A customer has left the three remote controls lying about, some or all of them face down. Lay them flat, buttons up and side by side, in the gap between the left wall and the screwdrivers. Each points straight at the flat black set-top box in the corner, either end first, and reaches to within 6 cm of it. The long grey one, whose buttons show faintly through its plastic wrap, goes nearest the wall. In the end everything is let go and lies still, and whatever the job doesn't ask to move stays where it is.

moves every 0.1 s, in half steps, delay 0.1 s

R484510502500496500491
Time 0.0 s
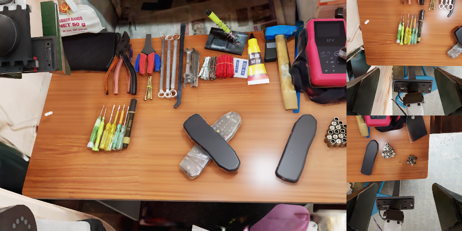C563 R584603318507588546599498490087 L428605327502589546600499497087

R467520503500492500491
R446532506500488500494
R430530508504486499500
R426524509510486498500
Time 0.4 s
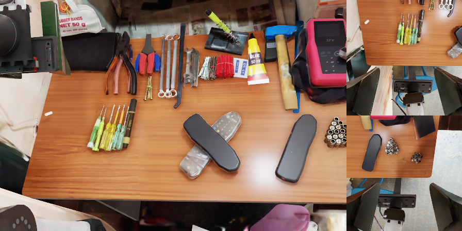C563 R577611318501591541600500499079 L428605327502589546600499497087

R429522511513488496500
R433524514513490496500
R433526516512492498500
R457512516512498498500
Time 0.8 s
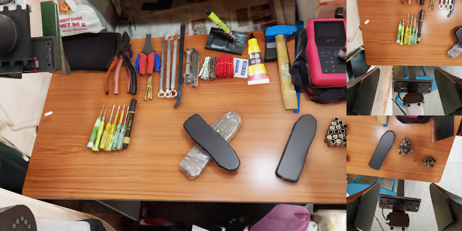C563 R563618319497592540599499510079 L428605327502589546600499497087

R455512515512498498500
R449514516512496498500
R431528514510490500500
R452516513510494500500
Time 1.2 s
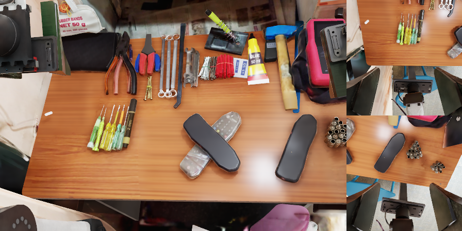C563 R554624320494592539598499517079 L428605327502589546600499497087

R455516515510496500500
R449518518510494500500
R431532516508490499500
R449524516508494499500
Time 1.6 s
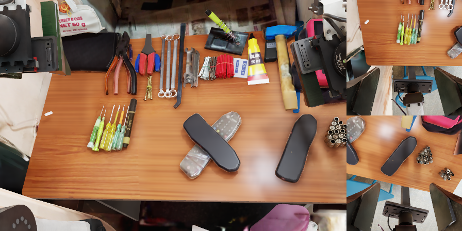C563 R545628320491591540597499525079 L428605327502589546600499497087

R450528521506496499500
R446532524506494499500
R428542521504490499500
R447534516504494501500
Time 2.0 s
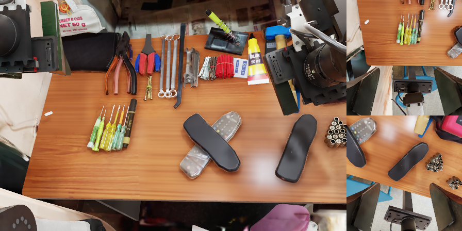C563 R535634321488591539595498532079 L428605327502589546600499497087

R447532518504494501500
R442532520506494501500
R426542521504488501500
R443534516504492499500
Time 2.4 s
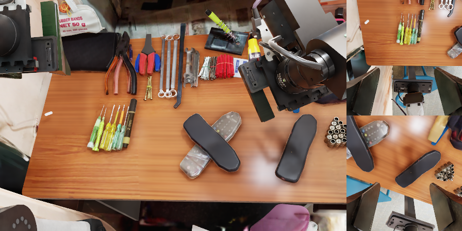C563 R526640322485592537592499539079 L428605327502589546600499497087

R445534518504494501500
R440534519506492501500
R426544519504488501500
R443536516504492501500
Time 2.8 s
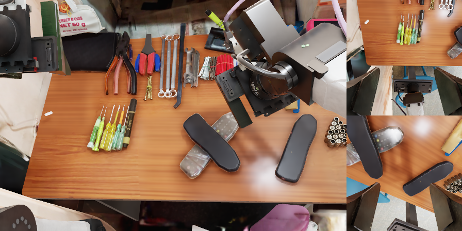C563 R517646323483592535589499546079 L428605327502589546600499497087

R443532516504492501500
R436530519506492503500
R420540518504488501500
R437528517504492503500
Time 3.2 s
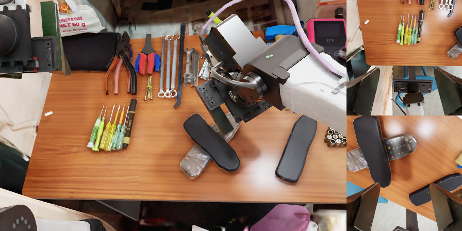C563 R508654323482593532585499552079 L428605327502589546600499497087

R436520523505492505500
R440508525509492507500
R434510524509490507500
R436514519507490505500
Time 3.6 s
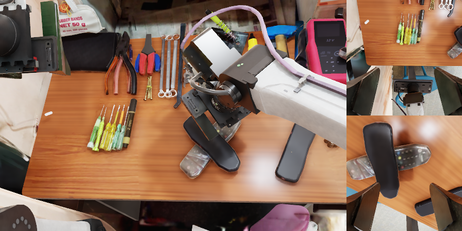C563 R501660324481593531583499556079 L428605327502589546600499497087

R445510518505490505500
R457502520505494505500
R461498516505494507500
R463498515505494505500
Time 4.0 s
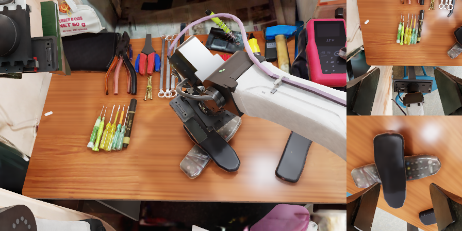C563 R497663325480593530581499558079 L428605327502589546600499497087

R464498513505492505500
R462500512505492505500
R464502511505492505500
R464500511503492505500
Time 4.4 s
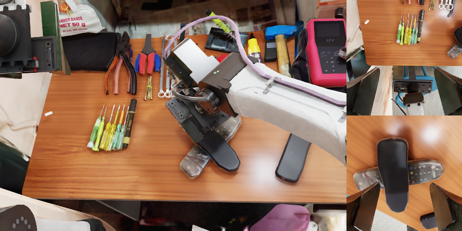C563 R494664325479593530580499560079 L428605327502589546600499497087

R468498511503492505500
R472494512505494505500
R476492509505494505500
R478490509503494505500
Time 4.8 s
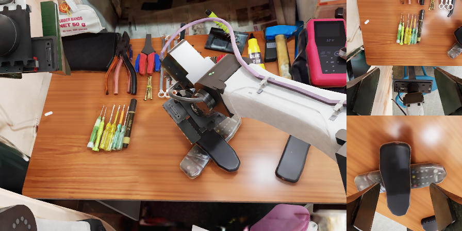C563 R493665326479593530580499560079 L428605327502589546600499497087

R481490507503494505500
R481490507503494505500
R483494504503496505500
R486496502
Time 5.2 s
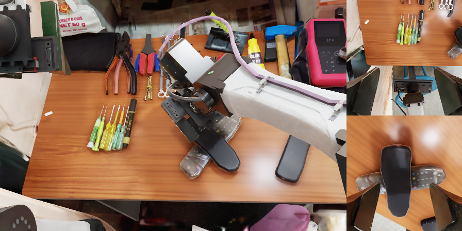C563 R491664327477592531579499562079 L428605327502589546600499497087

R492500501
R496500501
hold
hold
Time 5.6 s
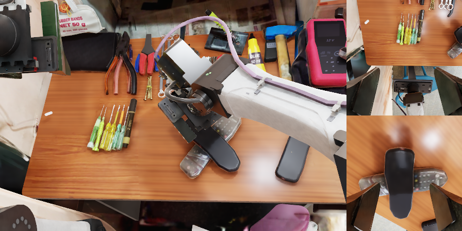C563 R490664327476592531578499562079 L428605327502589546600499497087

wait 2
R496510497498502500500
R493520495
R489534490498504498500
R486546488498506498500
R494550487498506498500
R503554490496508497500
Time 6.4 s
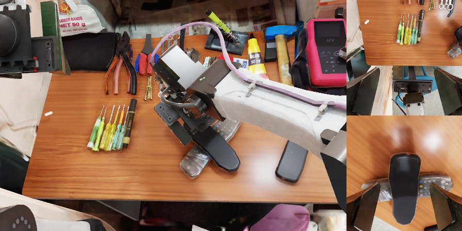C563 R486668326475592531577500564079 L428605327502589546600499497087

R513548492497508495500
R513542494497508495500
R513530492497508495500
R515524492497508495500
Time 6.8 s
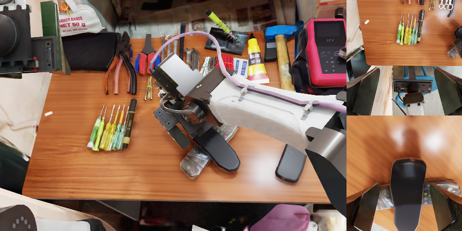C563 R486672326475592531577500563079 L428605327502589546600499497087

R518522491497508495500
R518520489497508495500
R518520489497508495500
R520520489497508495500
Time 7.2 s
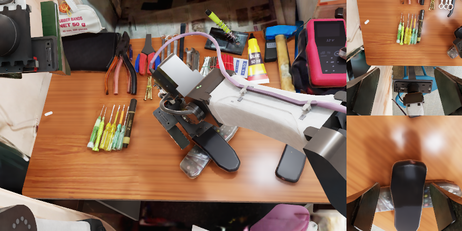C563 R486673326475592531578500563079 L428605327502589546600499497087

R518514491497506495460
R510506498501504496460
R506500503502504498474
R506498503502502498485
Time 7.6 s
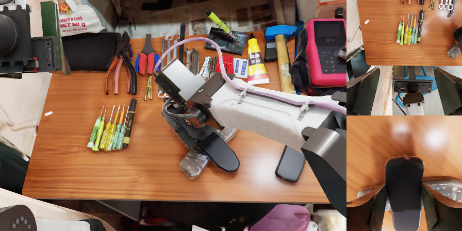C563 R488675325477593530579500561053 L428605327502589546600499497087

R504500503502502498485
R504498501502500498485
R504486501
R504472501
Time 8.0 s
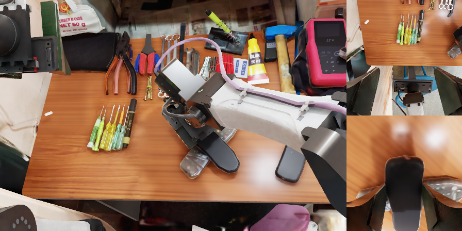C563 R488675325477593530580500560053 L428605327502589546600499497087

R504442501
R504412501
R502408502
R503396505500502510490
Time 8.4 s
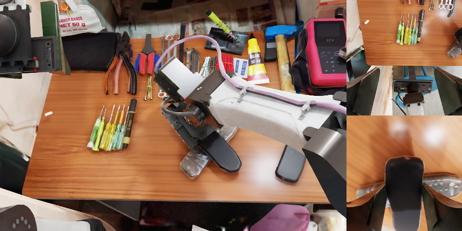C563 R488672325480593529580499560053 L428605327502589546600499497087

R512392502500504516490
R526398500493510529490
R534404503490514541490
R540416502486518551490
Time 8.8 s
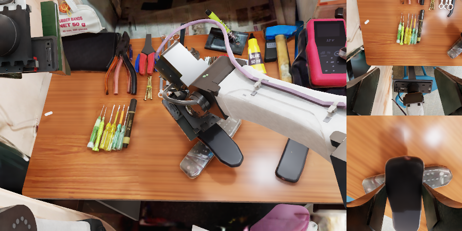C563 R492662326474592531583504556053 L428605327502589546600499497087

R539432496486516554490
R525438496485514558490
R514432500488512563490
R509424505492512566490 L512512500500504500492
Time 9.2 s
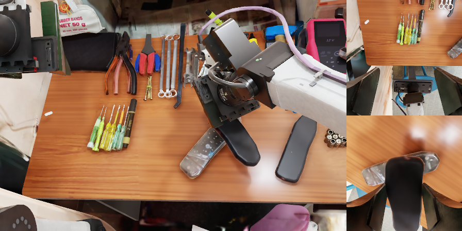C563 R503658327462588528587525542052 L428605327502589546600499497087

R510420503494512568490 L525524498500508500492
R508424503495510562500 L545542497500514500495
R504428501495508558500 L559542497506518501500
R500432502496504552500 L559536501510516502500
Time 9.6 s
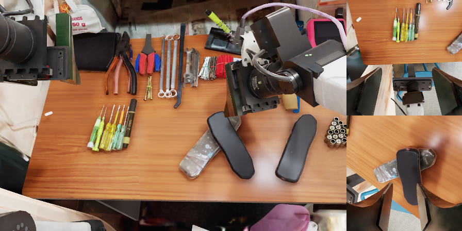C563 R509653328446578530583547530037 L434613325506591540599498489080

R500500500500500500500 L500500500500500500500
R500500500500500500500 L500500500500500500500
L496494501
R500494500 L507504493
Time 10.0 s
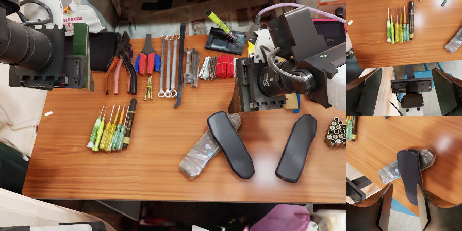C563 R511653329444577531583550527037 L436615325507591541599498487080

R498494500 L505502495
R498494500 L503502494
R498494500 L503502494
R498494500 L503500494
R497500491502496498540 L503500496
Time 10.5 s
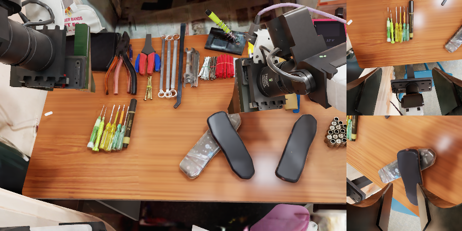C563 R511653329444577531583550527037 L437616325508591540599498486080

R495506483507496493540 L503500496
R493520465515494478529 L501500496
R495528453525494467505
R491520452536492461500
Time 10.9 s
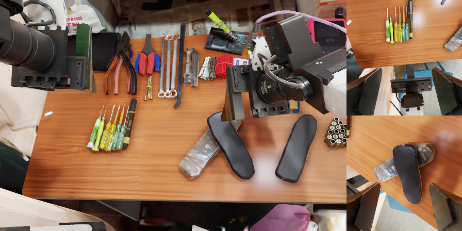C563 R510658322450582529586543528080 L437616325508591540599498486080

R497510467542494462500
R503502490539498470500
R508502499534500473500
R508500501532502477500
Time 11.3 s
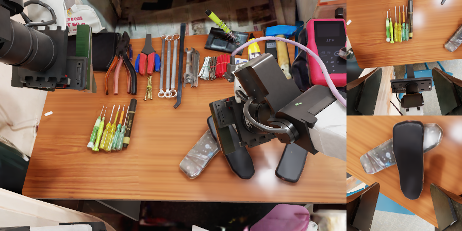C563 R509662315462585536589525537080 L437616325508591540599498486080

R504498499530500478500
R502492498527500482500
R501488504526500486500
R503486507524502491500
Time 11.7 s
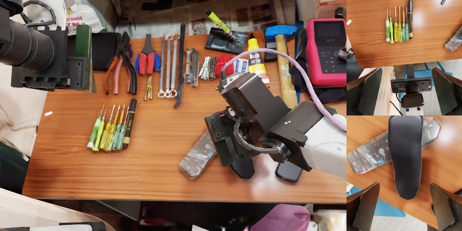C563 R509665312470586541591512541080 L437615324508591540599498486080

R501486504522502491500
R501486504522502491500
R498486502522500491500
R500488502519500493500
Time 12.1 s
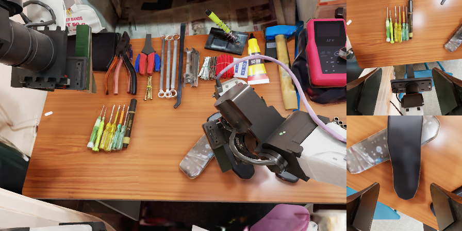C563 R509666310474585545591506542080 L437615324508591540599498486080

R501484506517502496500
R500480512514504498500
R498478512514502500500
R498478512514502500500
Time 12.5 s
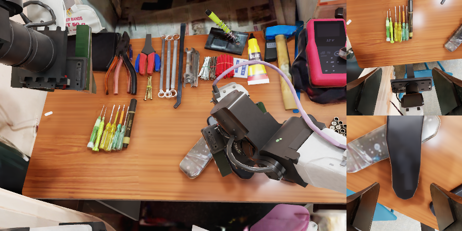C563 R510667310476585546591503542080 L437615324508591540599498486080

R497478510514502502500
R497480508512502502500
R499488506506502501500
R501498504
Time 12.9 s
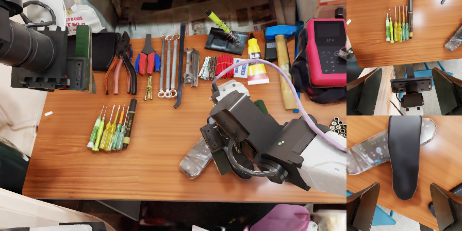C563 R509664311475582551591501542080 L437615324508591540599498486080

hold
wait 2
R498516500
R496528499
R496550497
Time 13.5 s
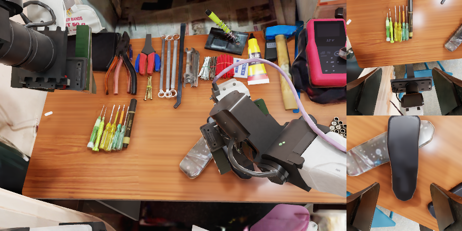C563 R509664311475582552591501542080 L437615324508591540599498486080

R496568497
R494570497
R492558499
R490540502
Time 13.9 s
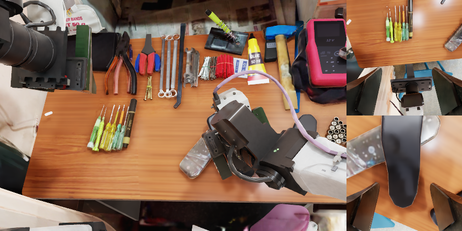C563 R510673311477583551591500542080 L437615324508591540599498486080

R491532503
R493526503
R496520499
R496516497
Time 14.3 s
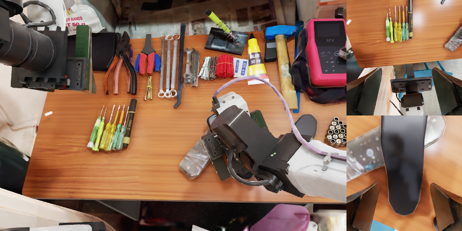C563 R509676311475582552591501542080 L437615324508591540599498486080

R499516496
R501516494
R501518494
R503516494
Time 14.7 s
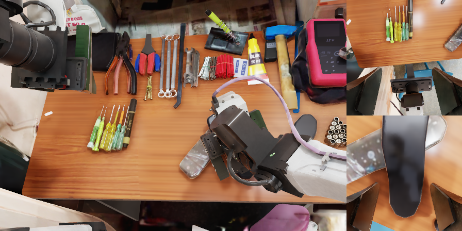C563 R508676311475582552591501542080 L437615324508591540599498486080

R503510496
R500504498500500500460
R498500500500500500460
R500500498500500500471
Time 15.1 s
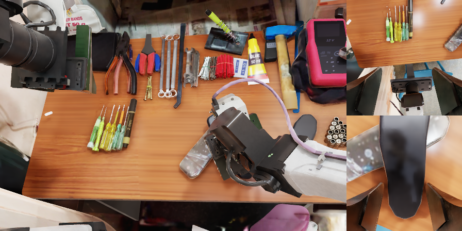C563 R508678311476582551591500542051 L437615324508591540599498486080

R500500500500500500487
R500500498500500500487
R500500498500500500487
R500490498
R500482500
R500458500
R500436500
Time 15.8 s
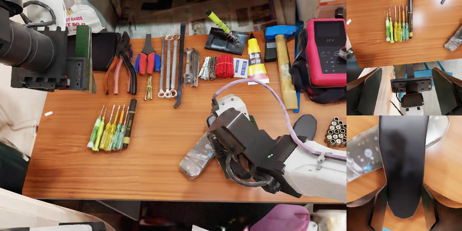C563 R509678311476583551591500541051 L437615324508591540599498486080

R498414500
R493396505
R495406505
R500426500
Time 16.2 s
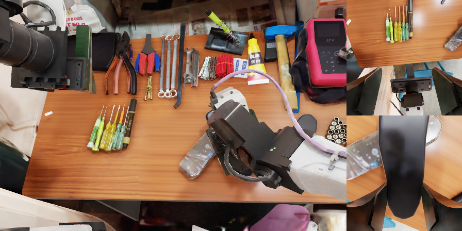C563 R508668311476582552591500541051 L437615324508591540599498486080

R505452497
R505464497
R500466500
R495462505503500505490
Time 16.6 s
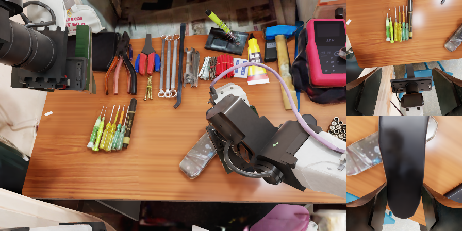C563 R509667310478584550591499541051 L437615324508591540599498486080

R493460507505500507490
R493460509505500507490
R493464509505500507490
R495478505
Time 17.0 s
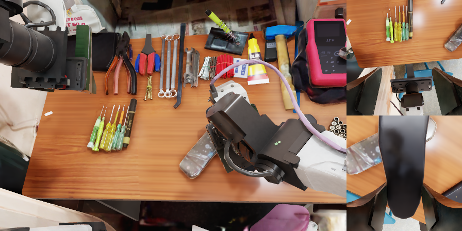C563 R508663311476583551591500541051 L437615324508591540599498486080

R500494500
R502502498
hold
hold
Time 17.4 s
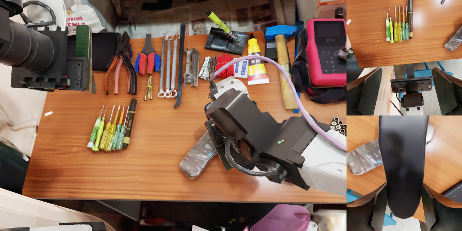C563 R508662311476582551591500541051 L437615324508591540599498486080

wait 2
R502496502499500508490
R505492505496502514490
R515482510494504527490
R522476514490508539490
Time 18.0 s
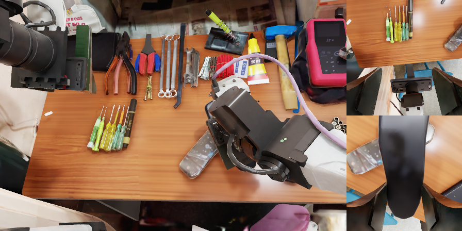C563 R509660312473582551592505540051 L437615324508591540599498486080

R524476512487508547490
R519480507484506550490
R509480505484502554490
R507478505485500556490
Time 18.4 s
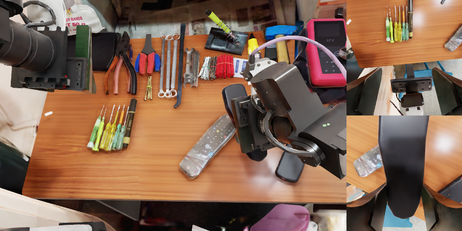C563 R517655316462578549592527529051 L437615324508591540599498486080

R503474505487500559490 L516514498500504500500
R501470504489500559490 L531528499500510500500
R497470504490498555490 L551544500502516500500
R493470503492496551490 L561544509508518499500
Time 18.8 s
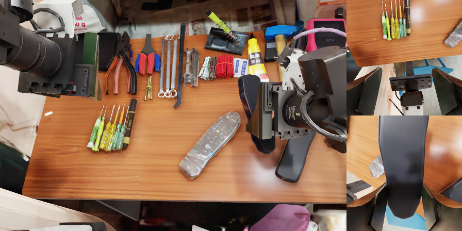C563 R522651319447570548584550520051 L441621321510594534598497480080

R494472501493496547490 L566546516512516500500
R488482496497494536490 L547528523514510500500
R492482497497494534490 L549528526514508498500
R494482497497496536490 L553532526516510498500
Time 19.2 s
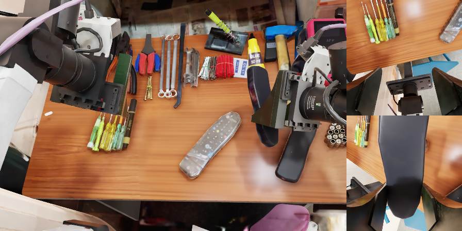C563 R523648320437562547575564516051 L450629320513594532595497470080

R504480503494498540490 L567544522514514498500
R500484498495498532490 L553532522514510498500
R498484498497496534490 L553530526515510496500
R498486498495496536490 L558534529515510496500
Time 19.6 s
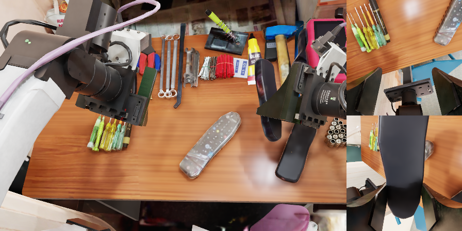C563 R525644322431554548566574511051 L458637319515594531592498462080

R504484501494498538490 L569546523513514496500
R500488500495496532490 L557536523513510496500
R498490498493494531490 L559540527511510496500
R502492498491496535490 L563546528510510498500
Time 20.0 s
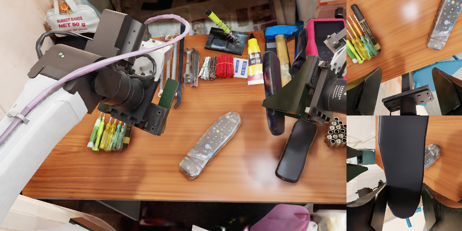C563 R527641324427546550557582508051 L465643318518593531589498454080

R508492501490498539490 L575560524509516497500
R505496497491496531490 L559550523506510499500
R503492496493496531490 L561548525509510497500
R503488496493496533490 L567548526509512495500
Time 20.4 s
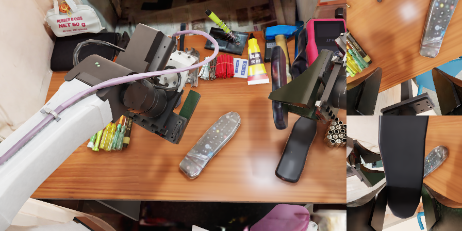C563 R530638325423537551545589503051 L474651318521593529584498445080

R508488499492498537490 L578560520507516497500
R506496499493496531490 L564548520507512497500
R507492497493494533490 L566546520507510495500
R507490497495494532490 L566542520509508495500
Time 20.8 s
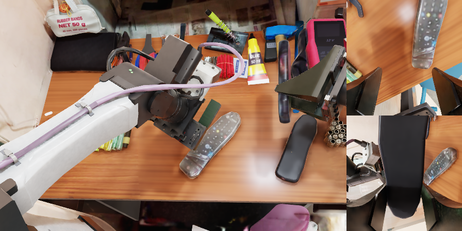C563 R532636327420528553532595498051 L483659318523593527578498438080

R507490495493496531490 L568546516507510495500
R505492495496496528490 L561546513507508497500
R503496492497494522490 L546534517507504497500
R505494493496494524490 L542528517507502497500
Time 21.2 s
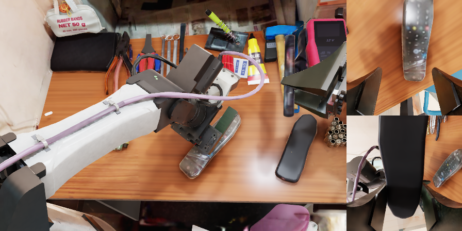C563 R534633329418520554520598495051 L491665318525593526574499432080

R509496493494496525490 L538524516505502497500
R509498491494496525490 L536522516
R507498491495496521490 L534520515505500497500
R505496491497496520490 L534516515505500495500
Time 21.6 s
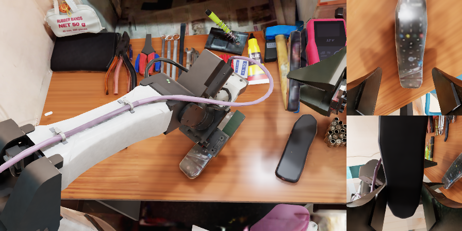C563 R536632330418513556510599492051 L494668318525594525572499431080

R503500490498494516490 L532512515507500495500
R505504491497496518490 L526508516507500497500
R509504491495496519490 L522508515505498497500
R508504489496498516490 L518508515
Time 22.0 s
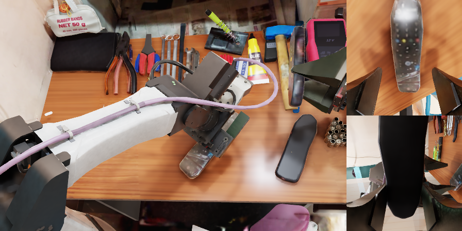C563 R536630331418507556503600491051 L495669318526593525572499430080

R504504486498496510490 L518506515
R500506486501494506490 L518504515
R498514484499494504490 L516502513
R498518486 L512498512
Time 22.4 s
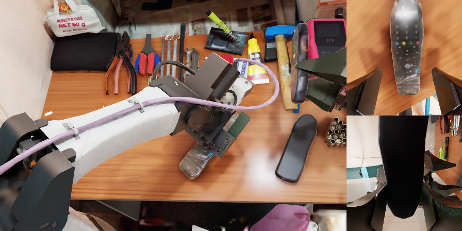C563 R537628331418503556498600491051 L496671318526593526572499431080

R500522486 L511494510
R500518490 L507492507
R501512494 L505494505
R499504496
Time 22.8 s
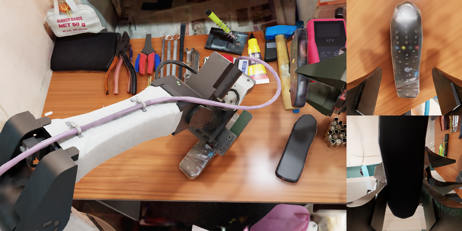C563 R537630330417503555497599489051 L497670320527592527573499431080

hold
hold
hold
hold
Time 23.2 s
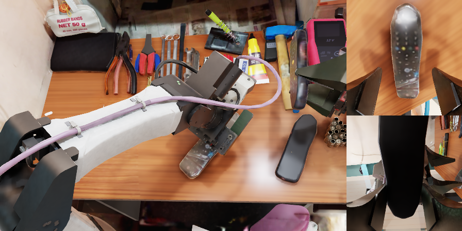C563 R537630330416503555497599490051 L498670320527592528573499431080

L497512495
L495524491
L492542485
L487562478
L483568477
L488562486
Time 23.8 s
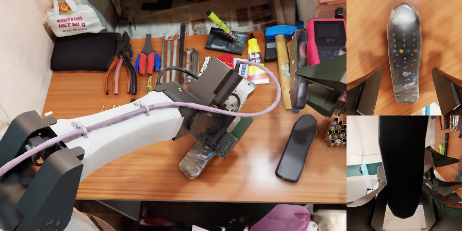C563 R537630330416503555497599490051 L497676318527592527572499431080

L493546495
L495538495
L491528493
L489522490
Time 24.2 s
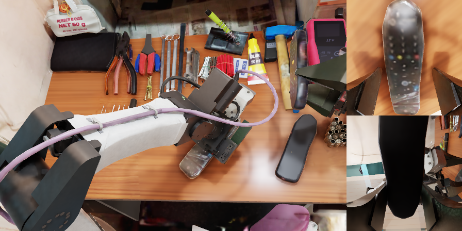C563 R537630330416503555497599490051 L498680319528592528572499431080

L488516488
L486516488
L484518485
L484518485
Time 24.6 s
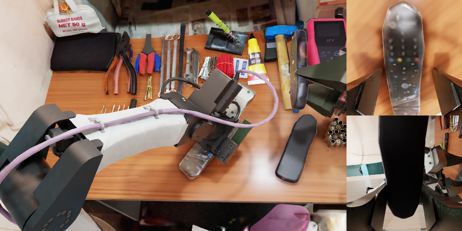C563 R537630330416503555497599490051 L498681319529591529572499431080

L486514488497498504460
L488514488497498504460
L484510485495498505472
L486510486495498503487
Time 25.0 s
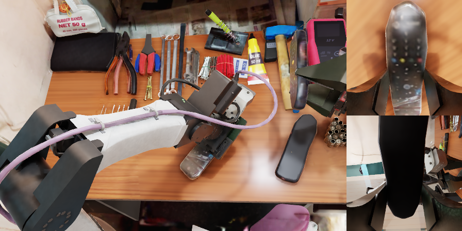C563 R537630330416503555497599490051 L498681319529591529573499431051

L486510486495498503487
L486510486495500505487
L486494486495500505490
L486480486495500503490
L484446485495500503490
L486414488
L470388499
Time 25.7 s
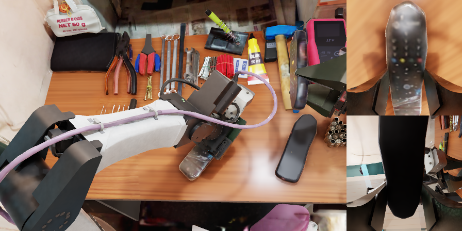C563 R537631329416503555497599490051 L497679317526593527573499431051

L457376516
L430404522500496500490
L408434522498494502490
L402456517493494503490
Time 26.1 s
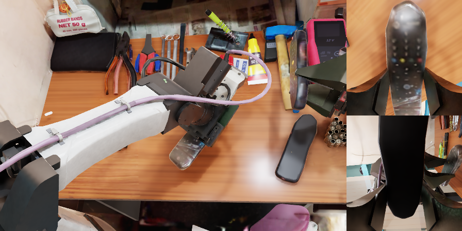C563 R537631329416503555497599490051 L490665323525592531576501435051

L435466504
L439472505496496497490
L434476508499492496490
L419478514499486496490
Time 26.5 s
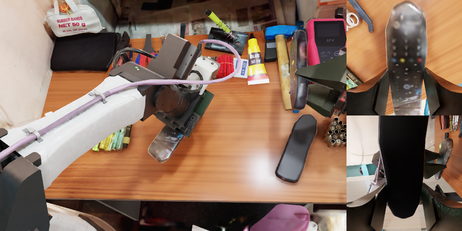C563 R537631329416503555497599490051 L479664327522592531580501440051

L430484506498490498490
L433488502496492497490
L431490502497490495490
L418490508497486495490
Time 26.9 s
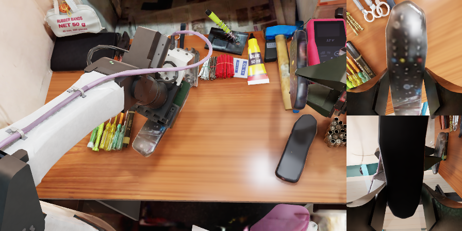C563 R537631329416503555497599490051 L468664331519592533586501449051

L435486504499490496490
L439486505499490496490
L436488506499490496490
L421488512499486494490
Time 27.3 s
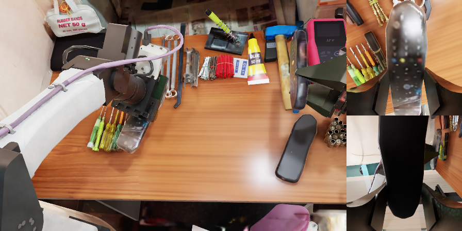C563 R537631329416503555497599490051 L456664335515593535591501458051

L438488507501490496490
L442490509499490496490
L441492515499490496490
L426494523499486494490
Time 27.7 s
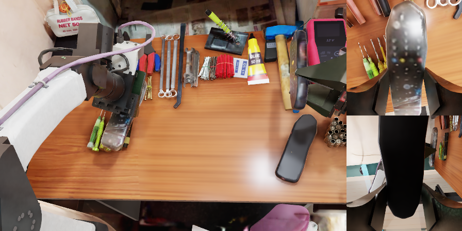C563 R537631329416503555497599490051 L445665337511593536595501468051

L440492521501488496490
L443488526503490494490
L441484531505490495490
L427484539505486495490
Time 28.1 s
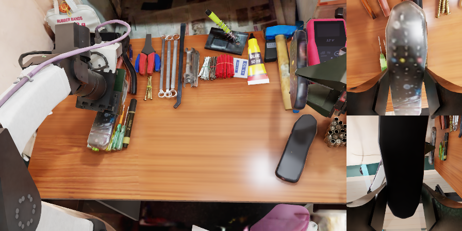C563 R537631329416503555497599490051 L434666340508593536598500478051

L439486531505488497490
L443490530505490497490
L439494531505492497490
L428496536505490495490
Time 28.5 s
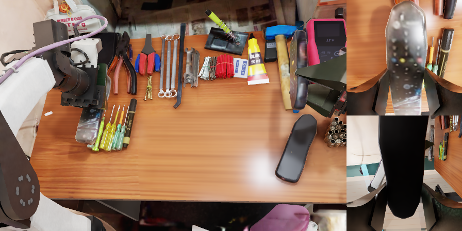C563 R537631329416503555497599490051 L424667343504593536599500488051

L420510532507492497490
L429520530507500497490
L447518526509504497490
L453514527509508495490
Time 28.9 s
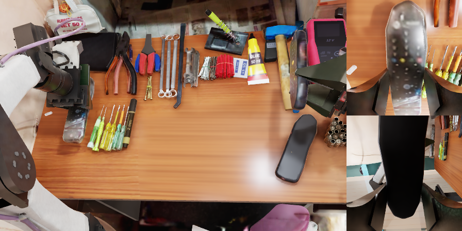C563 R537631329416503555497599490051 L412673345502594533600500495051

L459506528513508496490
L461506528512508498490
L466504527510508498490
L472502524510508498490
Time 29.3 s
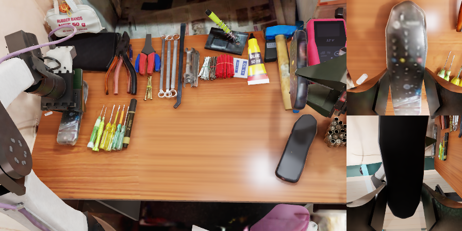C563 R537631329416503555497599490051 L406677346502594534600500494051

L478496523509506497490
L481492521510506498490
L481492521510506498490
L479494521509504495490
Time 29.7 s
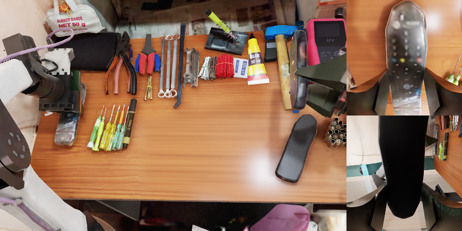C563 R537631329416503555497599490051 L404678347502594535600500493051

L479496519509504495490
L479496519509504497490
L485492518509506497490
L489490517507506497490
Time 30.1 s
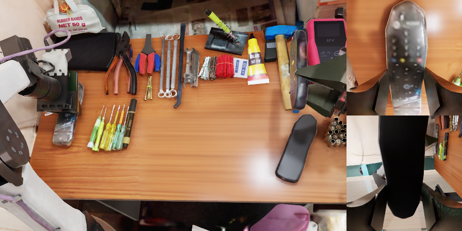C563 R537631329416503555497599490051 L402680348502593536600500493051

L492490515507504497490
L492490513507504497490
L492488511505504497490
L492488511505504497490
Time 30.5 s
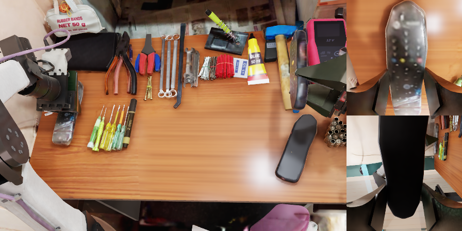C563 R537631329416503555497599490051 L402680348503593536600500493051

L495490509505502497490
L499492504
L504498499
L504498499
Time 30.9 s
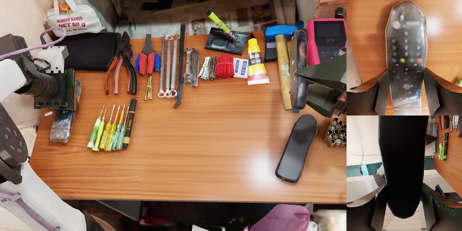C563 R537631329416503555497599490051 L401679350504592538600499492051

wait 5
R498500500 L500512498
R496500499 L500524498
R494500499 L500524498
R492502499500498500490 L500522498
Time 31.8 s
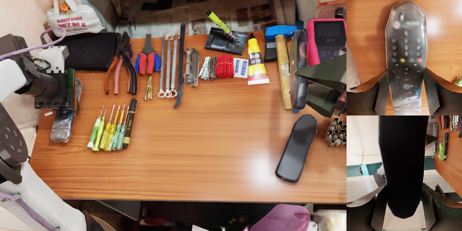C563 R537631329416503555497599489051 L401679350505592538600499492051

R490502500 L500518498
R488502500 L500516500
R488502500500498498490 L500514498499498508514
R490504502500498498490 L500510498498494516511
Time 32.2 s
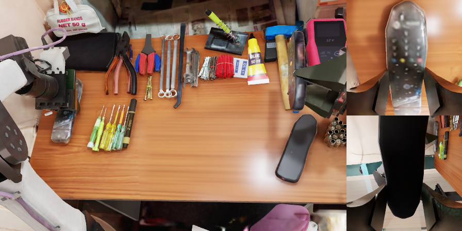C563 R536631329415503553497599489051 L401680350504592538600499492052

R490504502 L501506494492490529509
R487504504502498498490 L503502490487484543500
R487504504 L503492490486480551500
R489504504 L498488490486476554500
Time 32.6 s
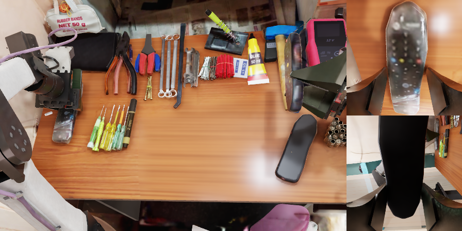C563 R534631329415504552497599488051 L401680350489593534599513494062

R491502507502500498490 L494486485488474555500
R489502506 L489486482488474555500
R485504506504498499490 L470488483489476545500
R481504505504496499490 L452492483491480535500
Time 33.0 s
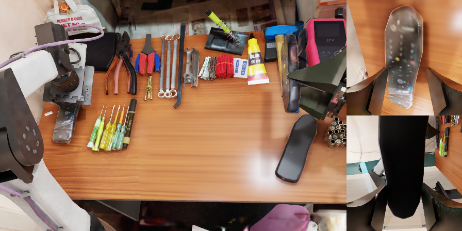C563 R533631328414504551497599488051 L403678351470591529595532498062

R481504505504496499490 L438496484492484525500
R479498505506496499490 L431496489495488517500
R479496507508496499490 L428496493496490514484
R479496507510496500490 L430498497496494514484
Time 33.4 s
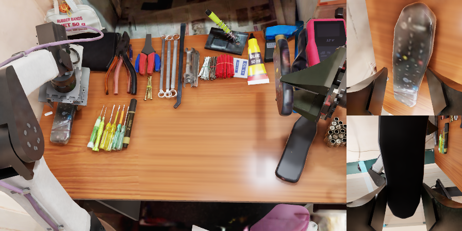C563 R530633328412505548497599485051 L396677349461589525592539503056

R478494509510496500490 L437498504496498512489
R480492509510498498490 L443500505498500512500
R480490509510498500490 L450500507498500510500
R480490511510498500490 L458500508501500508500
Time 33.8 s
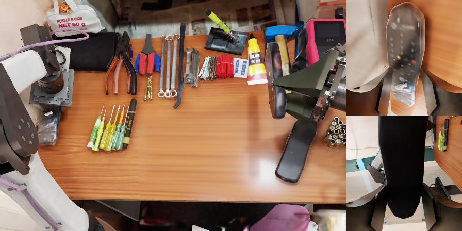C563 R527635327411505545498599485051 L389678349459588523591541504046

R478492511510496500490 L472498510501500508500
R478490511510496500490 L480498509501500506500
R478488513510496500490 L493484509503500505500
R479484515512498500490 L501468508508500503500
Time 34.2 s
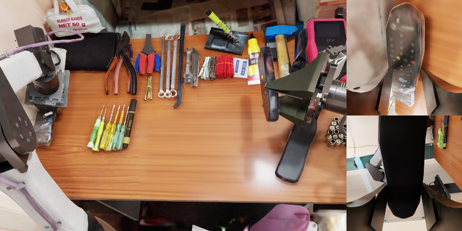C563 R524636326410506542498599484051 L386678349459588523591542503046

R479484515512498500490 L516444504512502500500
R481484515514498500490 L528418502517502495500
R483482516514498500490 L531408499519502495500
R485482516512498500490 L552416494516502486500
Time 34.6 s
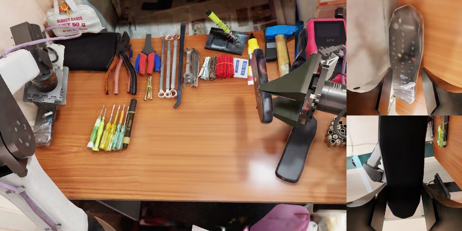C563 R521637326409506540499599484051 L387673350461588527592540504046

R483482516512498500490 L573436487512502477500
R483482516512498500490 L581454484506504475500
R484486514512498500490 L591458486505506470500
R484486514512498500490 L597458485505506468500
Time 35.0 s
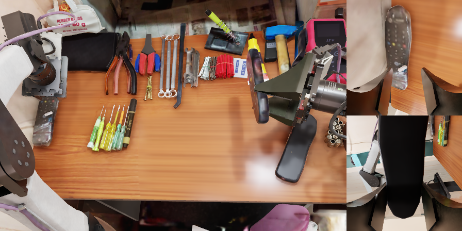C563 R519637326408506539499599484051 L395665350470589534595531504046

R483486516512498500490 L597458486505504466500
R483484516512498500490 L601454487505504464500
R483484516512498500490 L603454487508504463500
R483484516512498500490 L597454486507504465500
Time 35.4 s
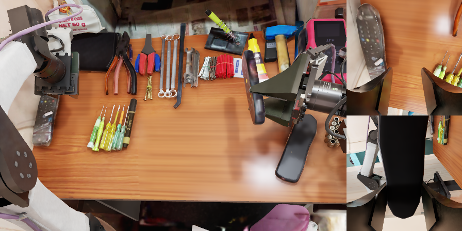C563 R517637326407506536500599484051 L410661349488593536599513500046

R481486515512498502490 L600456483506502458537
R479488515512498502490 L601458477505498452537
R478488513512496502490 L601462473504496446523
R476484512514496502490 L604462471504496444500
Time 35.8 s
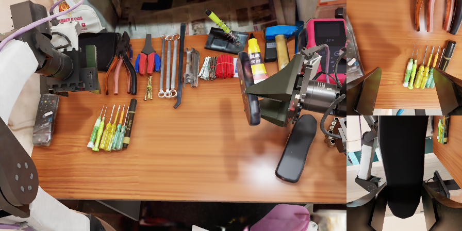C563 R515639326406506535500599484051 L421658348504592539600495500082

R476482514514496502490 L606466468503496442500
R476484514512496502490 L609472460501496439500
R479484515512498502490 L610474458499496439500
R483482516512500502490 L609472462499496439500
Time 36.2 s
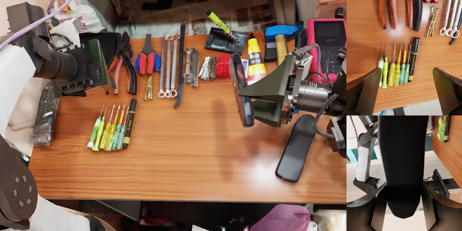C563 R512639326405506532501599484051 L434654345527587541595470502082

R485482516512500502490 L608468470503496440500
R485482516512500502490 L607464476507496438500
R485484516512500502490 L604462479509496439500
R486484514512498502490 L604458483511496439500
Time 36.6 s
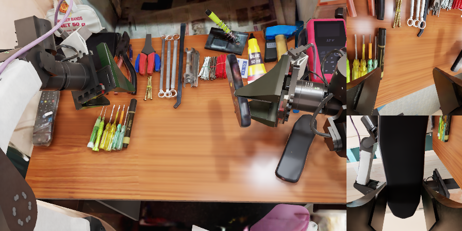C563 R510639326405506530501599484051 L450653340551575541581442506082

R486484514512498502490 L601456485511498439500
R486484514512498502490 L601454487511498439500
R486484512512498502490 L599452489513498439500
R486486512512498502490 L597448488513496439500
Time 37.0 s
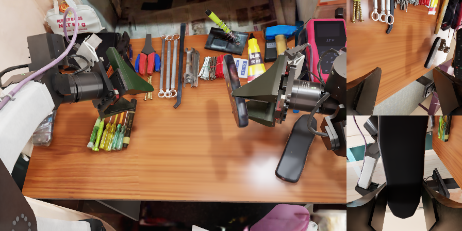C563 R509640326405506529501599484051 L463651336568559544562422508082

R484484514512498502490 L597444488514496437500
R484484514512498502490 L595440490516496438500
R484484514512498502490 L592436492518496438500
R486484514512500502490 L588432493520496438500
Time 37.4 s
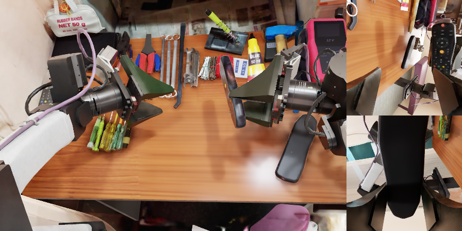C563 R507640326404506528501599484051 L477650333580539546539408510082

R488486514512500502490 L586426495520494438500
R490484515512502502490 L584428495520494436500
R492484515512502502490 L583436502516494446500
R494482515512502502490 L575438511519490456500
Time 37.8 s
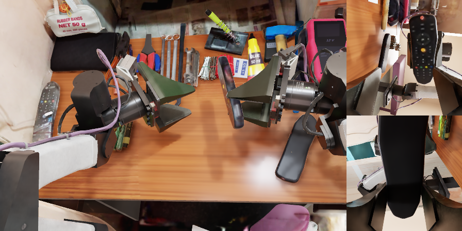C563 R507640326404506527502599484051 L491647330587517547514401510082

R494482513512500502490 L554436516519488467500
R494484511510500502490 L540446518518486476500
R497492506508500501490 L531458521514488486500
R498498502 L533468521512490490500
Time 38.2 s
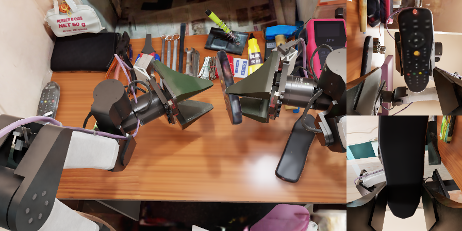C563 R506638327404504528501599489051 L500642331588506548503400506082

L531472523509490491500
L525474522509490493500
L518476517509492493500
L518478517509492493500
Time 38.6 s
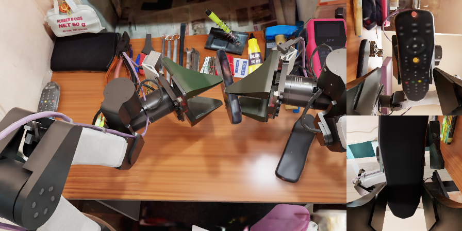C563 R506638327404504528501599489051 L504641332587505548503400505082

L518480515507492495500
L522480514507494495500
L522478515509494495500
L516482515507494495500
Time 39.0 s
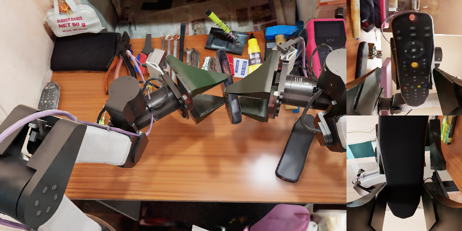C563 R506638327404504528501599489051 L507640333587504549502400503082

L508486511505494495500
L505486509505494495500
L505484507505494495500
L505484507505494495500
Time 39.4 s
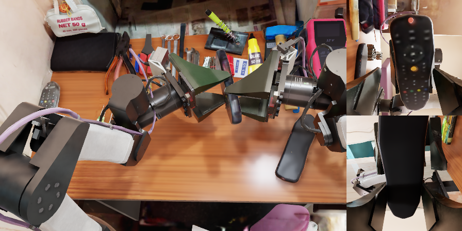C563 R506638327404504528501599489051 L507641334587504549502400504082

L505484507505494495500
L503484507507496495500
L501486504505496497500
L501490504
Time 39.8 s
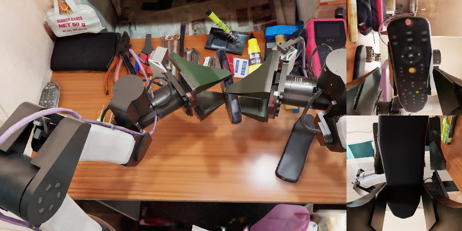C563 R506638327404504528501599489051 L508640335586502551501400503082

L502492500
L500494500
L500494500
L500496498
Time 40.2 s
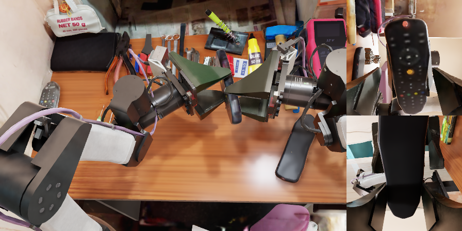C563 R506638327404504528501599490051 L508639335586501552500400502082

L500496498
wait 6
L500498498502500500460
L498498498502500500460
L498498500500500500470
L498504498498502502485
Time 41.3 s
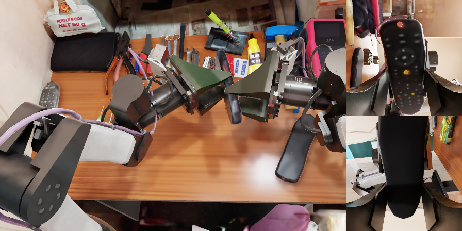C563 R506638327404504528501599489051 L508638335586500552500400501053

L498504498498502502485
L498504498498502502485
R510498498500500500530 L484504498
R521498495500500500530 L470504497
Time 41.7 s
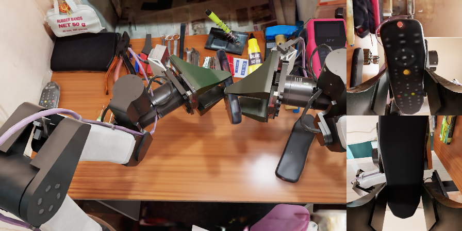C563 R506638327404504528501599489053 L508638335586501552500400501053

R538502492499502496522 L446510498500502512490
R551506485497502491500 L421520500499504522490
R543506480497500491500 L438524495499504520490
R535516469493498481500 L440536493495510530490
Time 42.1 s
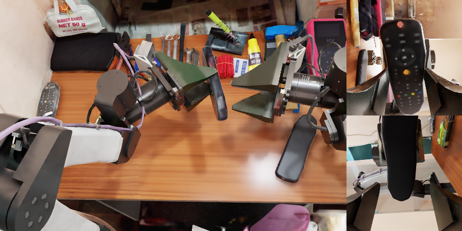C563 R511637329406505532503600492079 L497636338584503555505400498053

R528528464488498472500 L438552497492512541490
R525530467486498476500 L450544496493512535490
R527534472484502469500 L440536507496512540490
R526540478483506463500 L437544503493516543490
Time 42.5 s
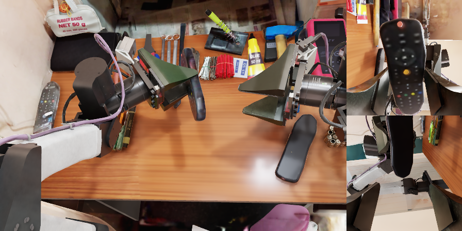C563 R514639326407516532514599492079 L489640339583518553522402499053

R523530483486506470500 L448540498493514535490
R525530482487508466500 L438540497494512540490
R527538480486510461500 L435546490491516543490
R525532480487508468500 L447534490493514533490
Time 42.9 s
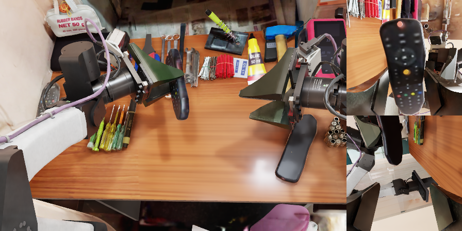C563 R516642325411530534528595489079 L481644342579533551539408499053

R526528478487508466500 L436534496493514535490
R526528476488510462500 L432546492490514541490
R522522477489508468500 L442542495489510533490
R522522475489508466500 L433552500488508539490
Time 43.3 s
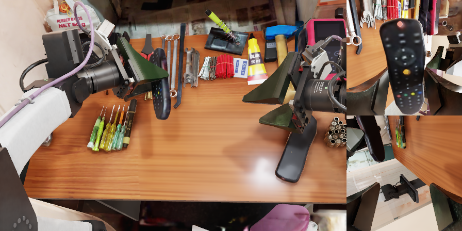C563 R520647324421548538545588484079 L469644345572548550558419493053

R522526473488508462500 L428562497483508542490
R520520477488506470500 L438554499485508534490
R522520475491506466500 L429552499486508536490
R526522474490508462500 L423554498486508540490
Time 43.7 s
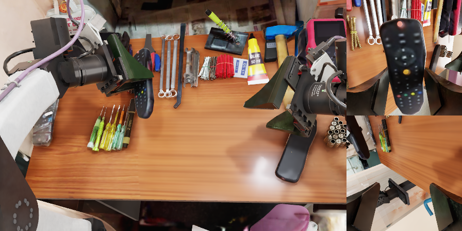C563 R522650323431561540558579480079 L460649347563561548572431493053

R520516475491506468500 L438548499487506532490
R524516475491508466500 L429550499486506536490
R528520476490510462500 L423552500486506540490
R524516475491508468500 L435546500487506532490
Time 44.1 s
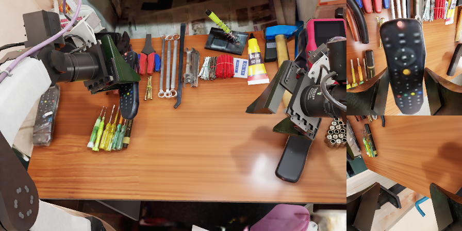C563 R524653321444572540570568476079 L450652349551572547584446491053

R526514476491508464500 L427548503486506536490
R532516475492510460500 L421550502486506540490
R528512478493508469500 L433544502487504534490
R530514476493510465500 L425546501486504536490
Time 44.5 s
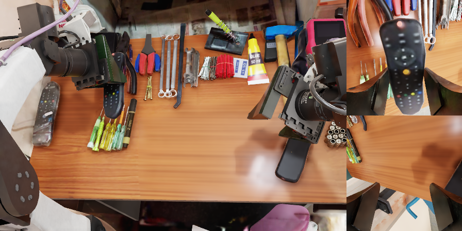C563 R526656320457581540579555473079 L440655352537580546592463489053

R536516475492512460500 L419550502485504542490
R528510476493510469500 L431544502487504534490
R534512477491514466500 L422548504488504537490
R538520475490516460500 L414550505488504541490
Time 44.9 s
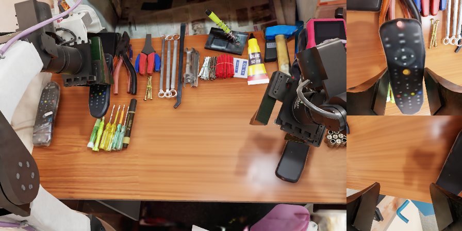C563 R528658318470586540586543471079 L432658354524586545597479488053

R532516477489514466500 L426544505489502533490
R538522473489516464500 L426554507490502527490
R549532471486518461500 L426562511493502521490
R545532470485518465500 L433560512493502517490
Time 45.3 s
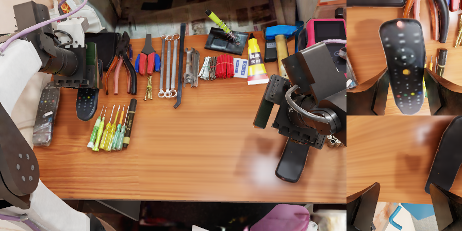C563 R531660317487590542591528468079 L421662354511590543599494487053

R548536467487516468500 L439562513494502511490
R550532467488516470500 L452560511495502507490
R550532465488514472500 L456558511
R549538459486512474500 L460558508
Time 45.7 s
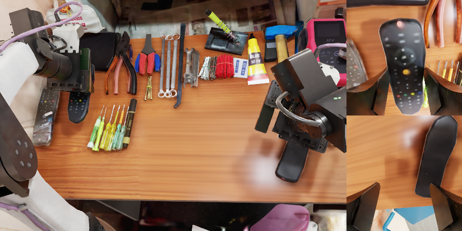C563 R535662316499591542592518464079 L414668356507590542599499486053

R547540457484512475500 L467552505
R541538456483510479500 L475546504
R539536457483510481500 L479544503
R539534457485510481500 L480544501
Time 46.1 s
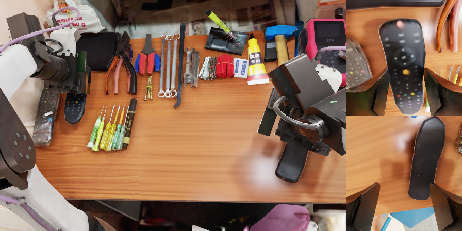C563 R538664315505591542592512462079 L411671357506590543599500486053

R539536455483508481500 L480546499494500497490
R539536455483508481500 L480546499494500497490
R539536455485508481500 L480546499494500497490
R535532457484508483500 L486544498494502497490
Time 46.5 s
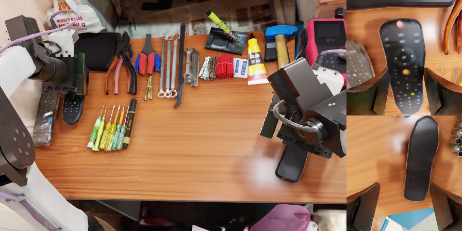C563 R540665314510591541592508461079 L408673357505590543599501487053

R530528460484508485500 L490540497495502495490
R526522465486508488500 L494536497495502495490
R526522465485506490500 L497536495493502495490
R526520465485506490500 L499536494493502495490
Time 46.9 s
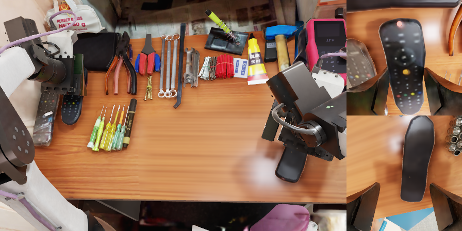C563 R540666314512591541592506461079 L407673358505590543599501486053

R526520465485506490500 L499536494493500495490
R523518469487506492500 L499528496495500495490
R518514474489504492500 L500516498
R511508483493502495500 L500504500
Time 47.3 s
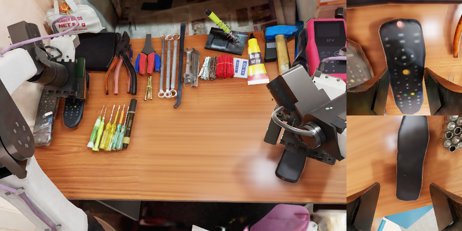C563 R543668310515592536591501459079 L407677357506591540599499486053

R505504493
hold
hold
hold
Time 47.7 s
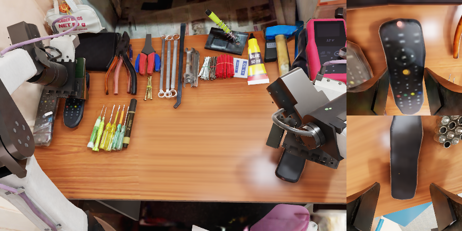C563 R543669309517592535591499458079 L407677357507591541599499486053

hold
R496510497 L500514498
R495520495 L500528498
R491536495 L500528498
R486542498 L503522494
R482540509507500505500 L503512494
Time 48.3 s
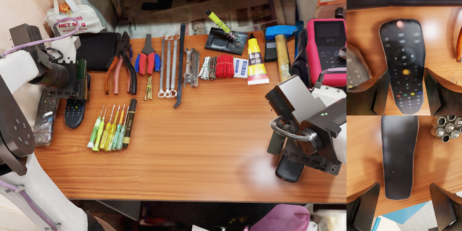C563 R544674305519593530591495459079 L407680358507591541599499486053

R481532519511500508500 L501508494
R482522526513502508500 L501506492497496506514
R482516528513500508500 L502504490494494511511
R484508526513500506500 L502500488490488523509
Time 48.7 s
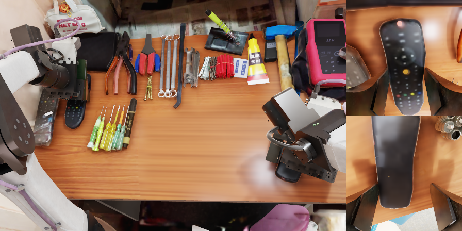C563 R544680305519593530591495458079 L407680358506591541599499486064

R484504524511500506500 L500494486487480534500
R487502518507500505500 L505490483483476542500
R490502515507500505500 L503488478481474546500
R490502515506500503500 L496488475481472546500
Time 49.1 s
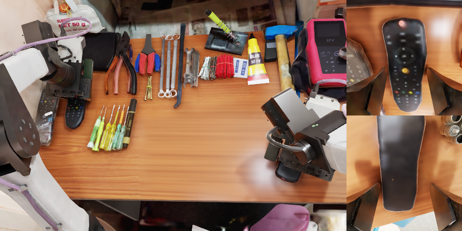C563 R543680306518593532591497458079 L407679358488592537598516492064

R490502515506500503500 L490488470482470542500
R492502511506500503460 L476490472483476532500
R492502511504500503460 L457490475486480524500
R495502507504500503473 L446492482487486518500
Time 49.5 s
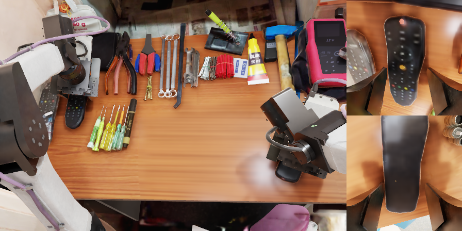C563 R542680307517593534591499458050 L406678357473591532596529499064

R497502504502500502488 L444494483490488513500
R497502504502500502488 L442494483490492511500
R497502504502498502488 L444496483488494510500
R497488504 L455496487489496508500
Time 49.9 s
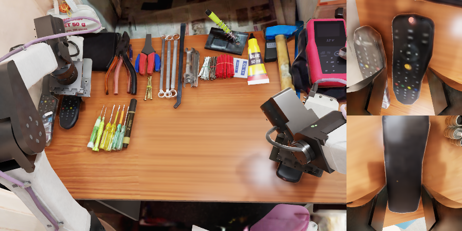C563 R542680307517593534591499458050 L399678356470590530595531503064

R497476504 L465496489491498509500
R497450504 L476496486491498509500
R497422504 L484496485491500507500
R493402509503498507490 L486496486491498507500
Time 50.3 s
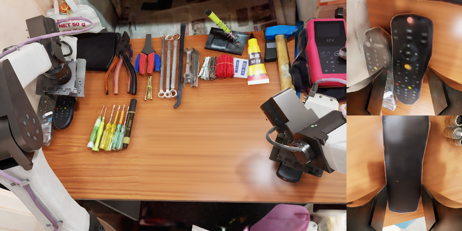C563 R543678307518593533591498458050 L397678357469590530595531503064

R488392512506496513490 L486496486491498507500
R485408508505492521490 L492482485493498505500
R480424501502488529490 L500466484497498504500
R475438502503486535490 L515440484502500500500
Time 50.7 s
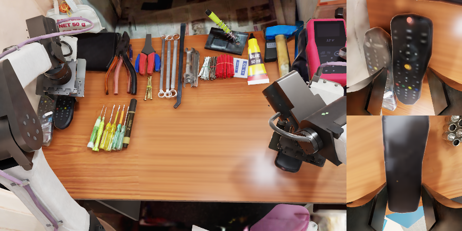C563 R541668310512592537591505458050 L397678357470590530595531502064

R467442507504482539490 L529414482509500495500
R464446511506482537490 L535404485511500496500
R459448514510482540490 L553404482514502486500
R457446520513480545490 L575422475510504475500
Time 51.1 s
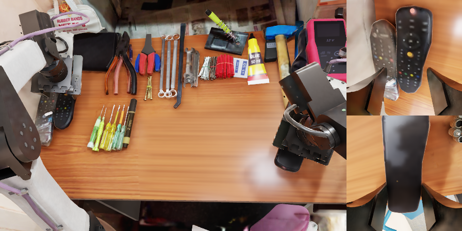C563 R539665309498594535591516461050 L398669355470589534595530504064

R456446522516482543490 L581440472506504473500
R456448522516482543490 L593448464503506466500
R455450517516480543490 L599452459502506462500
R459450518516480541490 L598456456502506462500
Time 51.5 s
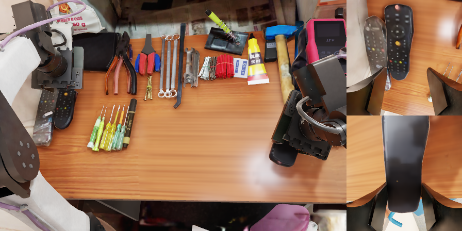C563 R535663312483591537588531464050 L408662353483591538598517501064

R454444521519478545490 L606458453501504456519
R450438525520478552490 L611464450500502447519
R457442520520480543490 L590472457498500457512
R452438521521478546490 L591474457499498455500
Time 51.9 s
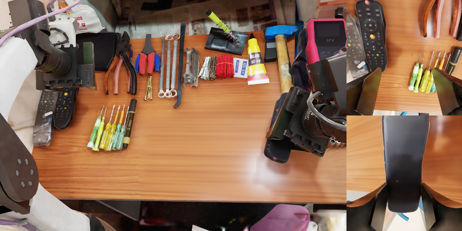C563 R532661314467587538583546467050 L419657350502592540600498500082

R448434520523476550490 L597474460500498449500
R448432524524476554490 L608470458499498443500
R445430526525476559490 L614464459501498439500
R443430526525474559490 L617462459501498438500
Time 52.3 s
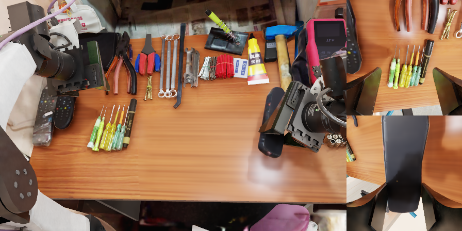C563 R527658316450577540574562473050 L430656347521589541597477501082

R443430526523474560490 L619462460502498436500
R446428524523474562490 L619458465504496434500
R446424524523476562490 L615454473506496434500
R448420522525476562490 L614450479510496435500
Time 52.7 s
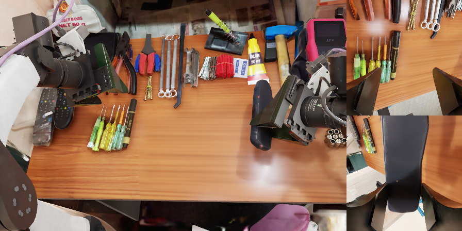C563 R522656319432562539560578481050 L444655341544580540587450505082

R448416522525476562490 L612446483512498435500
R452414521527476563490 L612444483512498435500
R454412521527474563490 L610442484512498435500
R459410520529474563490 L608440484512498435500
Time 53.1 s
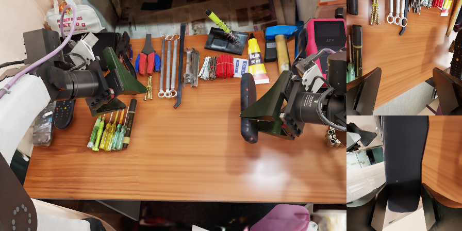C563 R515653323418542538540591486050 L458653338562565543570429507082

R461408518529474561490 L605436486514498435500
R464406513531474559490 L603434487514498433500
R465404507532474557490 L601430489516498434500
R471408502533476548490 L599426489516498434500
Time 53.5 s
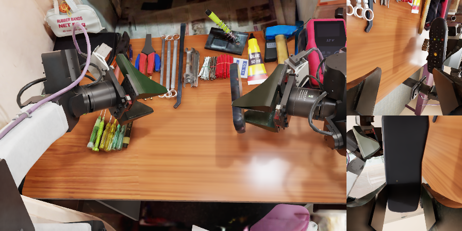C563 R510649328409519537516598489050 L472651334576546547547412510082

R477414492532476539490 L597418490518498434500
R484422483530478527490 L595412490520498434500
R491432482528482518490 L590414492520498434500
R494444485525484510490 L587426499517496444500
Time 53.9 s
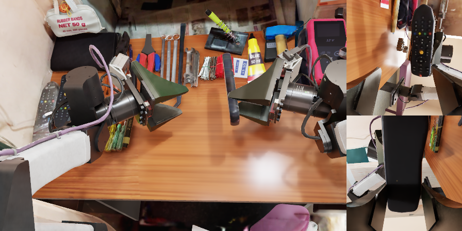C563 R508645329406504535503600494050 L485648331584525548524403508082

R494456487521486507490 L580430508517494454500
R494464487517486505490 L557428513520492465500
R494466489518488503490 L544438517518490474500
R495472491514490502490 L538450518515490482500
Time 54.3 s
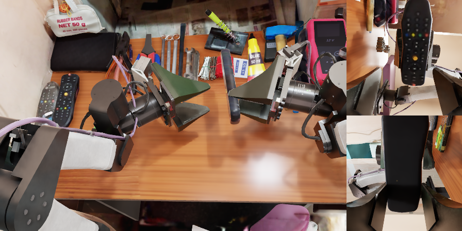C563 R508641328405500532499600499050 L498644331587507549505400506082

R497478495512494502490 L540460516510494487500
R498482498508496501490 L538464518509494491500
R500488500 L531464519509494491500
R500492502 L522468515509496493500
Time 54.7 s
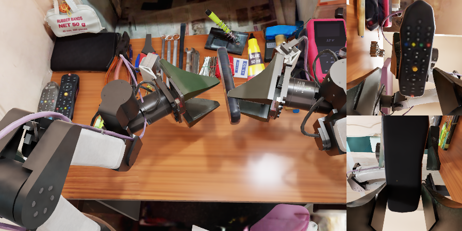C563 R507639327404498528499600503050 L503642332587505550503400504082

R500494502 L520474513507496493500
R500494502 L523474512507496493500
R500494502 L527474510507498493500
R500496502 L527472510507498493500
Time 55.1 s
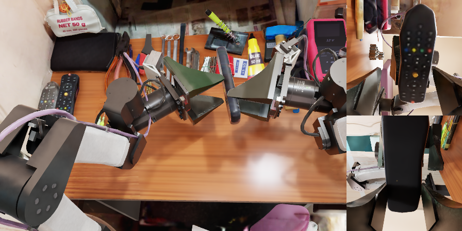C563 R507639327404498528499600504050 L505642333586505550503400504082

R500498502 L521470511507498493500
L515472508507498493500
L511474506505498493500
L512476504505498493500
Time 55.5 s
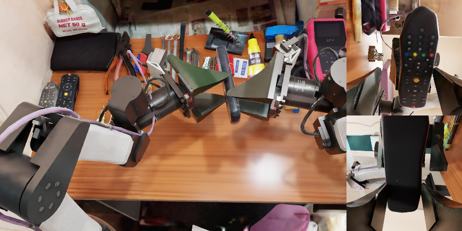C563 R507638327404497528499600504050 L506642334586504551503400504082

L512474504505498493500
L512474504505498493500
L510476503507498495500
L504480503505498495500
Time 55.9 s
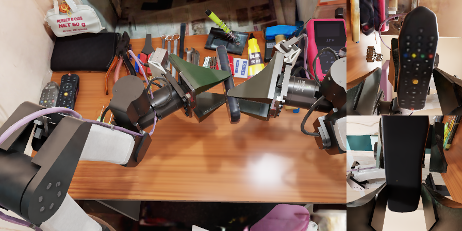C563 R507638327404497528499600504050 L508641335586503551501400503082

L502486502
L500492500
L500494500
hold
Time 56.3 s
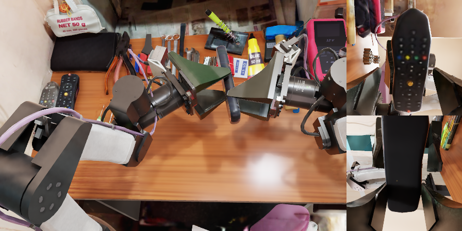C563 R507638327404498528499600504050 L508639335585501552500400502082

hold
hold
L500500498502502502460
L500500498502502502460
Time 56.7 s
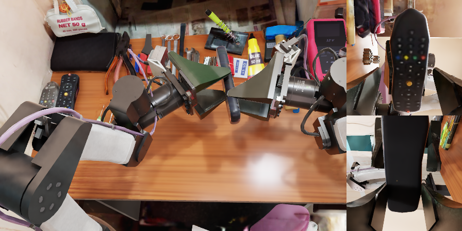C563 R507639327404498528499600503050 L508639335585501552500400502068

L500500498500502500470
L500502498500502502488
L500502498500502502488
L500502498500502502488
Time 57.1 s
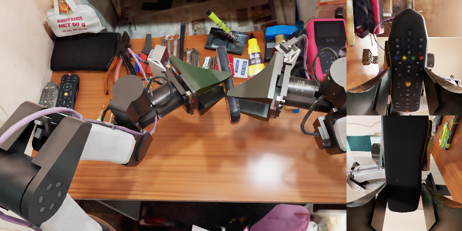C563 R507639327404498528499600503050 L508639335585500552499400501050

R506498499502500500531 L486502498
R510498498502500500531 L474502496
R513500496502500500524 L448506498498502512490
R517502496 L425510499499502520490
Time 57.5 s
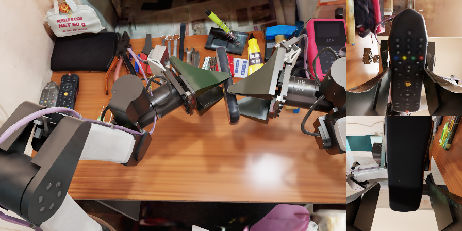C563 R507638327404498528499600504080 L506639336586502551501400502050

R521504493 L413520499499504534490
R529502492500500498500 L418536496497508544490
R536500491501500496500 L422552496492512551490
R538502488499498494500 L423554498490514555490
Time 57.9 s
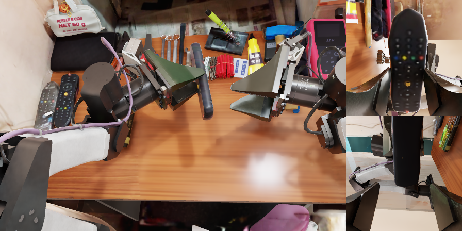C563 R509637328405497530499600505080 L493639339583512554515401498050

R541510484495496491500 L420558496487514557490
R541520484491496491500 L419560488487514557490
R543520486490496486500 L418560481485514556490
R542516488489496482500 L418558479486514554490
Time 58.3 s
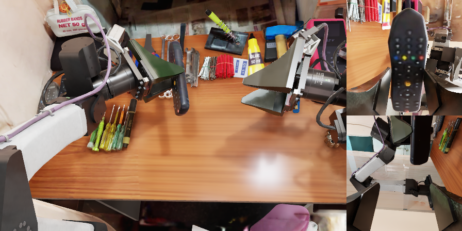C563 R515633329405499531502600508080 L479644344577537552545411498050

R542512492489496480500 L416554483486512554490
R543508496491496478500 L413558487485510556490
R543512498489498478500 L409566488483508558490
R543516494485498479500 L409572486481508558490
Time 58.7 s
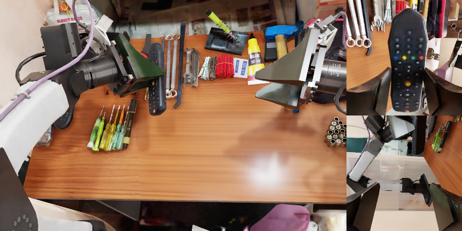C563 R521630330406507533511599510080 L468646346568553551564424495050

R544516491485496479500 L407570486481506558490
R544514489485496481500 L405564487481506556490
R543512486487496482500 L402560491483506556490
R541510484486496484500 L402558493483504556490
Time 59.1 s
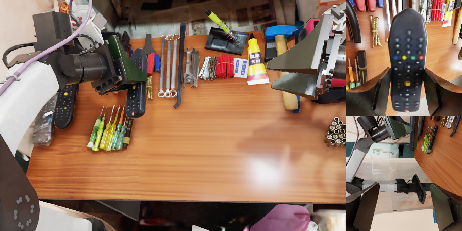C563 R528628333409519536523597509080 L453653349548573548585447494050

R541506484486496484500 L402556493483504556490
R543504486488498484500 L402554495485504556490
R542506490487500482500 L399552497485504556490
R542512490484500483500 L397552496485502556490
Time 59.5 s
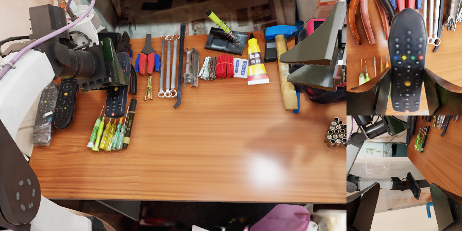C563 R533624334411526537532594510080 L442657351531583547595469493050

R540516492484500485500 L397554498486502552490
R535524493481500489500 L401556497487502545490
R526532492481500493500 L422546496489500533490
R518530491480498497500 L433544500491500521490
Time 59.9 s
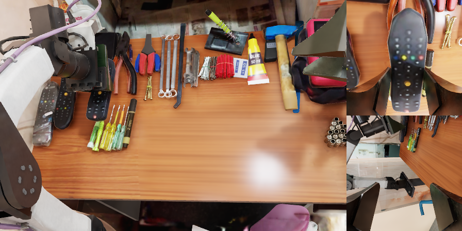C563 R539621334414535538541590511080 L428663352510590543599493492050

R515528492482498499500 L445542504494500513490
R515524496484500502500 L449544504495500509490
R514522498486500502500 L455540505497500506490
R512522498486500502500 L463536504
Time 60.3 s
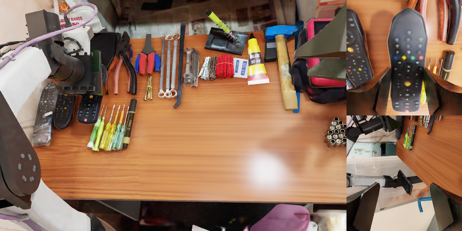C563 R539622333415538537544589509080 L423667353506591542600497492050

R512520500487500504500 L473532502
R512520500487500504500 L478532497
R514520500487500504500 L479534495494498501490
R514520502488500502500 L477538492494498501490
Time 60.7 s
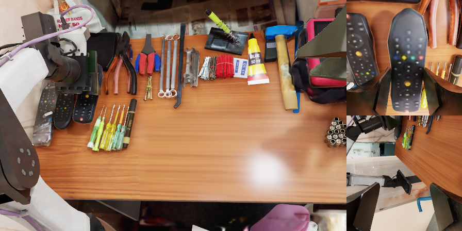C563 R540621333416539537545589509080 L419668354505590544600499491050

R514518502488500502500 L477540492492498501490
R514520502486500502500 L479538491494498501490
R512520500485500504500 L483534489494498499490
R510522500485500506500 L487528490494498499490
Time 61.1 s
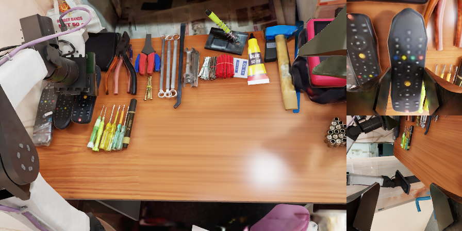C563 R541621334417540538547588509080 L417670355504590544600500491050

R509524497485500506500 L490530486492498499490
R508522499487500506500 L492530485492498499490
R508522499487500506500 L494530485492498499490
R506518499489500506500 L492530485492498499490
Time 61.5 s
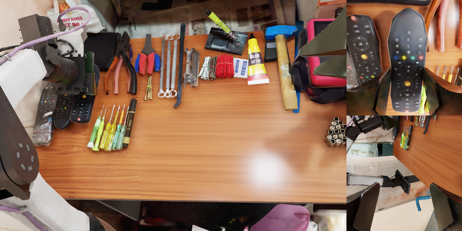C563 R542622334417541537547588506080 L416670355504590544600500492050

R502508498493498505500 L494528485492500499490
R499500496 L496522485492500499490
R496496497 L500512490
R496494497 L503504494
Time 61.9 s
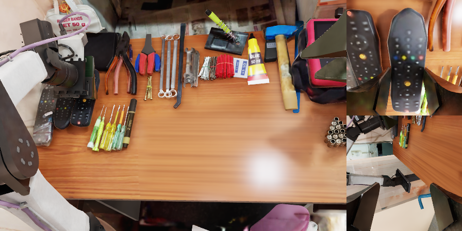C563 R543624334417542536546589504080 L416673354504591541600499492050

R498494500 L503500496
R498494500
R498496500
hold
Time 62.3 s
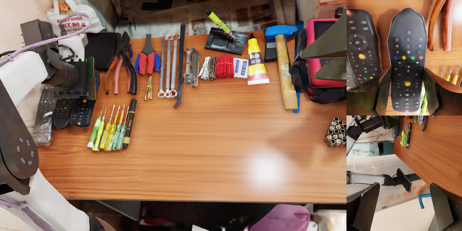C563 R542624334416541535545589504080 L416674354504591541600499492050

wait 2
L498508498500498500490
L494516497500496500490
L494528497500494500490
L491536503502494500490
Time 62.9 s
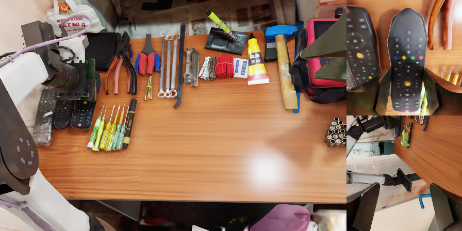C563 R542624334416541535545589504080 L416675352504592540600499492050

L491534509502494500490
L490530511504494501490
L490516513506494501490
L493510509506494501490
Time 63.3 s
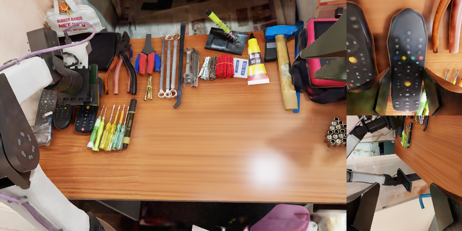C563 R542624334416541535545589504080 L416680352504592539600499492050

L493508505502494500490
L493508505
L493508505
L493508505
L493508505502496500514
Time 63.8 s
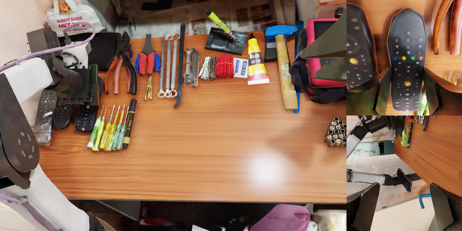C563 R542624334416541535545589504080 L415680353504591540600499493050

L495508503502496500508
L498506502502498500506
hold
hold
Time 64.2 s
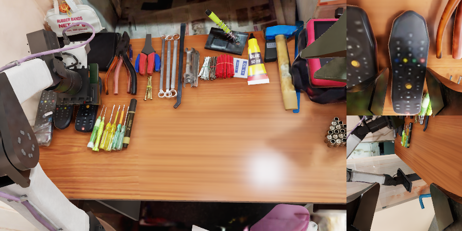C563 R542624334416541535545589504080 L415681354503591542600499495058

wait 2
L501490496
L501478496
L501450496
L501422496
L501390496
L500362502
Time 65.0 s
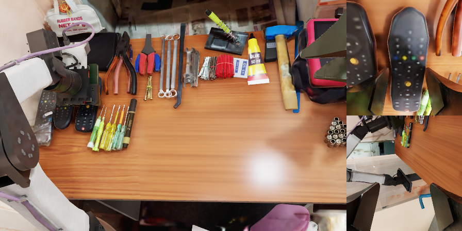C563 R542624334416541535545589504080 L415678352504592539600498495058

L504338499508500501529
L510334485508502501529
L519336467512504500519
L527340458518506499500
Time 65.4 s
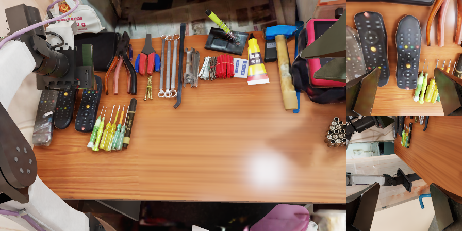C563 R542624334416541535545589504080 L415658354503589545600500495087

L527364458521506497500
L527386468521506497500
L523422481515506496500
L518448487509506495500
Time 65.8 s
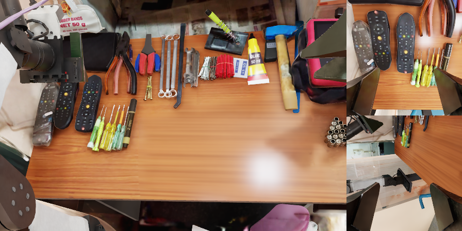C563 R542624334416541535545589504080 L416645350502585552600501494087

L516460490505506495500
L515462492505506495500
L513462492505506497500
L513460494507504497500
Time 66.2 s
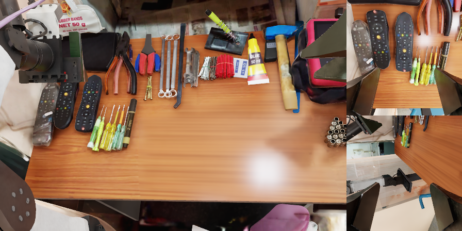C563 R542624334416541535545589504080 L417644349503586552600500494087

L509460497506504499500
L506466499508504499500
L504478501
L502496498
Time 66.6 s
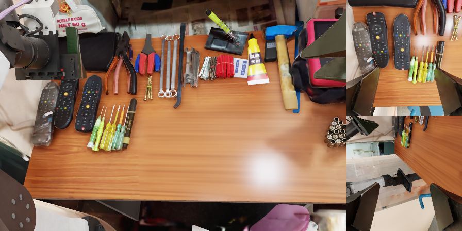C563 R542624334416541535545589504080 L418638349505584555600499492087

L500504500
L500504502
L498504502
L498504502
L498504502
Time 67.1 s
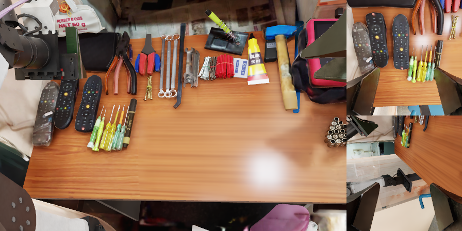C563 R542624334416541535545589504080 L419638348506584554600499492087

L498504502
L500504502
L500504502
L500504502
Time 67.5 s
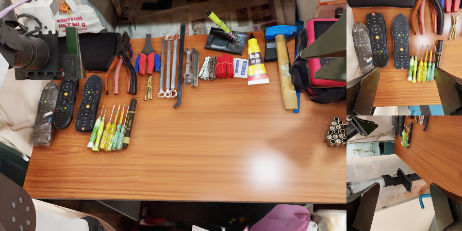C563 R542624334416541535545589504080 L418638348506584554600499491087

L498504502
L500504502
L500504502
L500504502
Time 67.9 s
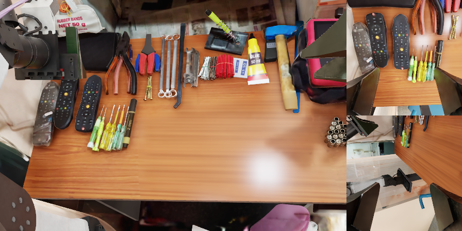C563 R542624334416541535545589504080 L418638348506584554600499491087

L500504502
L498504502
L498504502
hold
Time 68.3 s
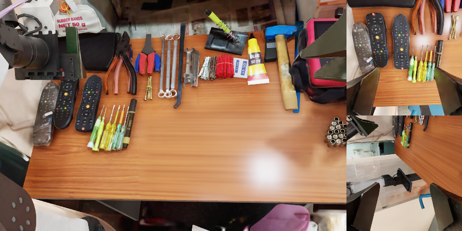C563 R542624334416541535545589504080 L418638348506584554600499491087

done
